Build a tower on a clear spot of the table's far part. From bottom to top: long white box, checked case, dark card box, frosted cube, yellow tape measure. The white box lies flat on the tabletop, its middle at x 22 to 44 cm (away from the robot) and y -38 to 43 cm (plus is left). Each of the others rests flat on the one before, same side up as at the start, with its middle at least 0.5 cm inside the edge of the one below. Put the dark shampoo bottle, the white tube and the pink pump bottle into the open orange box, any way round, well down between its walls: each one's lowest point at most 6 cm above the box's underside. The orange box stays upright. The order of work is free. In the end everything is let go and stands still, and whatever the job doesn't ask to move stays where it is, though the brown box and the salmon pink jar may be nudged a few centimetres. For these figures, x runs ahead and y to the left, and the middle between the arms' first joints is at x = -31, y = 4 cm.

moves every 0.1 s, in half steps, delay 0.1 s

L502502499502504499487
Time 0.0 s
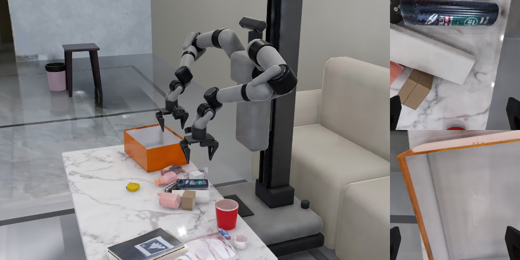C520 R478680740503600499407502463089e505593811 L507682656500600500593500536089e576593624

L497500499502506499487
L500504496499520498493
L500506493497534499500
L501504490498540501500e511466510
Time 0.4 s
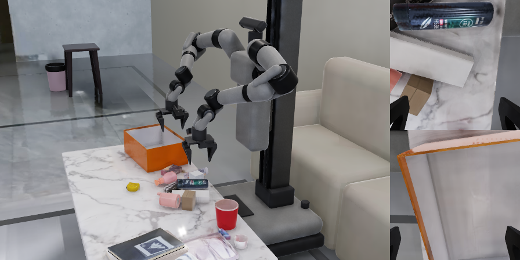C520 R478680740503600499407502463089e505593811 L508684656502600502597498523076e577592624

L497500483499540503500e511466510
L491496484498540504500
L489496486496542505500
L501502490498540501500
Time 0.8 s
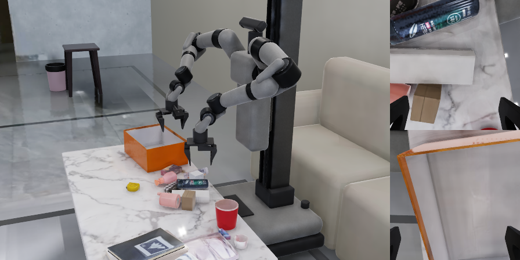C520 R478680740503600499407502463089e505593811 L508685655501600502600500493076e579588626

L505504488498540501500
L501504486497540502500
L501504486497540499500
L502504487497540499500
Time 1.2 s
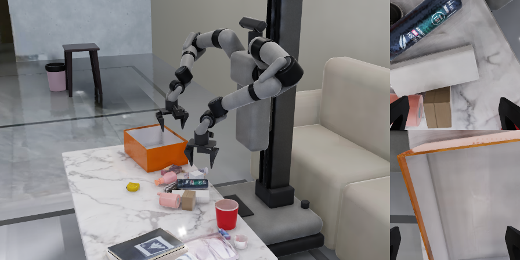C520 R478680740503600499407502463089e505593811 L510687653501600502594500465076e580587626

L499502487497540502500
L495502487498542504500
L490500487498542504500
L489502490499540503500
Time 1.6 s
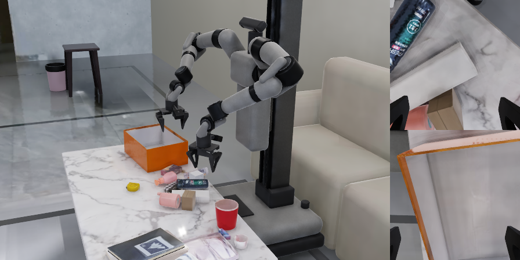C520 R478680740503600499407502463089e505593811 L512689651503600501580498440076e580587626

L491502496500542504500
L490502494500542504500
L492504495500542504500
L490504494500540504500
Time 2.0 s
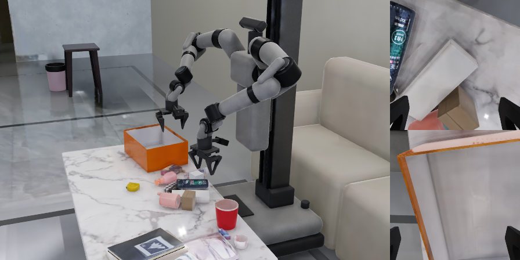C520 R478680740503600499407502463089e505593811 L512690649502600500559499419076e578588625

L494506497501540502500
L492508498501542502500
L492506498499542503500
L493508500499542503500
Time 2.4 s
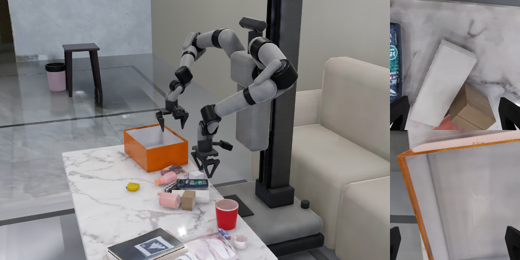C520 R478680740503600499407502463089e505593811 L513692648502600500534500406076e575590625

L493508500501542502500
L491508501501540502500
L491508501501538502500
L492512502501524502500
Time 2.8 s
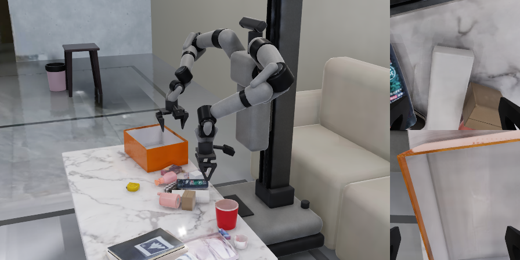C520 R478680740503600499407502463089e505593811 L513694647502600500506500400076e572592625

L492512502501512502500
L492510502
L492508502
L489508502
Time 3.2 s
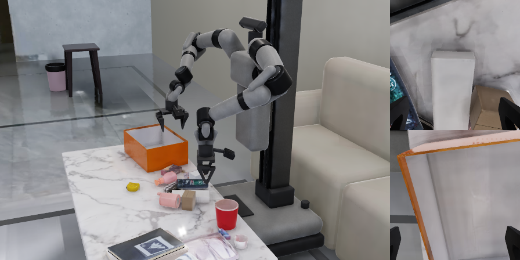C520 R478680740503600499407502463089e505593811 L513697647502600500501500400076e571594624

L489508502
L489508502
L488504503
L488502503
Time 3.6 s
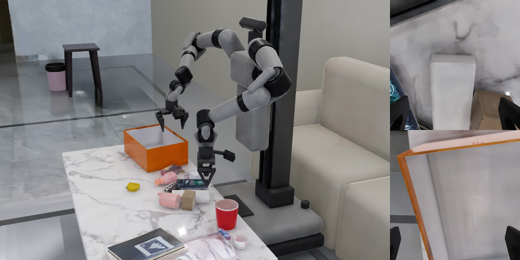C520 R478680740503600499407502463089e505593811 L514698648503600500501500400076e571595624

L487498501
L488498500
L488498500
L488498500
L491498501
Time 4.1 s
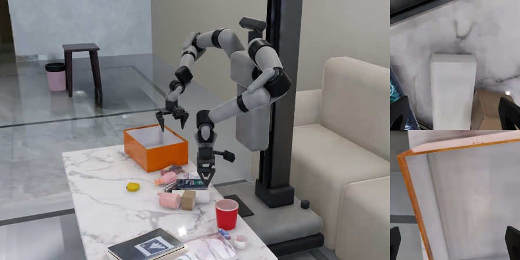C520 R478680740503600499407502463089e505593811 L513699648502600500500500400076e570596624

L494498501
hold
hold
hold
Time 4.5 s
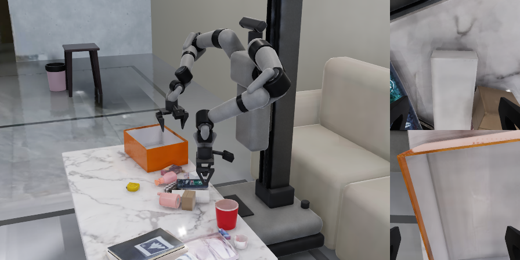C520 R478680740503600499407502463089e505593811 L512698648501600500500500400076e570597624

hold
L500528500
L499556503500502500500
L507570508
L507568512
L506554506
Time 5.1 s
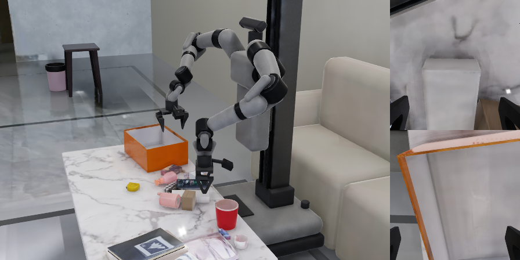C520 R478680740503600499407502463089e505593811 L512710647501600500500500400076e567603624

L506542506
L503526505
L502518503
L501510502
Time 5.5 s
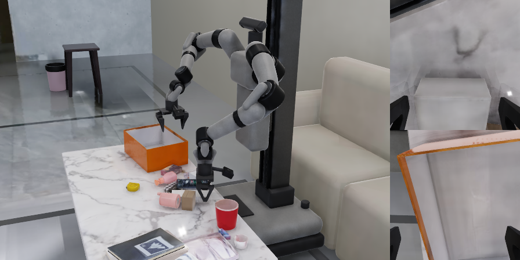C520 R478680740503600499407502463089e505593811 L512716648501600500499500400076e566607625

L501506502
L499502503500500500460
L499502503500500500460
L501502502500500500471
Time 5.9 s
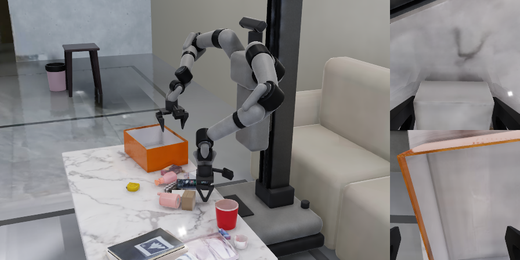C520 R478680740503600499407502463089e505593811 L512717648501600500499500400048e566608625

L502502499500500500485
L502466499500500500485
L502430499500500500485
L502416499
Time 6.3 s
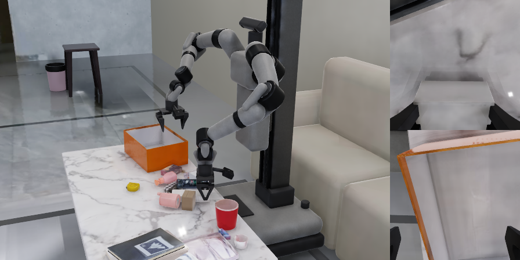C520 R478680740503600499407502463089e505593811 L513712649502600502500502400048e566605624

L497426495
L503460498
L504484500
L508496502
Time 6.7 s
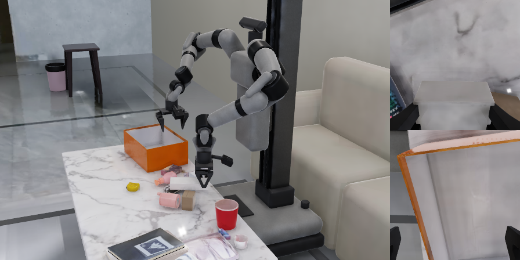C520 R478680740503600499407502463089e505593811 L511703648500600501500501400048e569599624

L508498502
L508498502
L509498504
L506498503
hold
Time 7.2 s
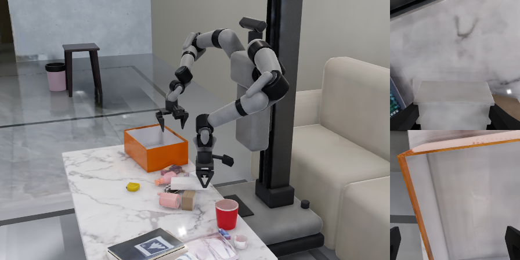C520 R478680740503600499407502463089e505593811 L512703648501600501500501400048e569598624

hold
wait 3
R500500500499500503500 L492484502500494500490
R500500500499500505500 L485468502500486500490
L464464498498474501490
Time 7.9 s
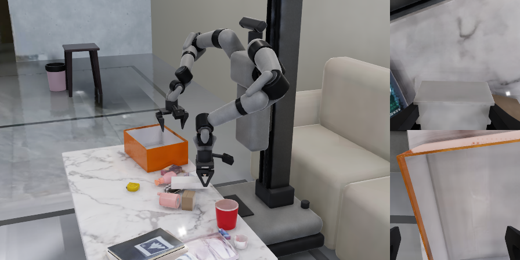C520 R478680739501600497407500462089e505593811 L512700649502600501504501400048e568597624

L450470497498464501490
R500502504e499478491 L432478496498458504490
R499502503e500474488 L428484496498458504490
R492496491499500503460 L429490498499460503490
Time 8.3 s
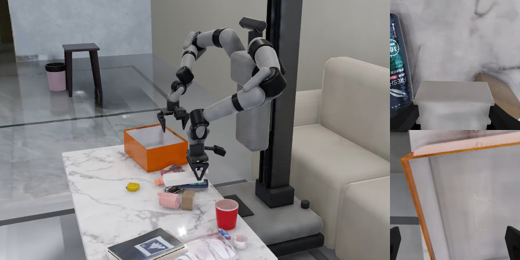C520 R479682741502600499407502464089e505592811 L502695649503600501531500405048e565596625

R499496475497498502460 L432492498499460503490
R518508459499494498472 L432496498499460503490
R524514442502490499493 L432498498499458503490
R527516428501480497500e456510440 L430502499499458503490
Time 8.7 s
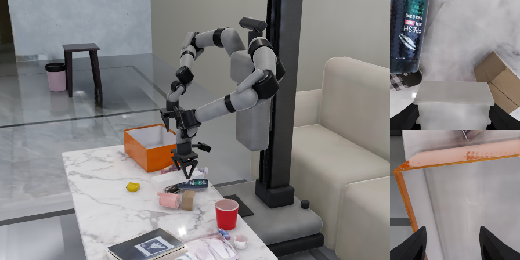C520 R479680732499600497408498460045e501593806 L489694649502600501557500418048e560599626

R530516433502476496500e461500437 L434506502499458503490
R522508431503470501500 L437508503500458500490
R518506429501464502500 L439512503502460499490
R527512435503464498500 L437514503501460502490
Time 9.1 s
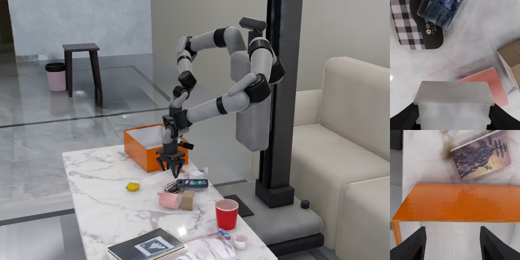C520 R484683717501600497418499443046e494596795 L477694649501600500578499437048e553603628

R526512438504466500500 L439516503501458502490
R526512438504464500500 L440518505500458500490
R526512438504462500500 L440518505500458500490
R524514439504464500500 L441520507502458499490
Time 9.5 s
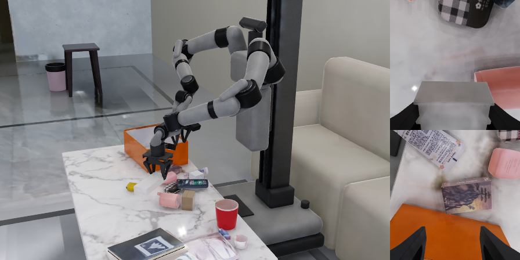C520 R488684703501600497434499425046e489598783 L465697649500600499593500462048e546609632

R524514439504464500500 L441524507503458501490
R525516441504464500500 L443528506503458501490
R524516442505464501500 L447532508502458499490
R524518442505464501500 L450536509502458499490
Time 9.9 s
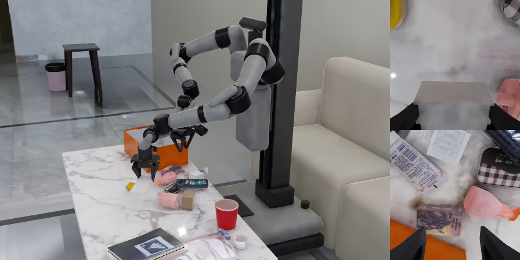C520 R492685688502600497454498411046e486600771 L453701649500600500600500491048e537616638

R524518442505464501500 L452540510500460500490
R520518456505464501500 L465550507500466500490
R517516469503464501500 L474556506500472500490
R510516482504464500500 L488552503500484500490
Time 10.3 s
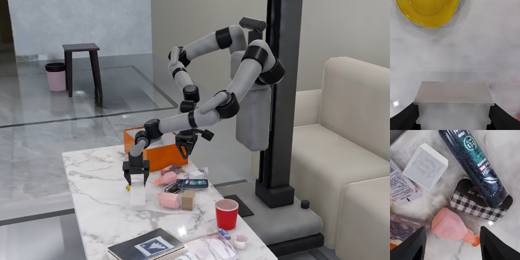C520 R496687677501600497479497402046e486602761 L446709650501600500599499515048e530622646

R505516488505466501500 L495544503499494503490
R503514489504466502500 L496530500
R506514487504464502500 L496522498
R505514488505466501500 L496512498
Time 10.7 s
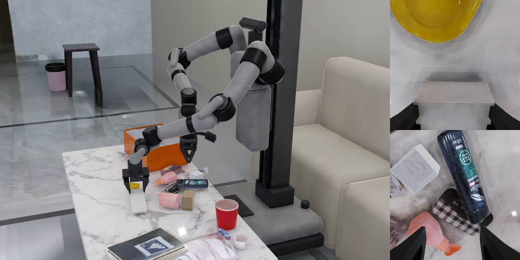C520 R497689673501600498503498400046e486603757 L446716651501600500598499518048e528626650

R505514488505466501500 L496508498
R505514488503468501500 L495506496499498503525
R505518488503472501500 L497506495499498503525
R503520489503480501500 L497506495498500501519
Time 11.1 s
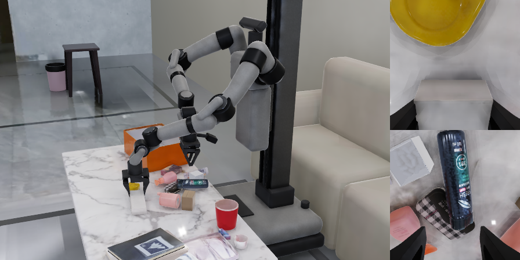C520 R498690669500600499525499403046e486604753 L445716651501600501598499518069e527626650

R507522491503484501500 L498506497
R505524497502490499500 L499486498
R504524502 L498466501
R502524508 L502460499
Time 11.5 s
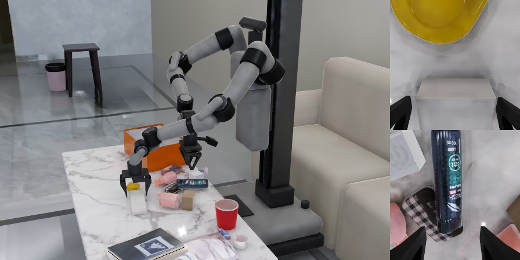C520 R498693666500600498531498405046e487606749 L445715651500600500598500518072e528625650

R503518510 L501470495
R504518511 L501476495
R502518511 L506480499
R500518512 L504478500
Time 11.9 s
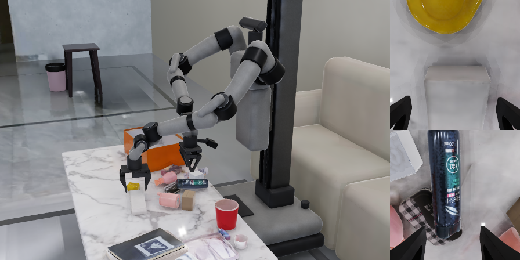C520 R499695666500600498531498405046e487607749 L445710650500600500598500518072e529623647

R500516512 L502480499
R502514511 L503484498
R503516512 L504486500
R503516512 L504486500
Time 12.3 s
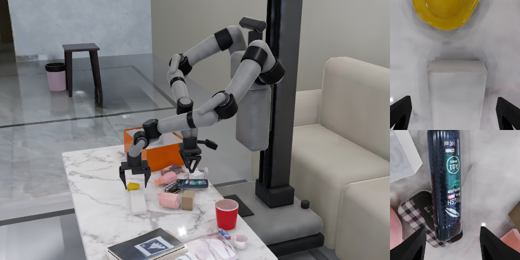C520 R498696666500600498531498405046e487607749 L445707650500600500598500518072e529622646

R502514511 L504486500
R502514511 L504488500
R502512511 L503492501
R503510512 L503496501
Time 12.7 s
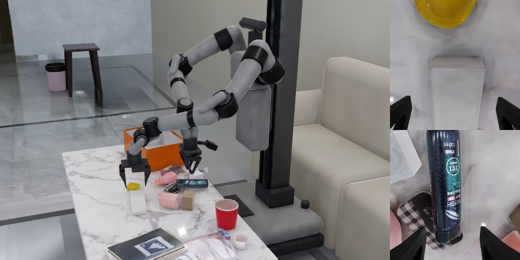C520 R499697666500600498531498405046e487608748 L445705650500600500598500518072e530621646

R500510512 L504498500
R500510512 L504498500
R500506507 L504498500
hold
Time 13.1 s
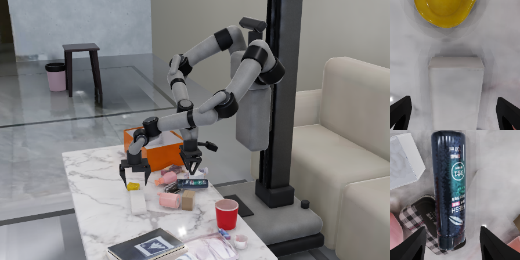C520 R499698667500600499532499405046e487608748 L445705650500600500598500518072e530621645

hold
hold
hold
hold
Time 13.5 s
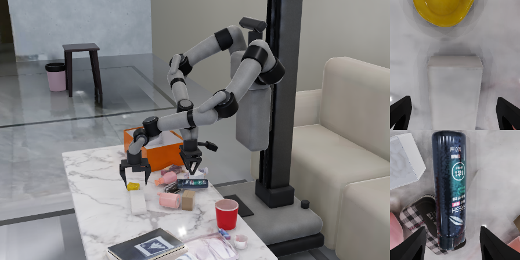C520 R499698667500600500532500405046e487608748 L445705650501600500598499518072e530620645

hold
R505514501500498500509
R511528503500498500509
R511548503500498500505
R507560500
R504552500
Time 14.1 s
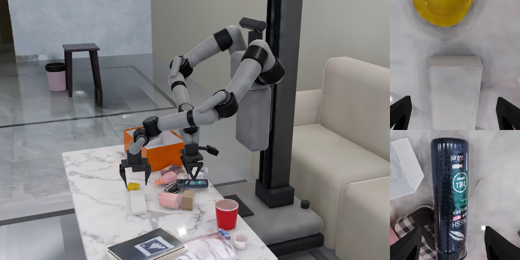C520 R500706668500600500533500406054e488611746 L445705650501600500598499518072e530620645

R506540499
R505524497
R503518498
R502510499
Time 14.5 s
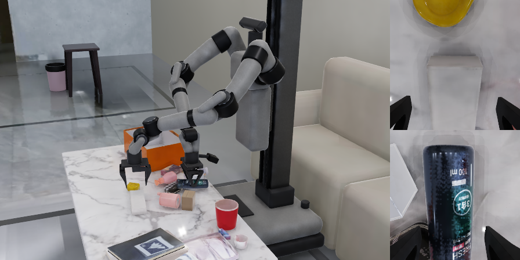C520 R500712668500600500533500406054e489615745 L445705650501600500598499518072e530620645

R502506499
R502504499500500500460
R502504499500500500460
R502504499500500500469
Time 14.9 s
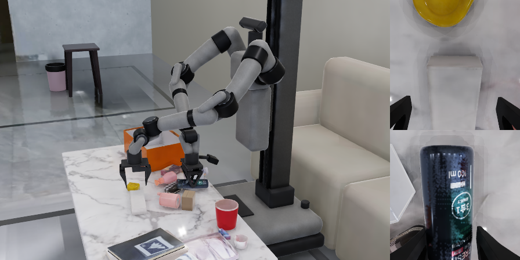C520 R500713667500600500533500405032e489615745 L445705650501600500598499518072e530620645

R500502500500500500477
R501466502500500500477
R501430502500500500477
R496416498
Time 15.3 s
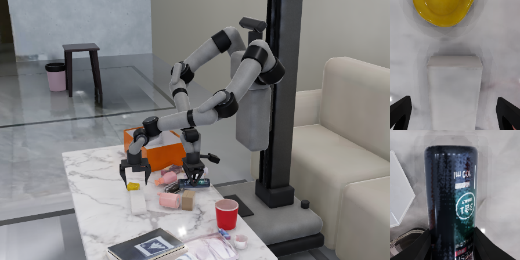C520 R504708668502600500535499406032e489613746 L445705650501600500598499518072e530620645

R483426494
R488462503
R494484501
R495494499
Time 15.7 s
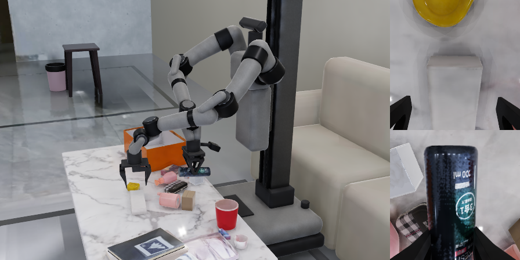C520 R502699667501600499535499406032e487607748 L445705650501600500598499518072e530620645

R496494498
R496494498
R496494498
R496494498
R497496499
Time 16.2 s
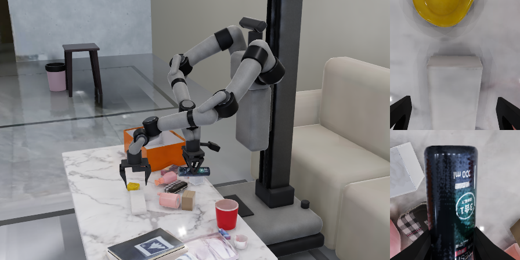C520 R501699667501600499534499406032e487607748 L445705650501600500598499518072e530620645

hold
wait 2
R493478516500502500490
R486456531502504499490
R472456547502510499490
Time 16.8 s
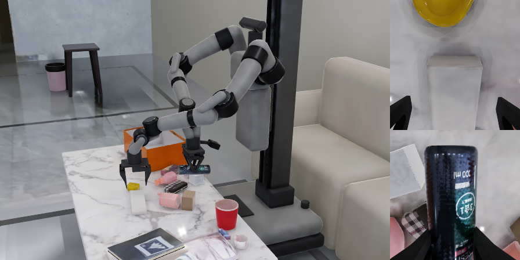C520 R501694670502600500533499406032e487604752 L445705650501600500598499518072e530620645

R465466558502514499490
R465478567502518499490
R465480567501522497490
R466484569501524495490
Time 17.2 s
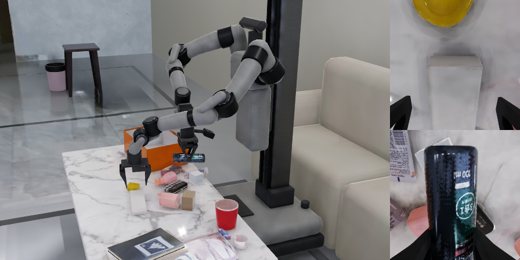C520 R495688682503600501522500402032e486597763 L445705650501600500598499518072e530620645

R468486568501524495490
R468488568500524496490
R470488567500522496490
R467494570500524496490
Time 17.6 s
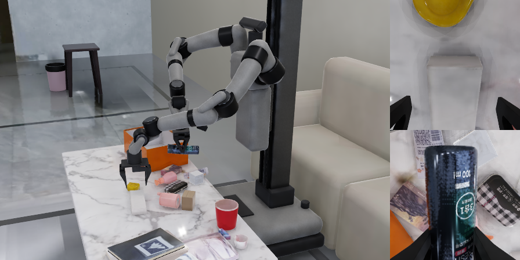C520 R489684695507600500505500400032e488592775 L445705650501600500598499518072e530620645

R467494570500524496490
R470496571500524496490
R471496568500522496490
R472498570499522494490
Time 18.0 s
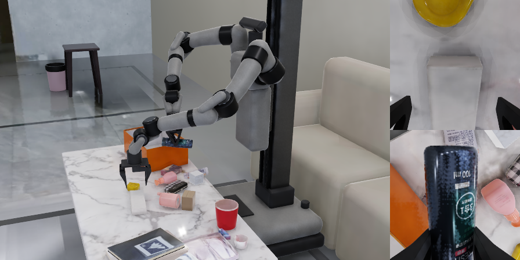C520 R482683708509600499488500401032e492588786 L445705650501600500598499518072e530620645

R473500569499522494490
R473502569497524495490
R475502568497522495490
R473504569499522494490 L522492510500500500508
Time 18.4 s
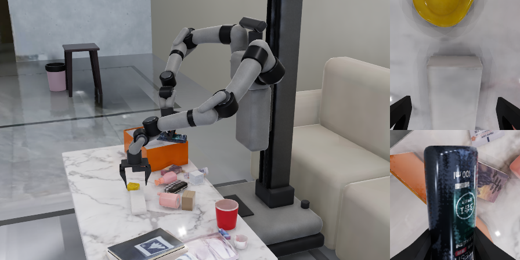C520 R476682721512599496472500404032e497585795 L445705650501600500598499518072e531620644

R473508569499524494490 L544484520500502500508
R470510571497524495490 L555478523501508502505
R472512570497524495490 L558474515499512503500
R473516569497524495490 L556472513499516503500
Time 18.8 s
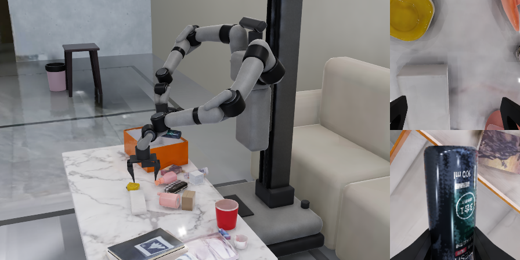C520 R470683735515599494457501410032e502583802 L457701656502600501599498512079e537617638

R471516566495522496490 L554472517499518503500
R470518564495522496490 L537478511499520503500
R470522564495524496490 L522484506499522503500
R474528562495524496490 L514488504499524503500
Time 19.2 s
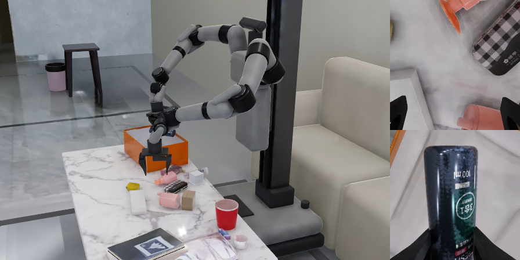C520 R463686748516598489443500418032e505584806 L466697659502600501600498498079e544611633

R476534561497524495490 L516490507499526503500
R478542557497520495490 L516490507499526503500
R479548552496518498490 L516490507499524503500
R487560540496514498490 L513490506499524503500
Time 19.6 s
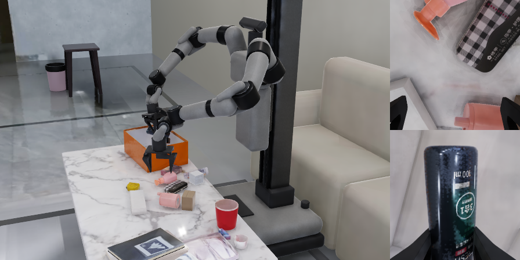C520 R458693760516598485431500427032e505588808 L470695661503600501598497481079e547608631

R492568530496508498490 L514490508500524504500
R497570515 L514490508500524504500
R503568498 L516492507499526503500
R505556492 L516492507499526503500
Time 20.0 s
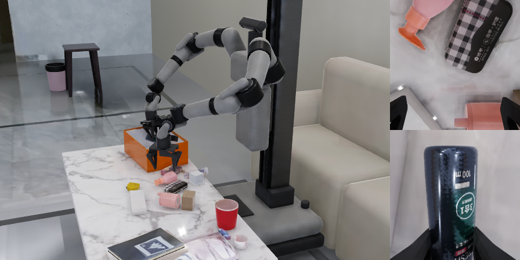C520 R456705765516597483428500431032e502594807 L474694663503600501594498465079e550605630

R504544495 L515492510500524504500
R503530498 L515494510500524504500
R502520496 L517496509499526503500
R500510496 L517498509499522503500
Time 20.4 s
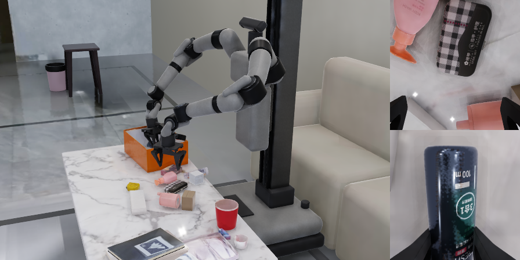C520 R457712765517597483428501431032e500599806 L478693665503600500586498450079e552603629

R498506497 L515500510500520504500
R499506498498500501522 L513508511502516503500
R501506497498500501522 L511514507501512502500
R501504497498500501518 L506520506501508502500
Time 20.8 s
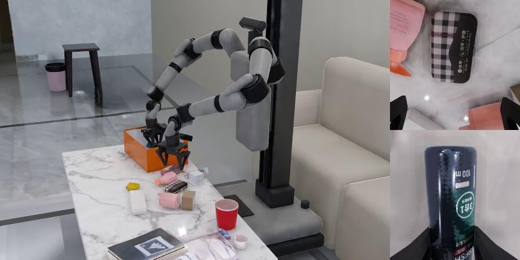C520 R456712765517597483428500431050e500599806 L482693666502600500581499441079e553603628

R503504498 L501524506
R503498498 L499528505
R502492499 L500532504
R503464498 L498522501
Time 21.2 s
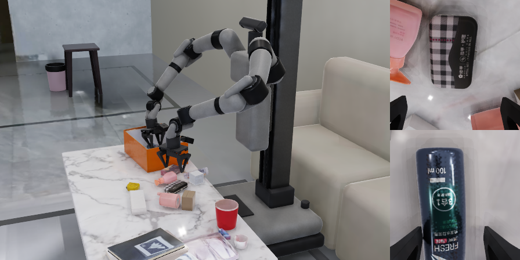C520 R456712764517597482428499431052e501598806 L482697667501600500580499440079e553604629

R504438502 L498512501
R500436507 L497506502
R499442510 L497506502
R505448509 L497506502
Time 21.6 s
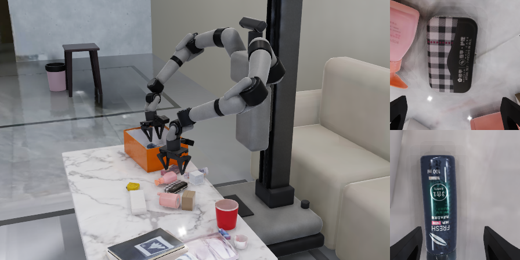C520 R456699763516597481428498430052e504592808 L482698667501600500580499440079e552605629

R510454508 L497504502
R502458508 L499502503
R506472506
R506480506
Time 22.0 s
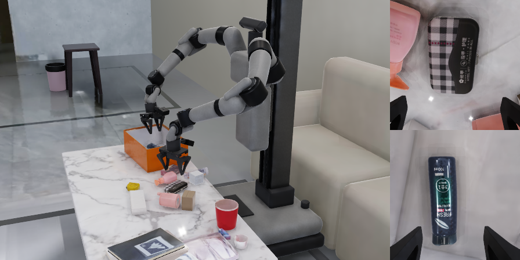C520 R456691763515597481428498430052e507587810 L482698667501600500580500439079e552605629

R508484505
R508486505
R508488505
R508490505
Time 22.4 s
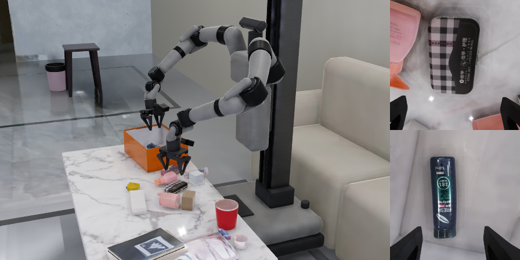C520 R456687763516597481428498430052e508585811 L482698667501600500580500439079e552605629

R508492505
R508494505
R508494505
R508494505
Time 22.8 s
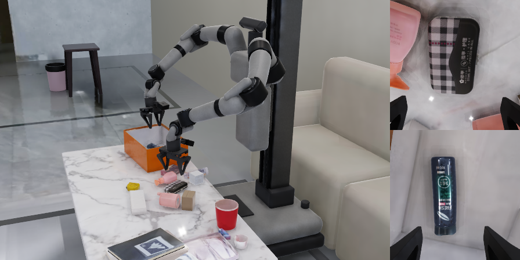C520 R456685763516597482428498431052e509584811 L482698667501600500580500439079e552605629

R506498503
R508502502
R508504505
R508504505
R508504505
R508504505
R506502503
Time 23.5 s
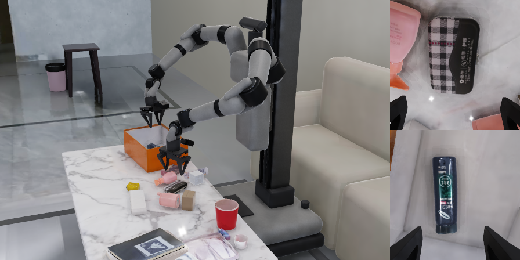C520 R456684764516597482428499431052e510583811 L482698667501600500580500439079e552605629

hold
hold
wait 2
L500530500
L498558501500502500500
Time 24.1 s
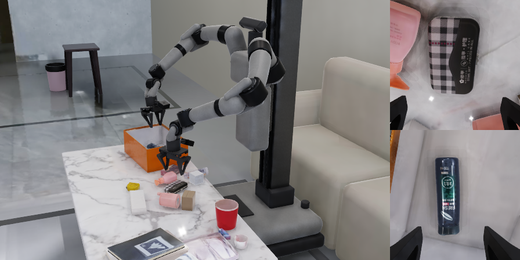C520 R457684764516597482428499430052e510583811 L481700667500600500579500439079e552607629

L505572504
L507568508
L504554507
L505542504
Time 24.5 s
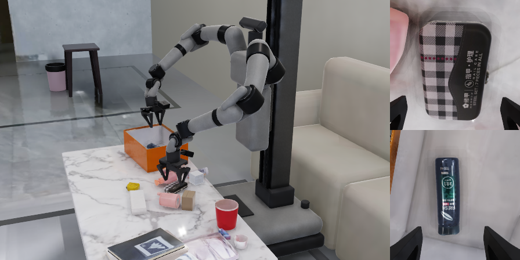C520 R457684764516597482428499430052e510583811 L481713667500600500579500439079e549613631

L504528502
L503518501
L503510501
L501506502
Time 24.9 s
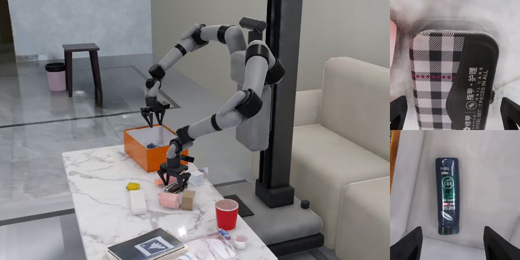C520 R457684764516597482428499430052e510583811 L482717667501600500579500439079e549616632

L502504499500500500460
L502504499500500500460
L502502499499500498472
L502502499499500498481
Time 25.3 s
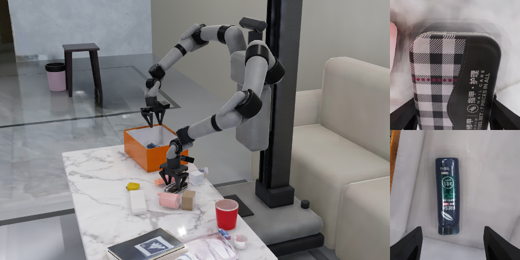C520 R457684764516597482428499430052e510583811 L481717667500600501579500439057e549616632

L502466499499500498481
L502430499500500500481
L501416497
L492422491
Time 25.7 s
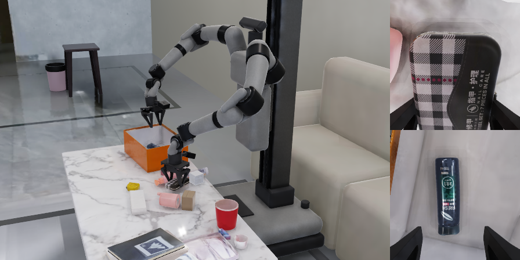C520 R457684764516597482428499430052e510583811 L483709668501600502578500438057e550613631

L496456493
L495480496
L496492498
L497492499
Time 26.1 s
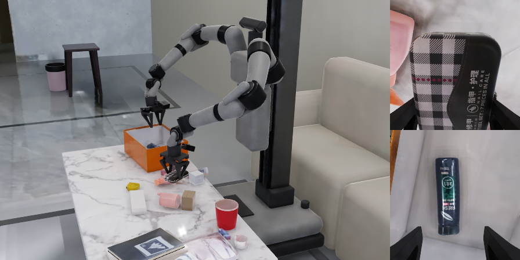C520 R457684764516597482428499430052e510583811 L482704668501600501578500438057e551608629

L497492499
L497492499
L497492499
L497494499
L499496498
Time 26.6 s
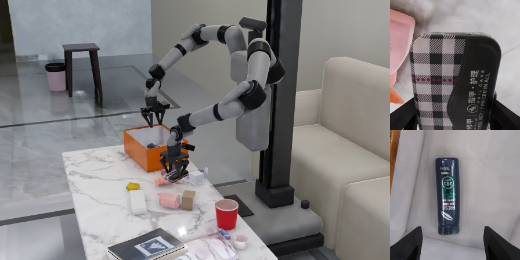C520 R457684764516597482428499430052e510583811 L482704667501600501579500438057e551608629

hold
hold
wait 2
R503494489500498500511 L482500485500494500490
R504486479500498500511 L465500467500488500490
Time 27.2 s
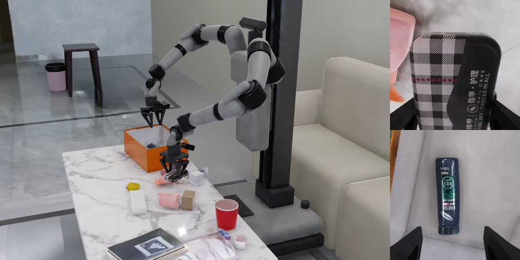C520 R457684763517597482429499430057e510583811 L481703667501600501579500439057e551608630

R508484454501492502507 L453500451500476500490
R512486437504486502500 L455504452501466497490
R518494424502478503500 L455504455501460497490
R517498423502472503500 L453504456501460497490
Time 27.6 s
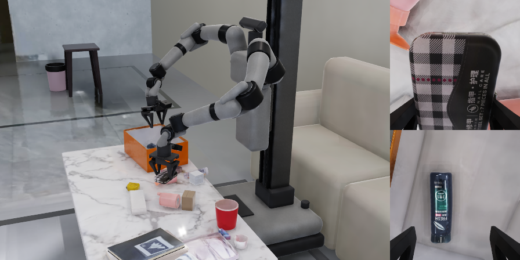C520 R460681753517597484434499424063e508583809 L470701656500600500591500459057e548609631

R516502428505468504500 L453504456501460497490
R516502428503464505500 L452504454502460499490
R514502425501464506500 L453506456502460499490
R514502425501464506500 L453508456501460497490
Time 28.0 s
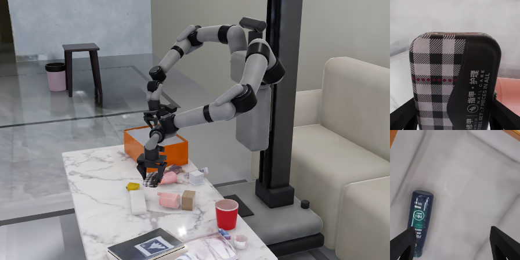C520 R463683740517598491453501412063e502585803 L459699645499600500599501487057e542613634

R515500419501462506500 L454512457501462497490
R517502418501462506500 L452516461502462499490
R516504421500462507500 L463534468502470499490
R514506422500462507500 L472548477499478498490
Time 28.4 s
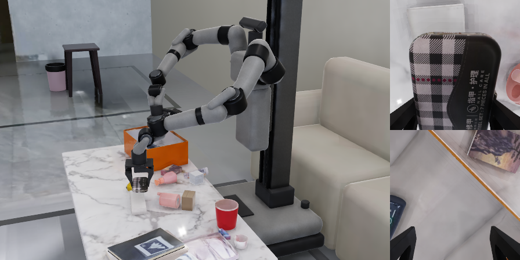C520 R467683725514599497478500403063e496588795 L449700635499600500599501514057e535617639

R512508426500464507500 L490554494501490497490
R515510424499464505500 L497550506
R516512425499464505500 L500534507
R515512424499464505500 L501524502
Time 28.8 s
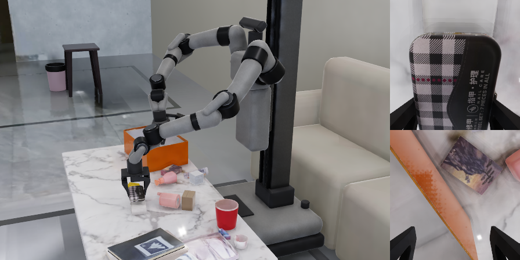C520 R470685711510599500503500400063e490593785 L448708635501600501598499519057e531621644

R517514423499464505500 L500518500
R517514423497464506500 L497512499
R517516427497464506500 L500510500498502501521
R517518430498464504500 L500510500498502501521
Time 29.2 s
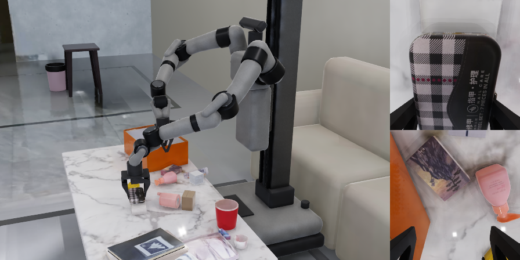C520 R473688697505600502528500404063e486598774 L448709635501600501598499519059e530622645

R512516446498466504500 L502510499498502501517
R509512460496466505500 L502510499
R507510468495468503500 L504490500
R503508470495472503500 L503468498
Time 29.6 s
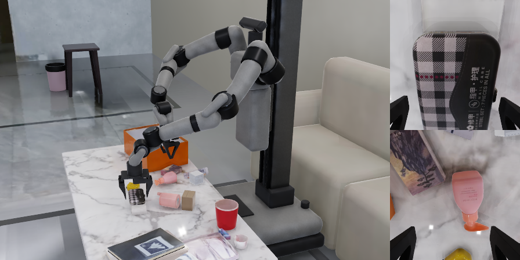C520 R475691690502600502550501414063e485602766 L448710635501600500598499518076e531621644

R504510475495480503500 L502454499
R507508477496488500500 L498450497
R504508484497494499500 L499458498
R501506486497496499500 L504474500
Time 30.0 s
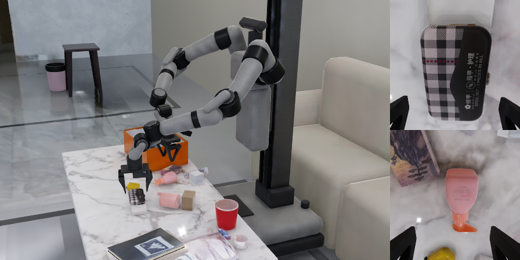C520 R475693687499600502558502419063e485604762 L447702635500600500598500518076e532618642

R504508486 L506488499
R502512487 L504494500
R501514490 L504498502
R500508493 L505498504
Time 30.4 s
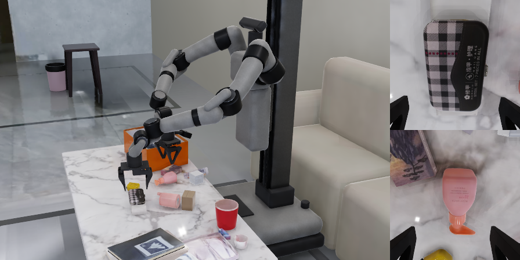C520 R475695686499600502559502420063e485605761 L448701634500600500598500518076e533617641

R502506492 L502496503
R500508493
R500512493
R500512493
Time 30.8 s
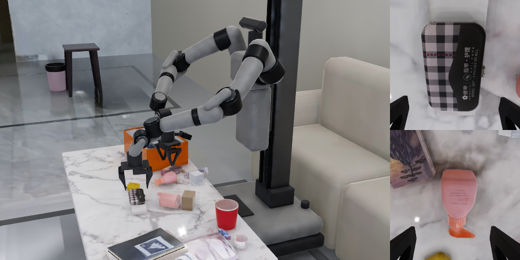C520 R475697686499600501559501420063e485606761 L448700635501600500598499518076e533617641

R501508495
R503504494
R500502493
R500502493
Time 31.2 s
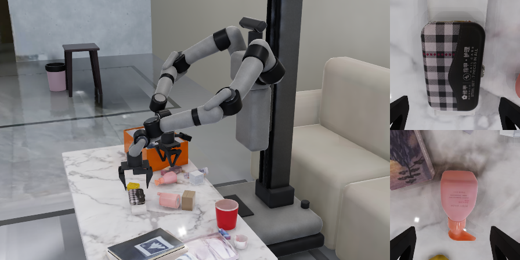C520 R475698686500600501559501420063e485607760 L448700635501600500598499518076e533617641

R501500495
R501500495
R500500496
R500500496
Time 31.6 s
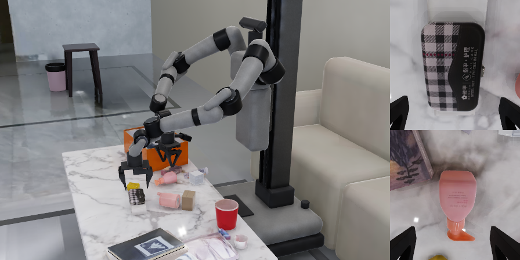C520 R475698686500600501559501420063e485608760 L448700635501600500598499518076e533617641

hold
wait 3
R504526500
R510554497
R512570500
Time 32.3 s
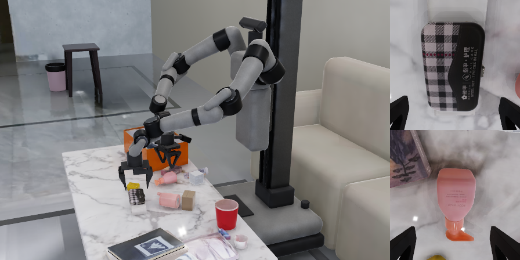C520 R475702685499600500560500420063e485610759 L448700635501600500598499518076e533617641

R510570501
R505554501
R505542501
R504528500
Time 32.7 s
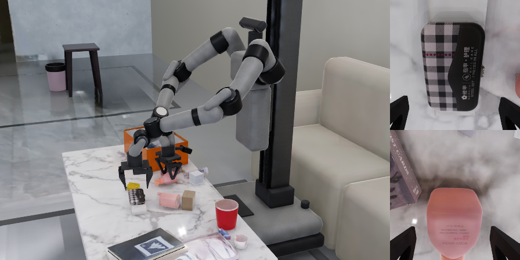C520 R476713685500600500560500420063e486617757 L448700635501600500598499518076e533617641

R504520502
R504512502
R503508501
R501506502500502500460
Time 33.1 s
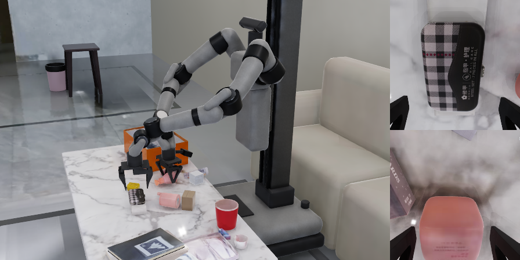C520 R476716685500600500560500420063e487619756 L448700635501600500598499518076e533617641

R501504502500500500460
R502504503500500500473
R500504504501500502483
R502468503501500502483
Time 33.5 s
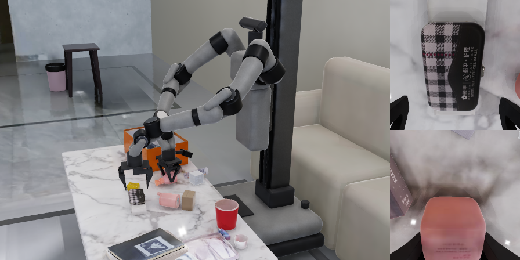C520 R476716684500600500559500420039e487617756 L448700635501600500598499518076e533617641

R502432503501500502484
R493416500
R479424501
R488460503
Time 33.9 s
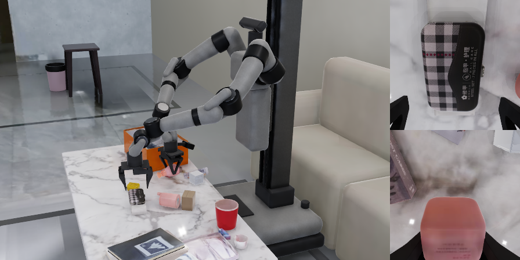C520 R478704684501600500560499420039e486612758 L448700635501600500598499518076e533617641

R493484500
R495494499
R497494499
R497494499
R497496499
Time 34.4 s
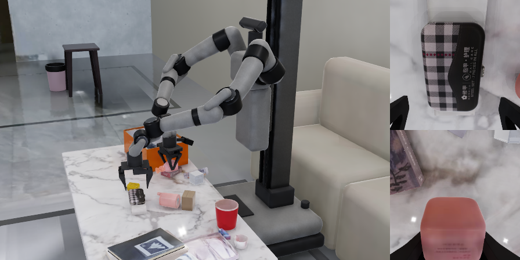C520 R477702685500600500560500420039e485610759 L448700635501600500598499518076e533617641

R496496498
R496496498
hold
hold
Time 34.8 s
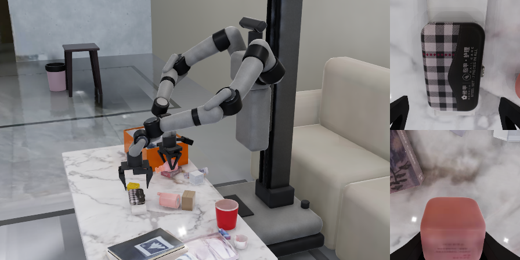C520 R477701684500600500560500420039e485609760 L448700635501600500598499518076e533617641

hold
R499486505
R496472509
R487456526502500499490
R480448542
R480460537
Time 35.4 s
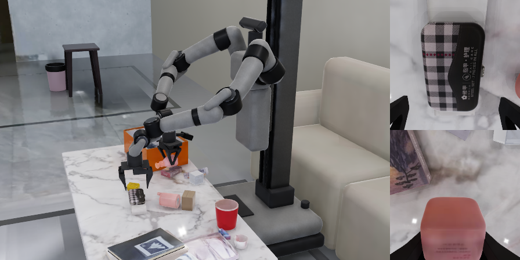C520 R476694689501600500559499419039e485605763 L448700635501600500598499518076e533617641

R479466543502502499490
R481464551503504494490
R479462559503504494490 L509498520501502502496
R470464564504504495490 L516494544
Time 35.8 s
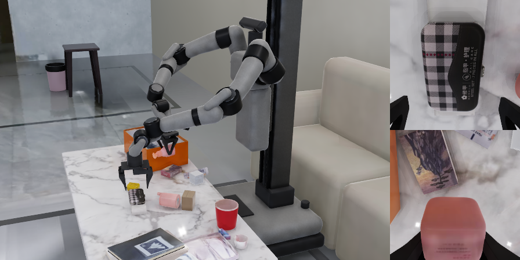C520 R472688698504600502557500418039e486598770 L449700636501600501598499518075e534617640

R473468565504502495490 L523490558505508501500
R476470561503504494490 L518484559508510502500
R475472564503504494490 L521480555509514504500
R473476565503504494490 L522482557512518505500
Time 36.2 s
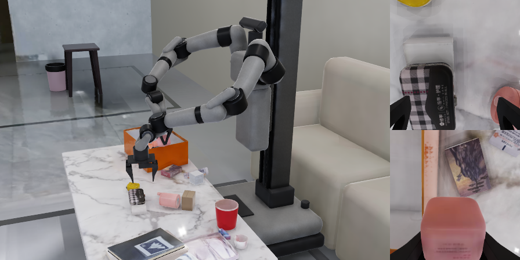C520 R467682711508599506556501417039e487593777 L454698650502600507599497511073e538615637

R471480566501504495490 L522484561515520505500
R471484566501506495490 L522484561515520503500
R473488569503506494490 L523486563517522502500
R473492569503504494490 L524486565517522502500
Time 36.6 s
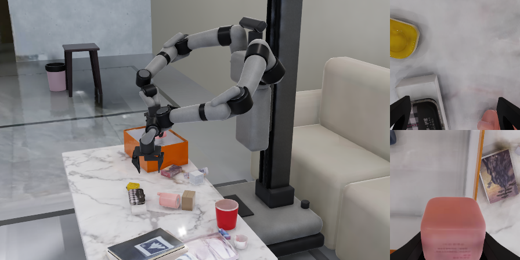C520 R462679725513599508553500415039e489590782 L459694663502598518600499496073e542614634

R472498567503504494490 L527486565516522500500
R473504569503504494490 L528488567515522498500
R478520569502504492490 L528488567515522498500
R481528567504504491490 L531488568517522497500
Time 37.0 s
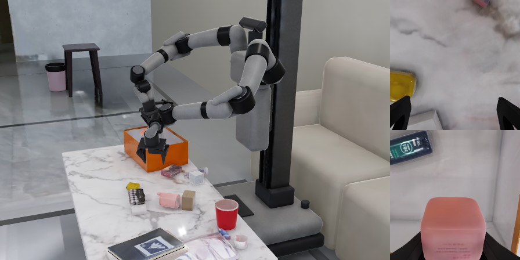C520 R456679738516598510551500414039e490592786 L463690676505596527598500481073e543613633

R485542558505504492490 L531490568518522494500
R489552548503502494490 L531492568517522493500
R497564534500502493490 L530494571515524494500
R501574525500502493490 L531492579518524494500
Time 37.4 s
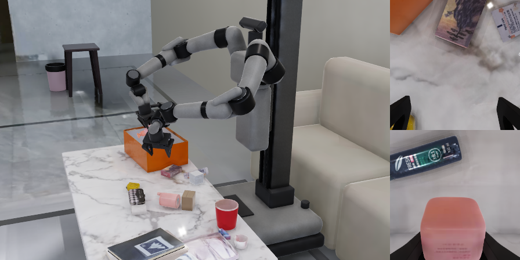C520 R451688748519598511548501412039e489599787 L469687688513592536594499467073e542615634

R507578512 L526496564518524494500
R510578501 L521500548517524493500
R512574493 L513502534517522493500
R510570494 L505502525517520493500
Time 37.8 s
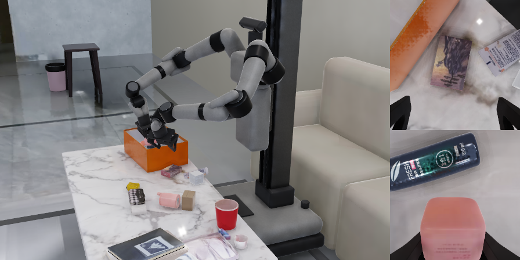C520 R451703751520597512548501412039e488610786 L474686699525587543587499451073e540618636

R510556497e499528482 L506504522514518492500
R509544495e499516482 L507506524512516493500e477504520
R502526496 L507510524509512495500e478498518
R498514492 L504516519505508497500
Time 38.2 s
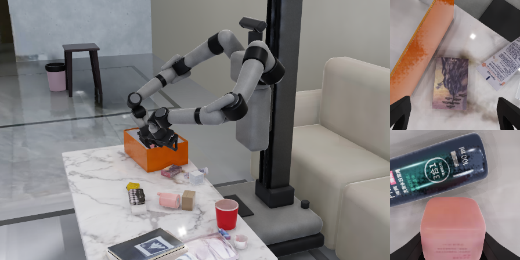C520 R452712751522597512548501412039e488616784 L477688703535581546581498442073e537621640

R501510495 L496514514504504500500
R502506496 L499522505
R502504496498500501522 L500528500e490498511
R501504497498500501522 L498530501e488496512
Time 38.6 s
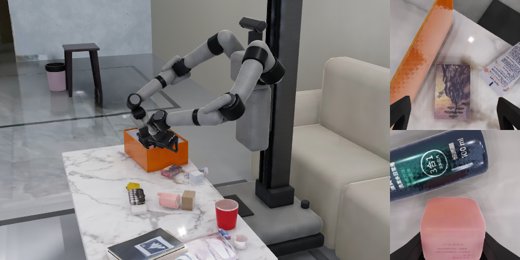C520 R452713750521597512548501412042e487616783 L477692705537580547580499440073e535622642

R503502498499500498517e496488489 L497528502
R504504500e496486486 L489518504
R498494501 L492524502
R493480492 L493526500
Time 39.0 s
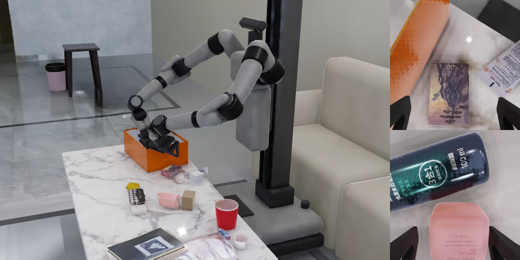C520 R453714751522597512548500412059e487615783 L477696705537580546580498439073e533623643

R497456499 L495518503
R500436504 L492508502e492492507
R495436512 L492502502e491486505
R493436511 L496500500
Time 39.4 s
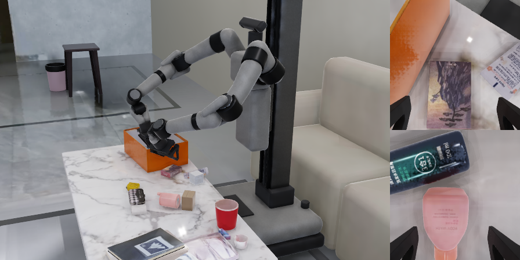C520 R452703748521597510548499412059e487608784 L477699705537580547580498440073e533623644

R502442511 L491494501
R503450510 L494498501
R499456510e504454495 L497500502
R502470511e505462492
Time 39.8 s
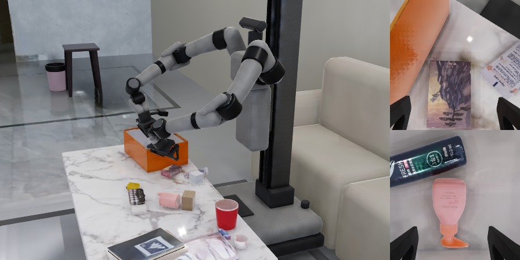C520 R452693749521597511549500413059e488600785 L477699705537580547580499440073e532622644

R500474504
R499478503
R501482506
R505488509 Le493488504
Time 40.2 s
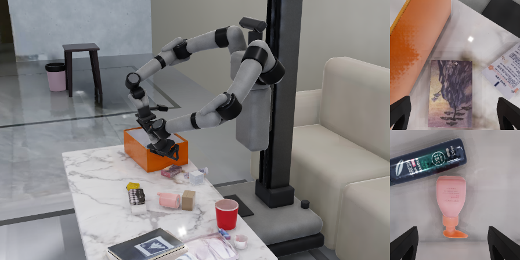C520 R452688748521597510548499412059e488596784 L477699705536580547580499440073e532622644

R503490510 Le493486504
R503490512
R504490511
R504492511
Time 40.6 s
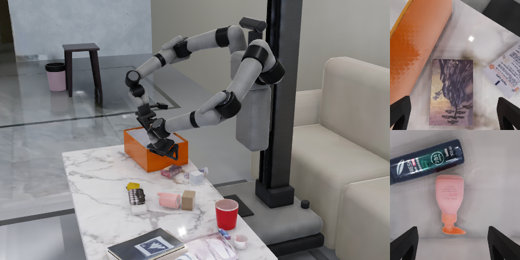C520 R452686748521597510548499412059e489594784 L476698705536580547580499440073e532621645

R504494511e504480491
R503496510e503482489
R498498508
R496498500
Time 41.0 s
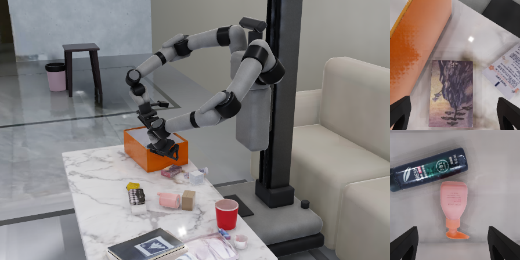C520 R453685750522597512548500413059e489592784 L476699705536580547580499440073e532621645

R498500504
hold
hold
R499502505
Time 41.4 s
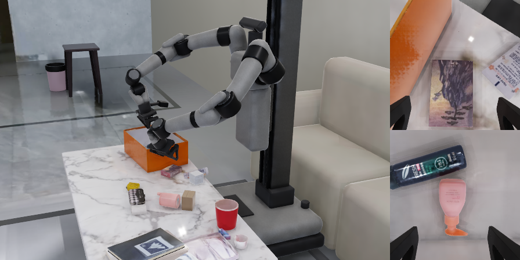C520 R452684750522597511548499412059e489591784 L476699705536580547580499440073e532621645

R499502503
R501502502
hold
hold
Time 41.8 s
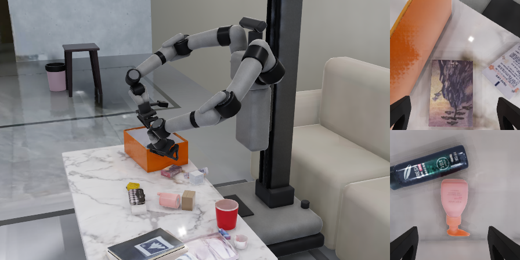C520 R452685750522597511548500412059e489591783 L476699705536580547580499440073e531621645

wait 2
L492524495
L486548488
L490562492
L503568501
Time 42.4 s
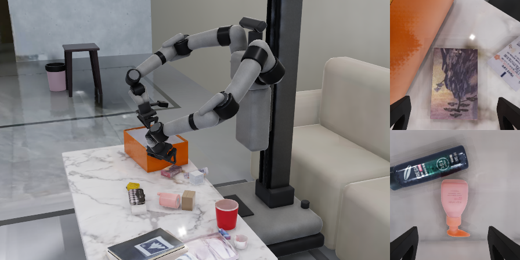C520 R452685750522597511548500412059e489591783 L474705702536581547580499440073e530624648

L502554508
L501540506
L498524504
L498518501
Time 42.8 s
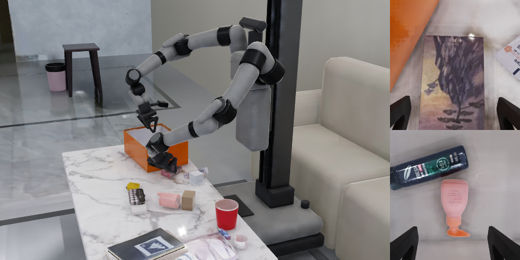C520 R452685750522597511548500412059e489591783 L474714703536581547580499440073e528629652

L498512501
L501508502
L500506500500502500460
L500504500500502500460
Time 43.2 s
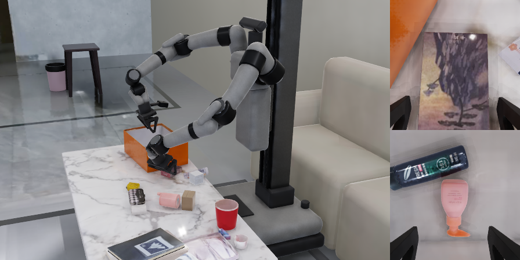C520 R452685750522597511548500412059e489591783 L474715704536580547580500440059e528630653

L502504499500500500473
L502504499500500500479
L503468498499500498479
L502432499499500498479
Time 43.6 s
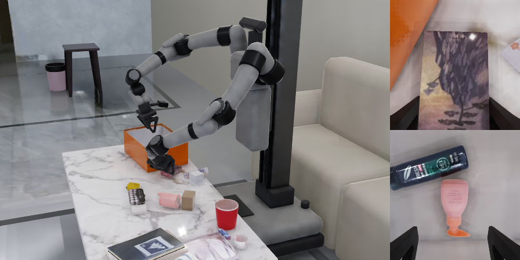C520 R452685750522597511548500412059e489591783 L474714704536580548580500440053e528629652

L501420497
L492426491
L499462491
L505490492
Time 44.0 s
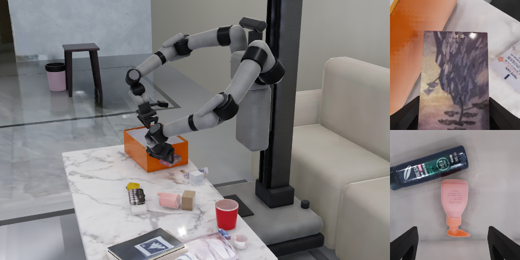C520 R452685750522597511548500412059e489591783 L473701704535580548580501440053e530623647

L505498497
L506500499
L505498501
L505498501
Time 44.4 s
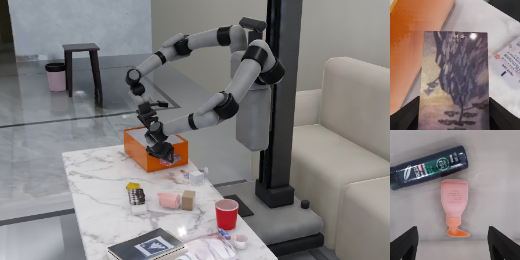C520 R452685750522597511548500412059e489591783 L474701703536581547580500440053e530622647

hold
hold
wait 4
L500480500
L500460500
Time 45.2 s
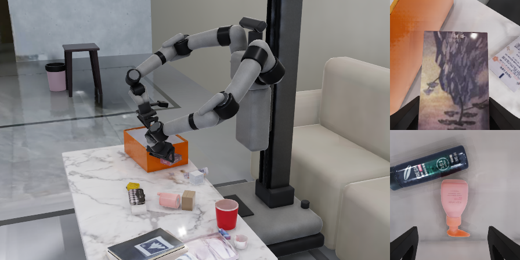C520 R452685750522597511548500412059e489591783 L475700704537580548580499440053e530621646

L496438498
L492424495
L494422494
L494454494
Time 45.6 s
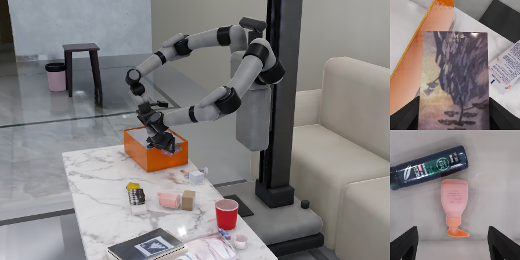C520 R452685750522597511548500412059e489591783 L475687704537580548580499440053e532615643

L487472470498498504490
L481474448498496501490e505470492
R513490490e507476491 L475480431500488500490e507472489
R526482480e511464491 L467488424498480504490
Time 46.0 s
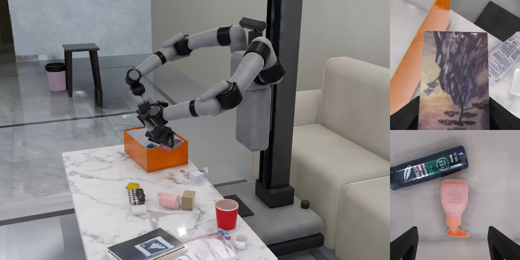C520 R454685751522597512547500412059e490589783 L472682697536580549582499442053e533611641

R538478459498500504500 L470500425499474503490
R544482449497502506500 L468504426501470502490
R555492459500504504500 L466506427502466503490
R550496466500506504500 L469510428501462502490
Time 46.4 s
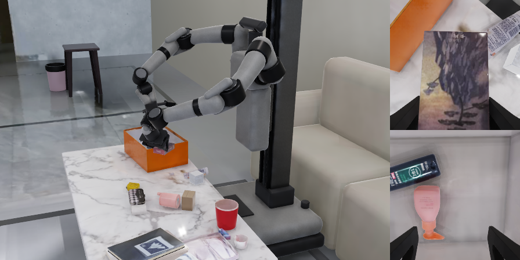C520 R464682740520597509546499411059e492583783 L467682683526581553590499457053e536608638

R551498465500508504500 L468512426501462502490
R551498461500508507500 L467510424499462503490
R554500461500506507500 L468512426499462503490
R554502461499508505500 L469514428501464502490
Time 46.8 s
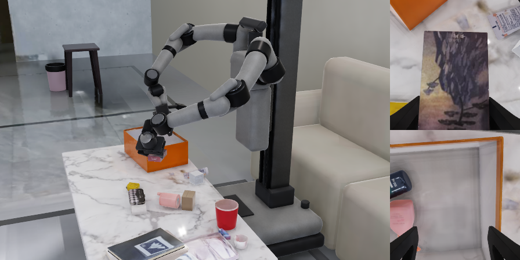C520 R475682732517598507542499409059e495579784 L462684669513581558598498481053e539608636

R552504462499508505500 L468516426501464502490
R552506462500508504500 L471518427499462503490
R554508461500508504500 L471518427499462503490
R554508461501506506500 L471518427499464503490
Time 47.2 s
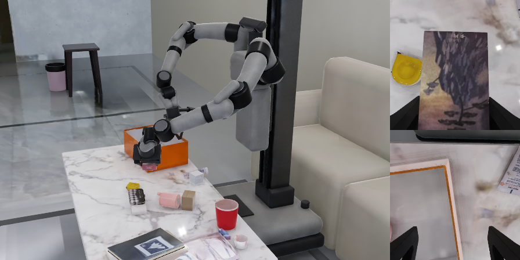C520 R486684724514599504535499406059e496577784 L457687656499581559600498504053e540610635

R559510458500506504500 L470520425499464503490
R558510457500506504500 L470522429501466502490
R558514461500506504500 L470526434501470502490
R560516460500506504500e485522483 L471530438499476503490
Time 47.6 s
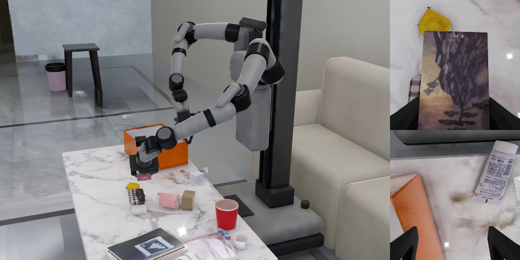C520 R497685714510600502530499405059e495578781 L452691640485581557596498528053e538613636

R551516468500506504500e486524485 L477538449499484503490
R542514473499506503500 L484546461501492502490
R526510480500506504500 L493548488
R522510487500506504500 L501548513
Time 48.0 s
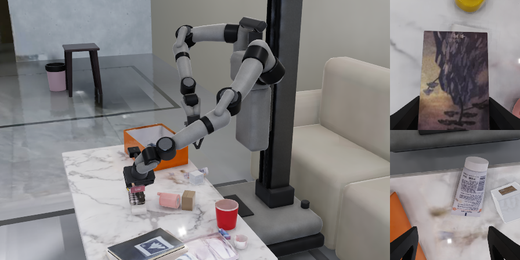C520 R505688708507600500524499403059e492581778 L448698629478581554593501537053e533619640

R523512491502506503500 L502538520
R522510490500506504500 L502524508
R522510490500506504500 L501510502
R523512489500506504500 L499504503
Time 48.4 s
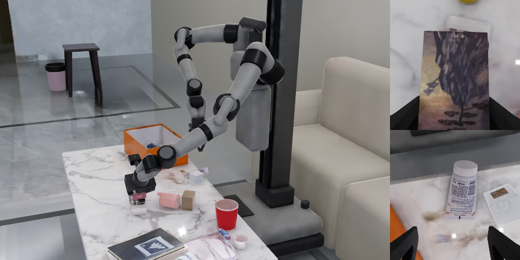C520 R509689706503600499519499402059e491583775 L449704631480581555593499536053e531623642

R522514490502506503500 L496500505498502501519
R522514490502504503500 L496500505498502501519
R520516491 L497500502498502501516
R518518492501502502500
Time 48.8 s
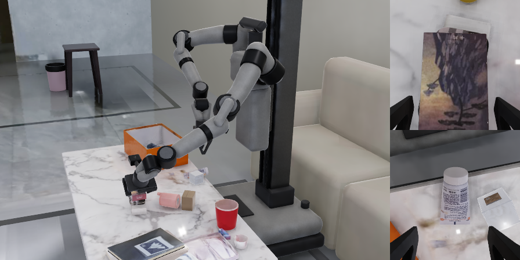C520 R512692703500600499515499401059e490586771 L449704631480581555593499536070e531623643

R511520496 L497480502
R507520500 L501468502
R503518501 L494456490
R498512501 L493464476498494504500
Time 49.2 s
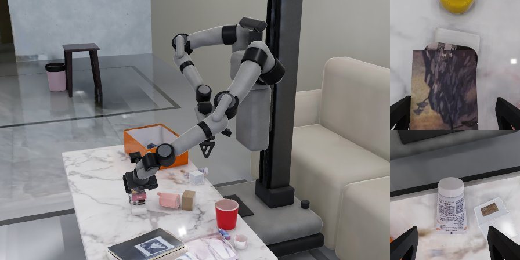C520 R514695702500600500514500401059e489589769 L449699635482580557595498533070e531620642

R500510500 L499478479
R500510500 L500484488
R500510500 L501484490
R500508500 L495480491
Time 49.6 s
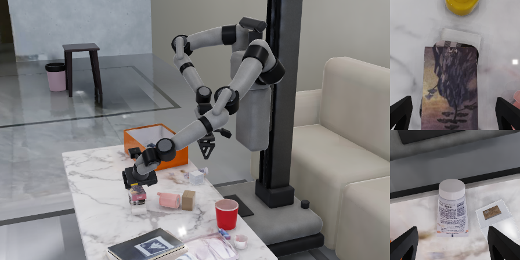C520 R514696702500600500515500401059e489590768 L450697633482581556594498534070e532616641

R497508499 L493478492
R498508501 L496484493e512496488
R500508500 L498488492
R500508500 L498488489
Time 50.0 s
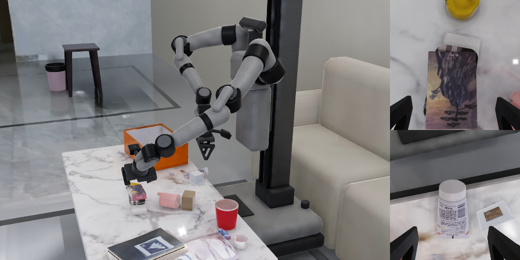C520 R514697703500600500514500401059e488591768 L449693633481581556594499534070e533615640

R499506498 L498490489
R499504498 L500496493
hold
L498496497
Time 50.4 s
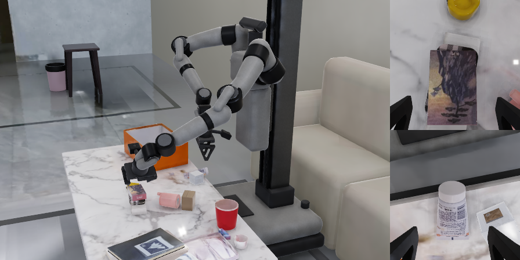C520 R514698702500600500515500401059e488591768 L449692633481581556594499535070e534614639

L498498497
L497498495
L497498495
L500498496
hold
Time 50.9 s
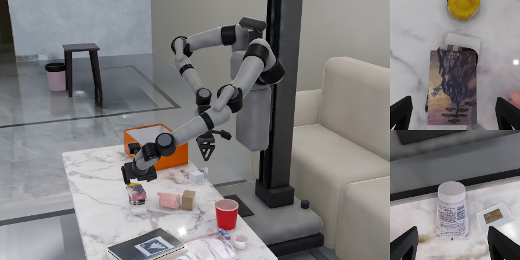C520 R514698702500600500515500401059e488591768 L449692632480581556594499535070e534614639

hold
hold
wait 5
R493530504
R487558505
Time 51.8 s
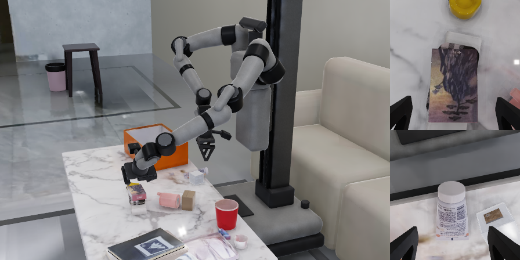C520 R513700702499600499514500401059e488593767 L449692632480581555593499535070e534614639

R495548508
R508542502
R507550496
R505552504
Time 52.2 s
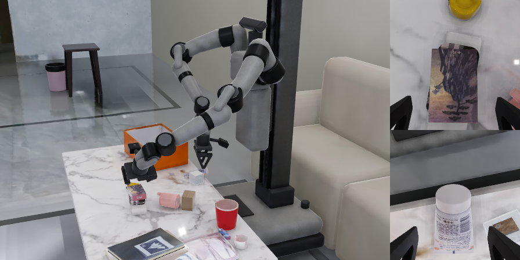C520 R511710703499600500514500401059e487599765 L449692632480581555593499535070e534614639

R509540504
R508524498
R506518499
R505510501
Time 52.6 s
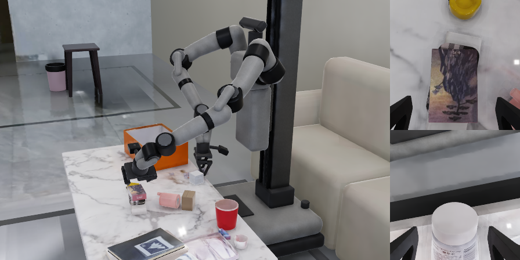C520 R512716703499600500514500401059e487604763 L449692632480581555593499535070e534614639

R503504501
R501502502500498500460
R501502502500498500460e499510510
R501502502500498500473e499510510
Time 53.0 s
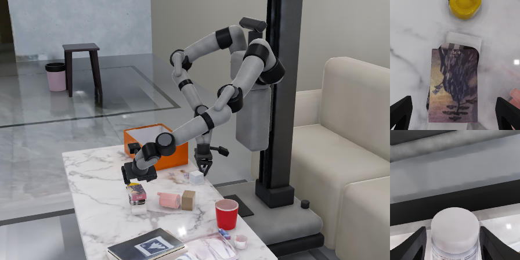C520 R512717702499600499516500401032e487605763 L449692632480581555593499535070e534614639

R503502501501500497487
R502464503502500499487
R501428502502500499487
R495418496
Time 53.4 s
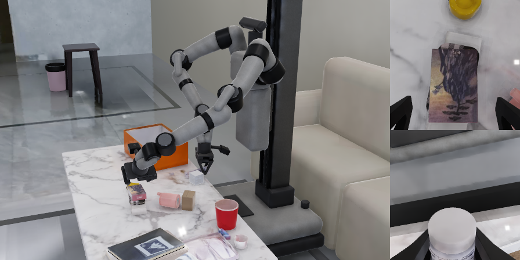C520 R515711703502600500516500401032e487603765 L449692632480581555593499535070e534614639

R484430493
R490464503
R496486500
R495496499
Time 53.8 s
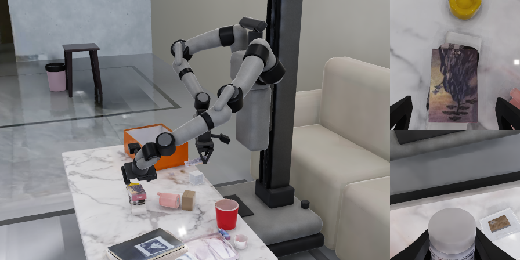C520 R513703703500600500515500401032e488595768 L449692632480581555593499535070e534614639

R496496498
R496496498
R496496498
R496498498
hold
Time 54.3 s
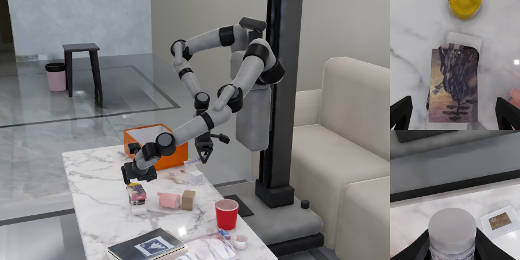C520 R512702703500600500515500401032e488595768 L449692632480581555593499535070e534614638

hold
hold
R500490500 L506500506500500500494
R500482500 L512500512500502500494
R491460508 L528498523497504499500
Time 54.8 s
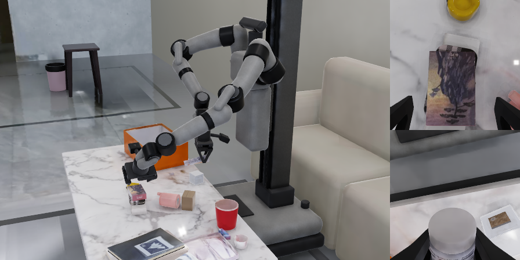C520 R513701703500600500515500401032e488593770 L450693634481581556594499534065e537613637

R477440516 L542496531496506500500
R476454514 L532494518496506500500
R467466522500498500490 L532494516493510500500
R463466536501494495490 L542494531490516499500
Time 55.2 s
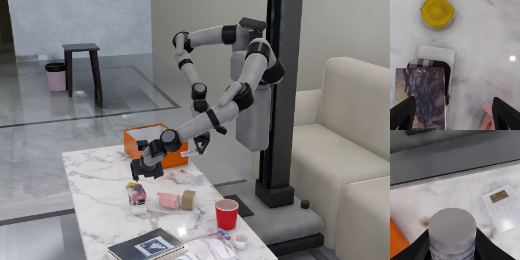C520 R509692706501600500518500402032e491585776 L457693640484583554596499529065e543609633

R445462541501494495490 L552494546489524497500
R436464540500492496490 L550490545487526498500
R439472543501490495490 L548488539484526500500
R441474542500490493490 L549490536484528500500
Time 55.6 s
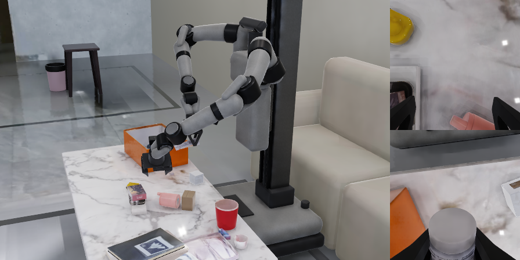C520 R499685715506600503526501403032e495579783 L468692652496587550599499511065e548602631

R443476541499490491490 L548492539484528500500
R441478542500490493490 L548492539483528503500
R442486543502488492490 L549492543483530503500
R443490541502488492490 L547492540483530503500
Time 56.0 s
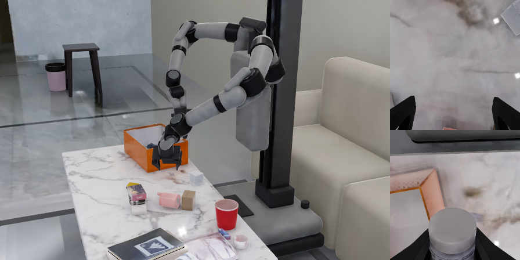C520 R488681724512599505535501406032e497577787 L480691661505591540600499490065e552596630

R441500542502488492490 L545492541484528505500e517478497
R446508543501488490490 L546494543484528505500e518480499
R453526542503488489490 L550498542486528504500
R456536535504488491490 L550498542485528506500
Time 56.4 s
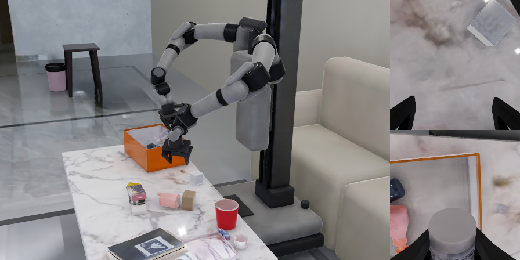C520 R475681734517598509543501410032e495580787 L490691672511595530595498470065e554591630

R469552525502490492490 L535496533486528508500
R478562518500492493490e476560491 L527496526486530508500
R492572510499496494490e479562492 L517498518486530508500
R502578503499498494490 L515500521487532510500
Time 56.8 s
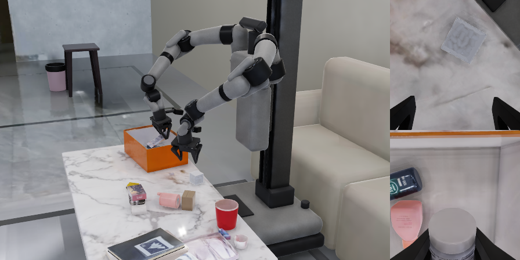C520 R468692739519598512548501412032e491589784 L498691677511598518588499452065e555588631

R506574499 L512500516487530510500
R505568492 L513500518489530509500
R504554491 L513502518490532511500
R502540492 L513502518490532511500
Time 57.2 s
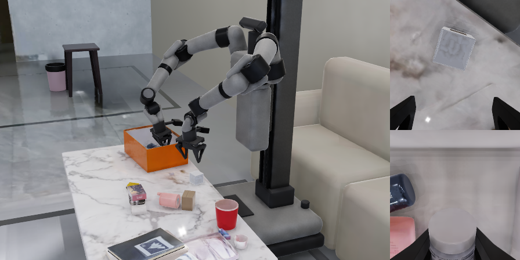C520 R469706740521597513549501413032e489598782 L500691680507599508576499435065e554586633

R502526492 L513506518492530510500
R500518493 L510506517492526510500
R499512494 L512510516493520509500
R499506494 L509512516496514505500
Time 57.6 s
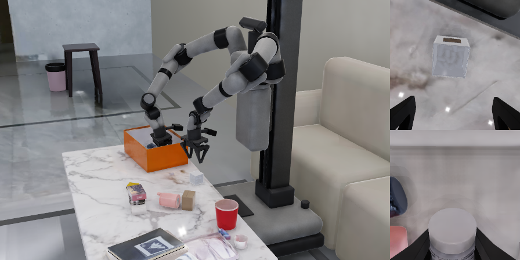C520 R470710740521597513549501413032e488602781 L504693683503600502564499423065e552585634

R499504494498502501525 L502516508498508504500
R499504491498502501525 L500522504
R500502493498500501519 L500526500
R501502495 L501528502
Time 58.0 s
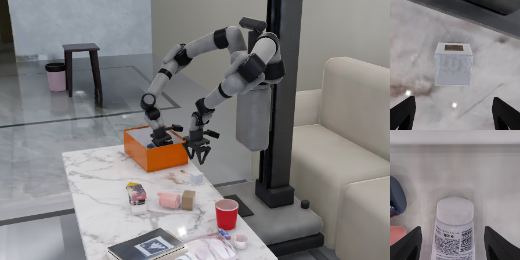C520 R469710739521597512549501413055e488601781 L505696685501600501561500421065e551586634

R500472496 L497520495
R500442496 L497510495
R496442498 L497504495
R493444509 L495504496
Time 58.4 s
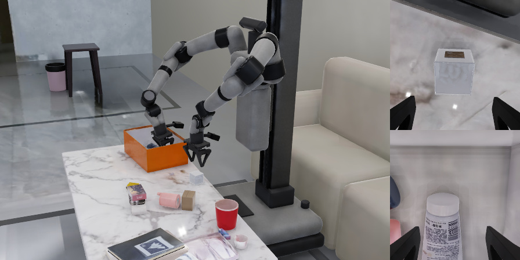C520 R469702737520597510549499413056e489597782 L505698685501600501561500421065e550588634

R503448510 L495504496
R505450509 L495504496
R496454505
R501468506
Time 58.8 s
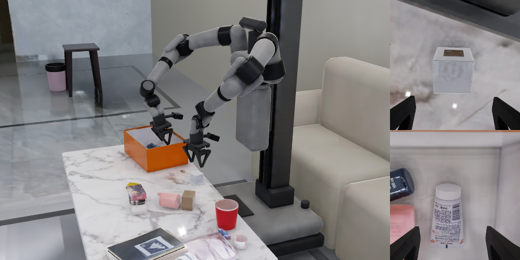C520 R469692737520597510549499413056e490590784 L504698685501600500561500421065e550588634

R504478507
R504482507
R503482505
R503486505
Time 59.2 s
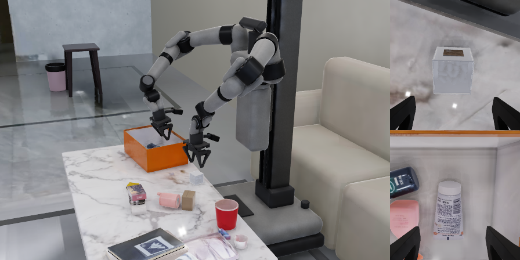C520 R469688737520597511549499413056e491587784 L504698685501600500561500421065e549588634

R503488505
R504490507
R505490504
R505490504
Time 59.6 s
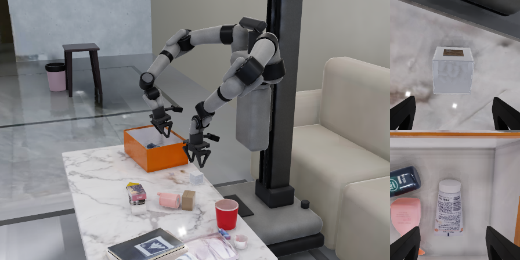C520 R469685737520597511549499413056e492586785 L504698685501600500561500421065e549588634

R503492505
R504496507
R504500507
R506502506
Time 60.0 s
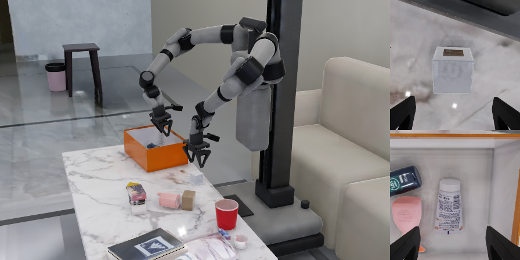C520 R469684737520597511549499413056e492585785 L504698685501600500561500421065e549588634

R505502504
R505502504
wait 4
L498518501
L497538502500502500500
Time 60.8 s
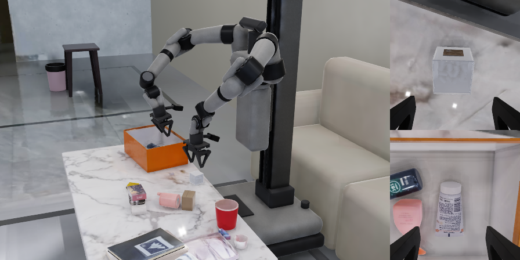C520 R470685738521597511549500413056e492585785 L504699685501600500561500421065e548590635

L498554504
L502562503
L506554503
L506542503
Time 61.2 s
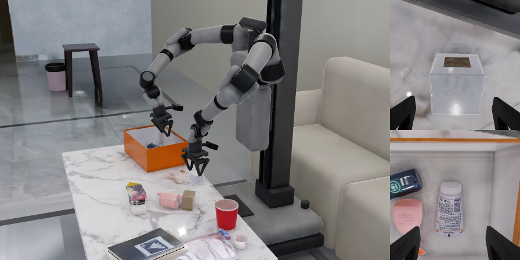C520 R470685738521597511549500413056e492585785 L504710685501600500560500420065e545596635

L501524502
L502518499
L502510499
L503506501
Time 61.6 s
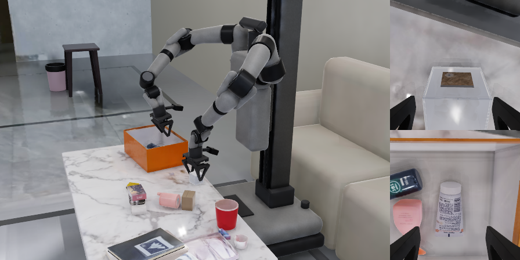C520 R470685738521597511549500413056e492585785 L503714685501600501560500420065e544600636

L503504501500500500460
L502502499500500500460
L503502498500500500471
L502502496500500500479
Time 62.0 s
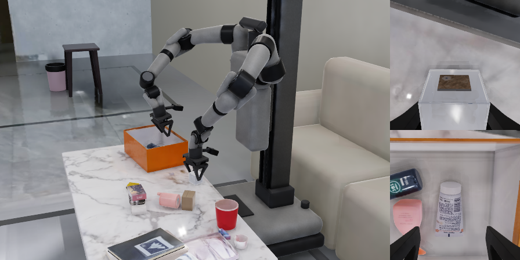C520 R470685738521597511549500413056e492585785 L503714685501600501560500420043e544599636

L503466498499500498479
L503430498499500498479
L499416498
L495426496
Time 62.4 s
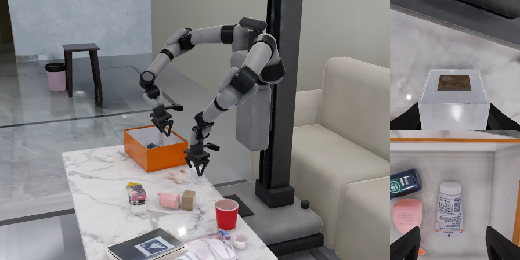C520 R470685738521597511549500413056e492585785 L504706685501600501560500420043e546595635

L496456498
L500480500
L499492503
L502496503
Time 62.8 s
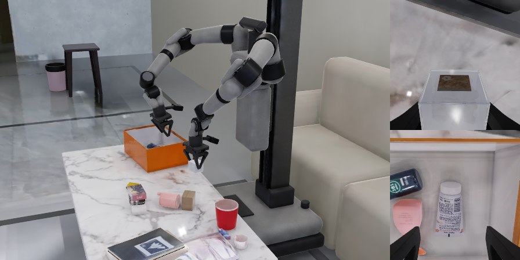C520 R470685738521597511549500413056e492585785 L503701684500600500560500420043e548590635

L502496503
L502494503
L500494504
L502496503
hold
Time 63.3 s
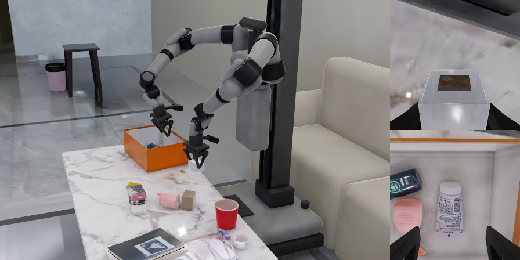C520 R470685738521597511549500413056e492585785 L504700685501600500560500420043e548590635

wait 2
L487498489500498500490
L474496480
L456494461499486503490
L449494449498476501490
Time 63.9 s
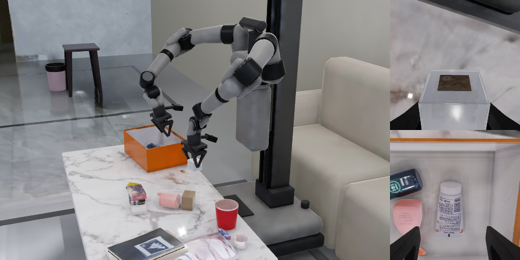C520 R470685738521597511549500413056e492585785 L500699683501600502562501422043e548590635

L444492445498466501490
L446492448497460499490
L451494448499458498490
L448492447499458498490
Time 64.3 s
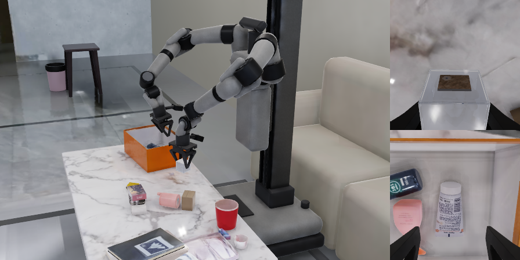C520 R470685738521597511549500413056e492585785 L488695673500600501580500440043e548590634

L447492445497456499490
L448494447498458501490
L451494452500460500490
L451494452499458498490
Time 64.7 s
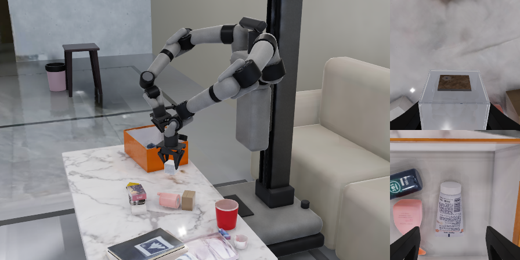C520 R470685738521597511549500413056e492585785 L477692662500600501594501466043e547592634

L448494452499458498490
L447496453500458500490
L449498453500458500490
L452498454501458497490
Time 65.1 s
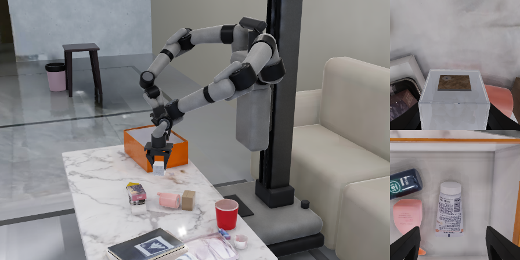C520 R470685738521597511549500413056e492585785 L465690652499600500600501495043e542594636

L450498455501458497490
L448498454499458498490
L449504456499462498490
L450510458501466497490
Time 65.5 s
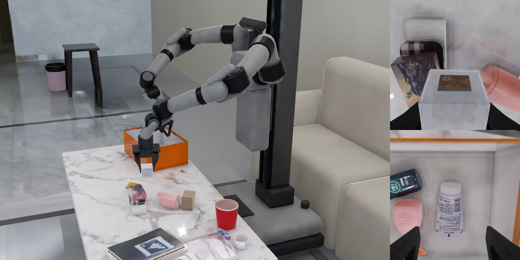C520 R470685738521597511549500413056e492585785 L454687642499600500597501523043e536598639

L457524463501476497490
L465536467499484498490
L483546487499494498490e478542518
L498546501
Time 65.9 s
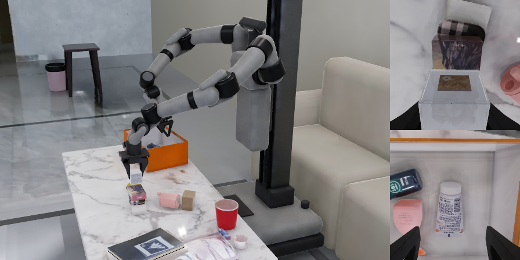C520 R470685738521597511549500413056e492585785 L446691635499600500593501536043e530604644

L508538505
L503526505
L499514494
L498510492
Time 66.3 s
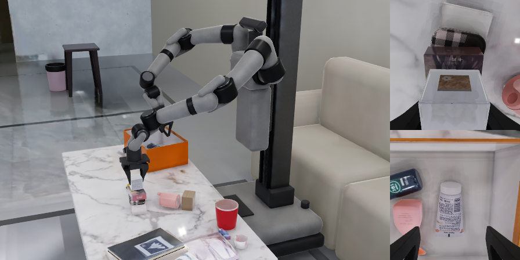C520 R470685738521597511549500413056e492585785 L447696637501600501594499535043e529608645

L500510496498498501519
L500508496498500501519
L499506494498500501516
L499506494
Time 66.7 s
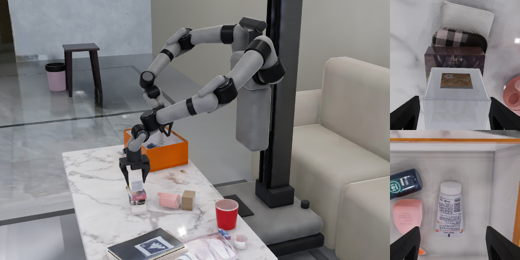C520 R470685738521597511549500413056e492585785 L447696637501600501594499535060e529608645

L500500493
L501492497
L501454497
L501422497
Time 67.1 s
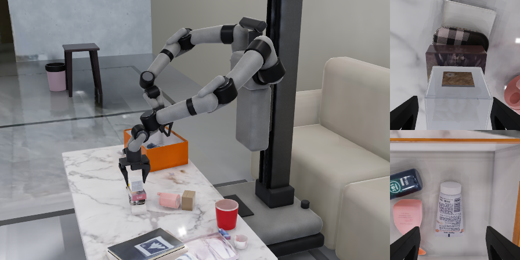C520 R470685738521597511549500413056e492585785 L447695637501600501594499535060e529606644

L497412495
L499422494
L508464498
L509492499
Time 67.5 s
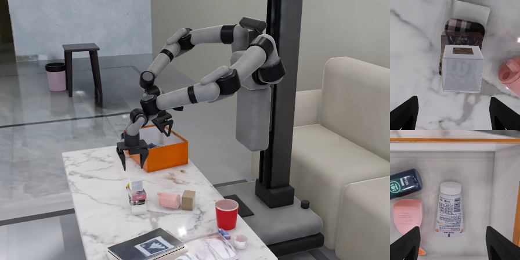C520 R470685738521597511549500413056e492585785 L445679636498600500594501535060e531599642

L509506499
L508504502
L508504502
L508504502
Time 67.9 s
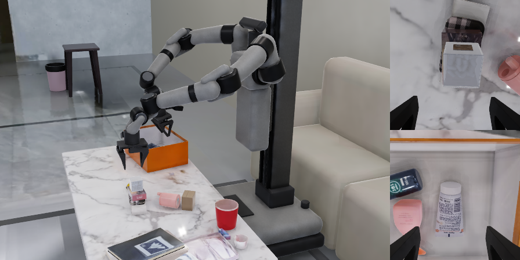C520 R470685738521597511549500413056e492585785 L446680636499600500594501535060e532598642

L504502500
hold
hold
hold
L499502503500498500511
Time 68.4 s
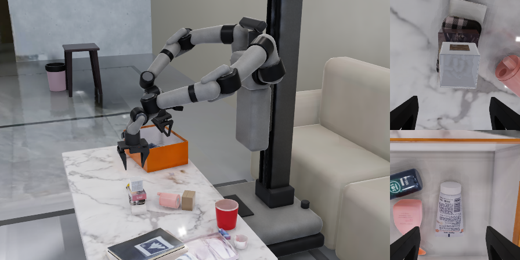C520 R470685738521597511549500413056e492585785 L446680636500600500594500535060e531598642

L499504505500498500511
L492512533500502500507
L485520558500506500500
L479524579501512502500
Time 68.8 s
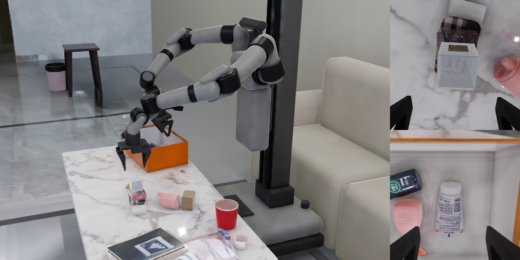C520 R470685738521597511549500413056e492585785 L446682640501600500593499536071e530599644

L476520581499514503500
L481512555499514503500
L485508534499518503500
L489506520498518504500
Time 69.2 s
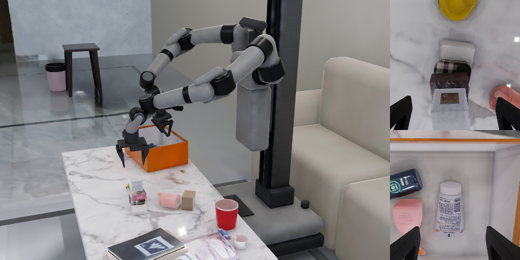C520 R470685738521597511549500413056e492585785 L443684653501600501596499527071e527601647

L491508519498518501500
L489508525499520503500
L488508530499520503500
L492510521498518501500
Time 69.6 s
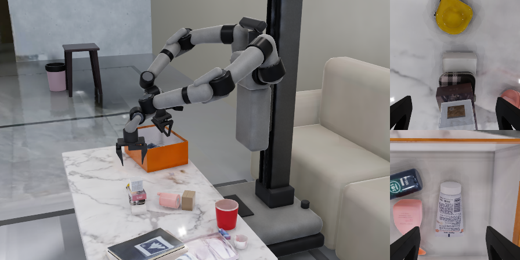C520 R470685738521597511549500413056e492585785 L442685657500600501599500515071e526602648

L493510523498518501500
L493510523500518500500
L492510521500520500500
L493512520500518500500
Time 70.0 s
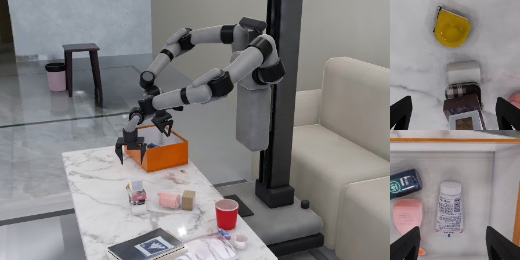C520 R470685738521597511549500413056e492585785 L441687662500600501600500502071e525603650

L492512521498518501500
L492514521498518501500
L493514520500518500500
L494516517500516500500
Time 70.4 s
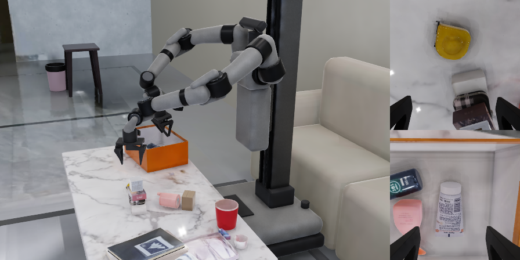C520 R470685738521597511549500413056e492585785 L440689666500600500599500489071e523605651

L495520515500514500500
L494520513501512502500
L493522511501508502500
L491520505
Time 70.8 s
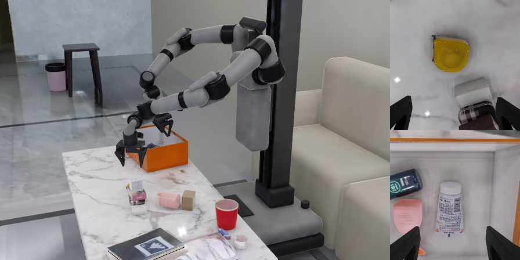C520 R470685738521597511549500413056e492585785 L440694668502600500598498482071e522607653

L491516505
L490514503
L489506502
L491506501
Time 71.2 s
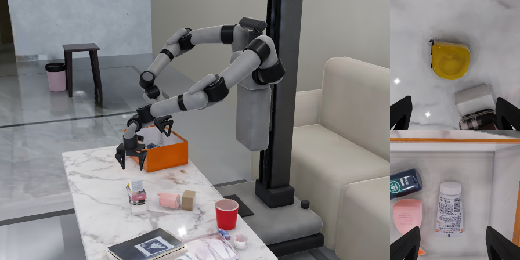C520 R470685738521597511549500413056e492585785 L440697669502600500598498482071e521609654

L491508501
L492512502
L492512502
L492506502
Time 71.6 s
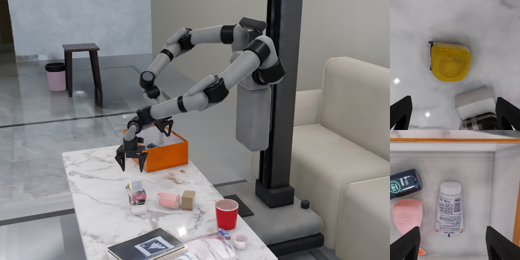C520 R470685738521597511549500413056e492585785 L440699669502600500598498482071e521610655

L491500501
L491500501
L491498501
L491498501
L491498501
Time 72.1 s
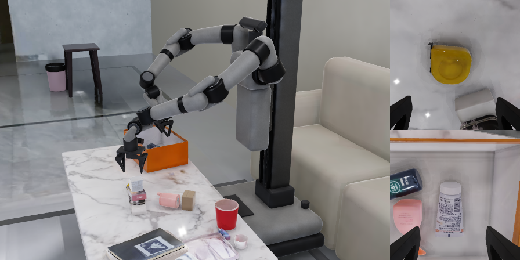C520 R470685738521597511549500413056e492585785 L440699669502600500598498481071e521610655

L496500500
hold
hold
hold
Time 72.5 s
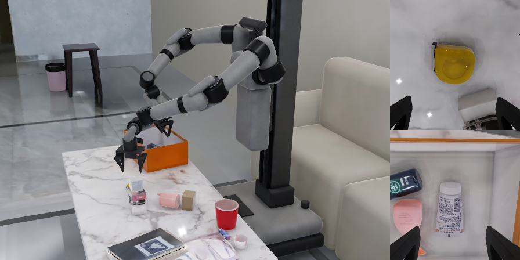C520 R470685738521597511549500413056e492585785 L439699669501600500598499481071e521611656

hold
L500526500500504500500
L500554500500508500500
L505572504
L507570508
L502552511
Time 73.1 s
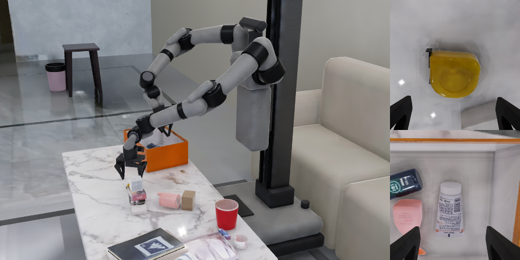C520 R470685738521597511549500413056e492585785 L439711668501600500598499478071e519616660

L501538509
L500524507
L500518504
L499510503
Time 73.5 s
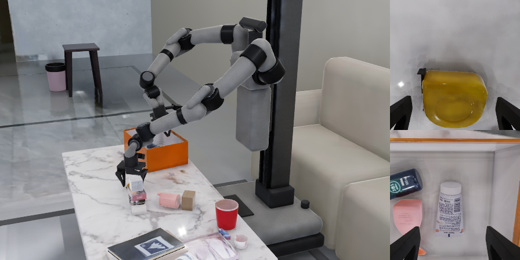C520 R470685738521597511549500413056e492585785 L439716669501600500597500478071e517620664

L501504502
L501502502500500500460
L498500501500500500460
L498500501500500500470
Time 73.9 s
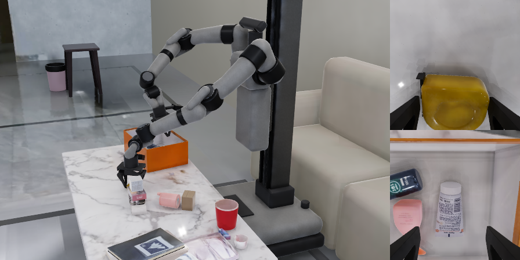C520 R470685738521597511549500413056e492585785 L439717669501600500597500478047e517620665

L500502500500500500482
L502466499500500500482
L502428499500500500482
L495414491
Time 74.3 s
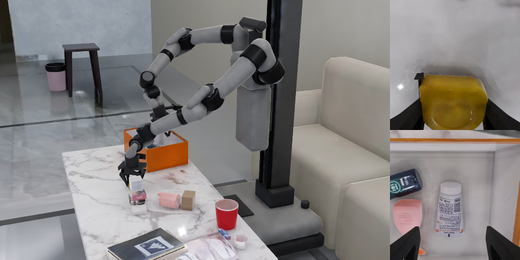C520 R470685738521597511549500413056e492585785 L441714671502600502597499477046e518618662

L487414482
L499456487
L503486494
L507502496
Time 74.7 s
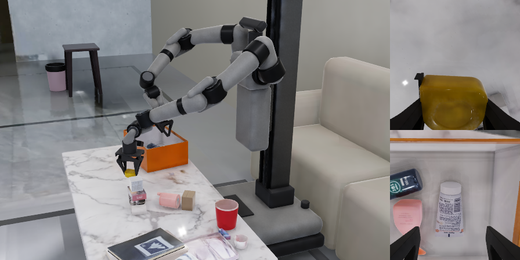C520 R470685738521597511549500413056e492585785 L438702669499600501597501477046e520611657

L504500500
L504500500
L504500500
hold
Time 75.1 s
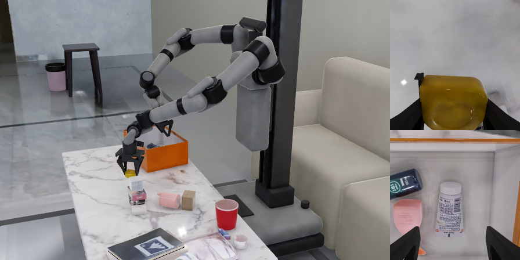C520 R470685738521597511549500413056e492585785 L439702669500600500597500478046e520611657

hold
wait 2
L503482489500498500490
L505462481500496500490
L509446455498484501490
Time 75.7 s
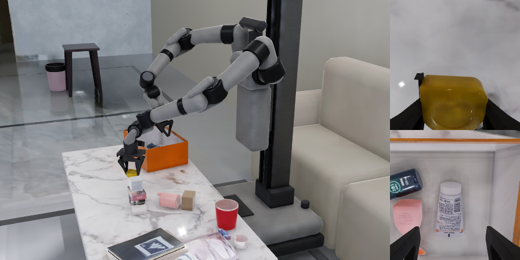C520 R470685738521597511549500413056e492585785 L441701669502600502598499479046e521610655

L506436436497474502490
L511442428498466501490
L514450429498460501490
L514456434498460501490
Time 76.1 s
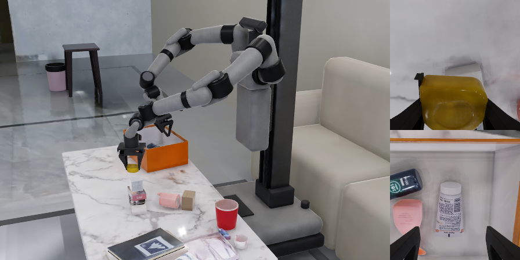C520 R470685738521597511549500413056e492585785 L443690656501600501600499502046e526603649

L514460436498460501490
L514464434498462501490
L513466432498466501490
L510488438498476501490
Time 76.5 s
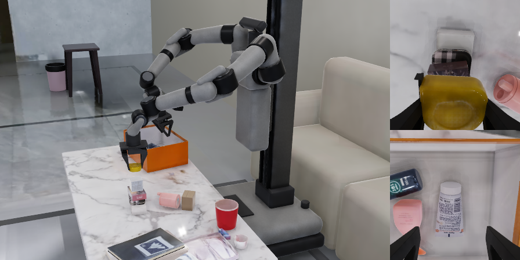C520 R470685738521597511549500413056e492585785 L447684643502600500596498529046e530600645

L506504448499484503490
L503522470501492502490
L500532484
L496528493
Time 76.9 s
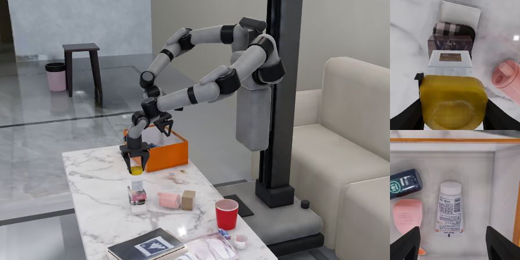C520 R470685738521597511549500413056e492585785 L449686637502600501593498536046e531600643

L490516499
L486504499
L488500495
L490500494499500505522
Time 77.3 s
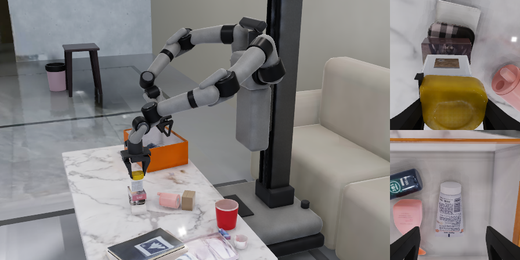C520 R470685738521597511549500413056e492585785 L449689638502600501594497535046e530602643

L491500493498500504522
L492500495498500504517
L494500494
L492490495
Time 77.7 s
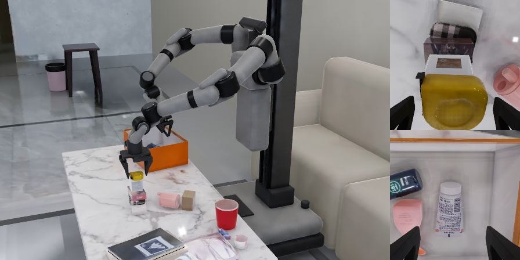C520 R470685738521597511549500413056e492585785 L448689637501600501594499535066e530602643

L495482496
L496448498
L498416497
L496406498
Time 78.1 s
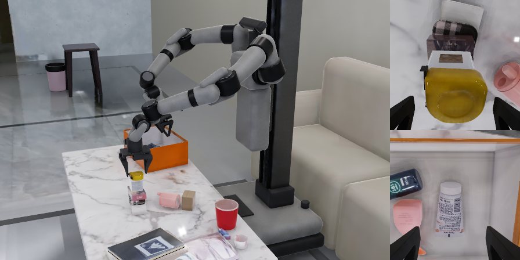C520 R470685738521597511549500413056e492585785 L448682637501600501594499535066e531599643

L498422497
L503462498
L504490500
L506502503
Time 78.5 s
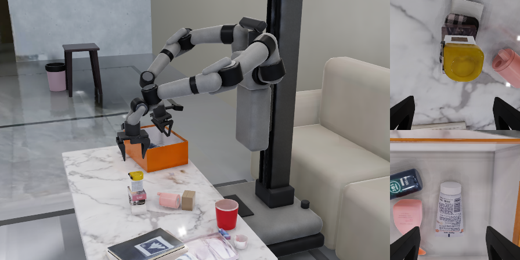C520 R470685738521597511549500413056e492585785 L447671636499600499594502535066e533592642

L506502503
L506502503
L505502504
L503500501
hold
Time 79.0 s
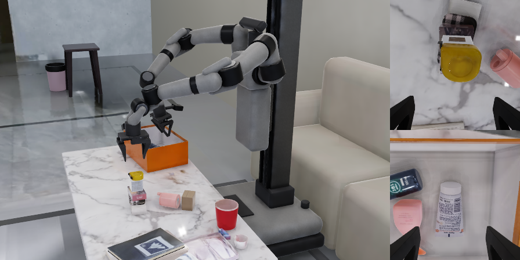C520 R470685738521597511549500413056e492585785 L447671636500600500593501536066e533592642

hold
hold
hold
hold
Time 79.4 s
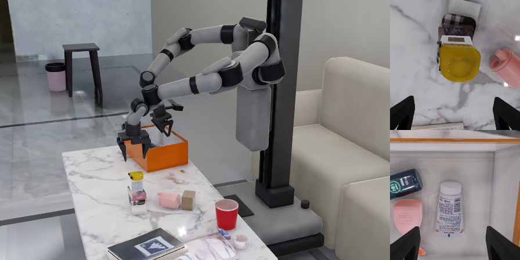C520 R470685738521597511549500413056e492585785 L447671637500600500593500536066e533592642

hold
hold
hold
hold
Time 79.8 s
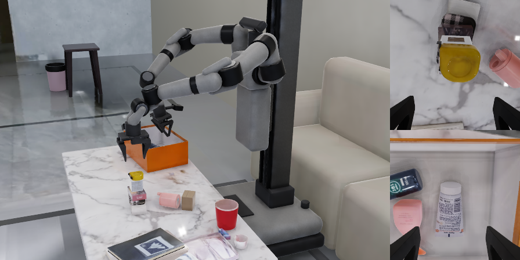C520 R470685738521597511549500413056e492585785 L447671637500600500593500536066e533592642

hold
hold
hold
hold
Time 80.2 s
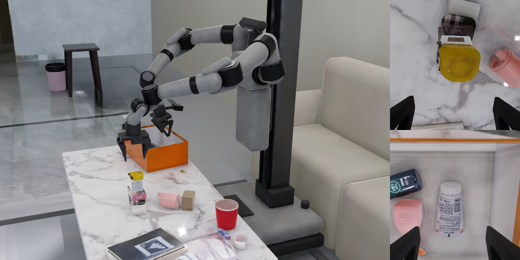C520 R470685738521597511549500413056e492585785 L447671637500600500593500536066e533592642

done
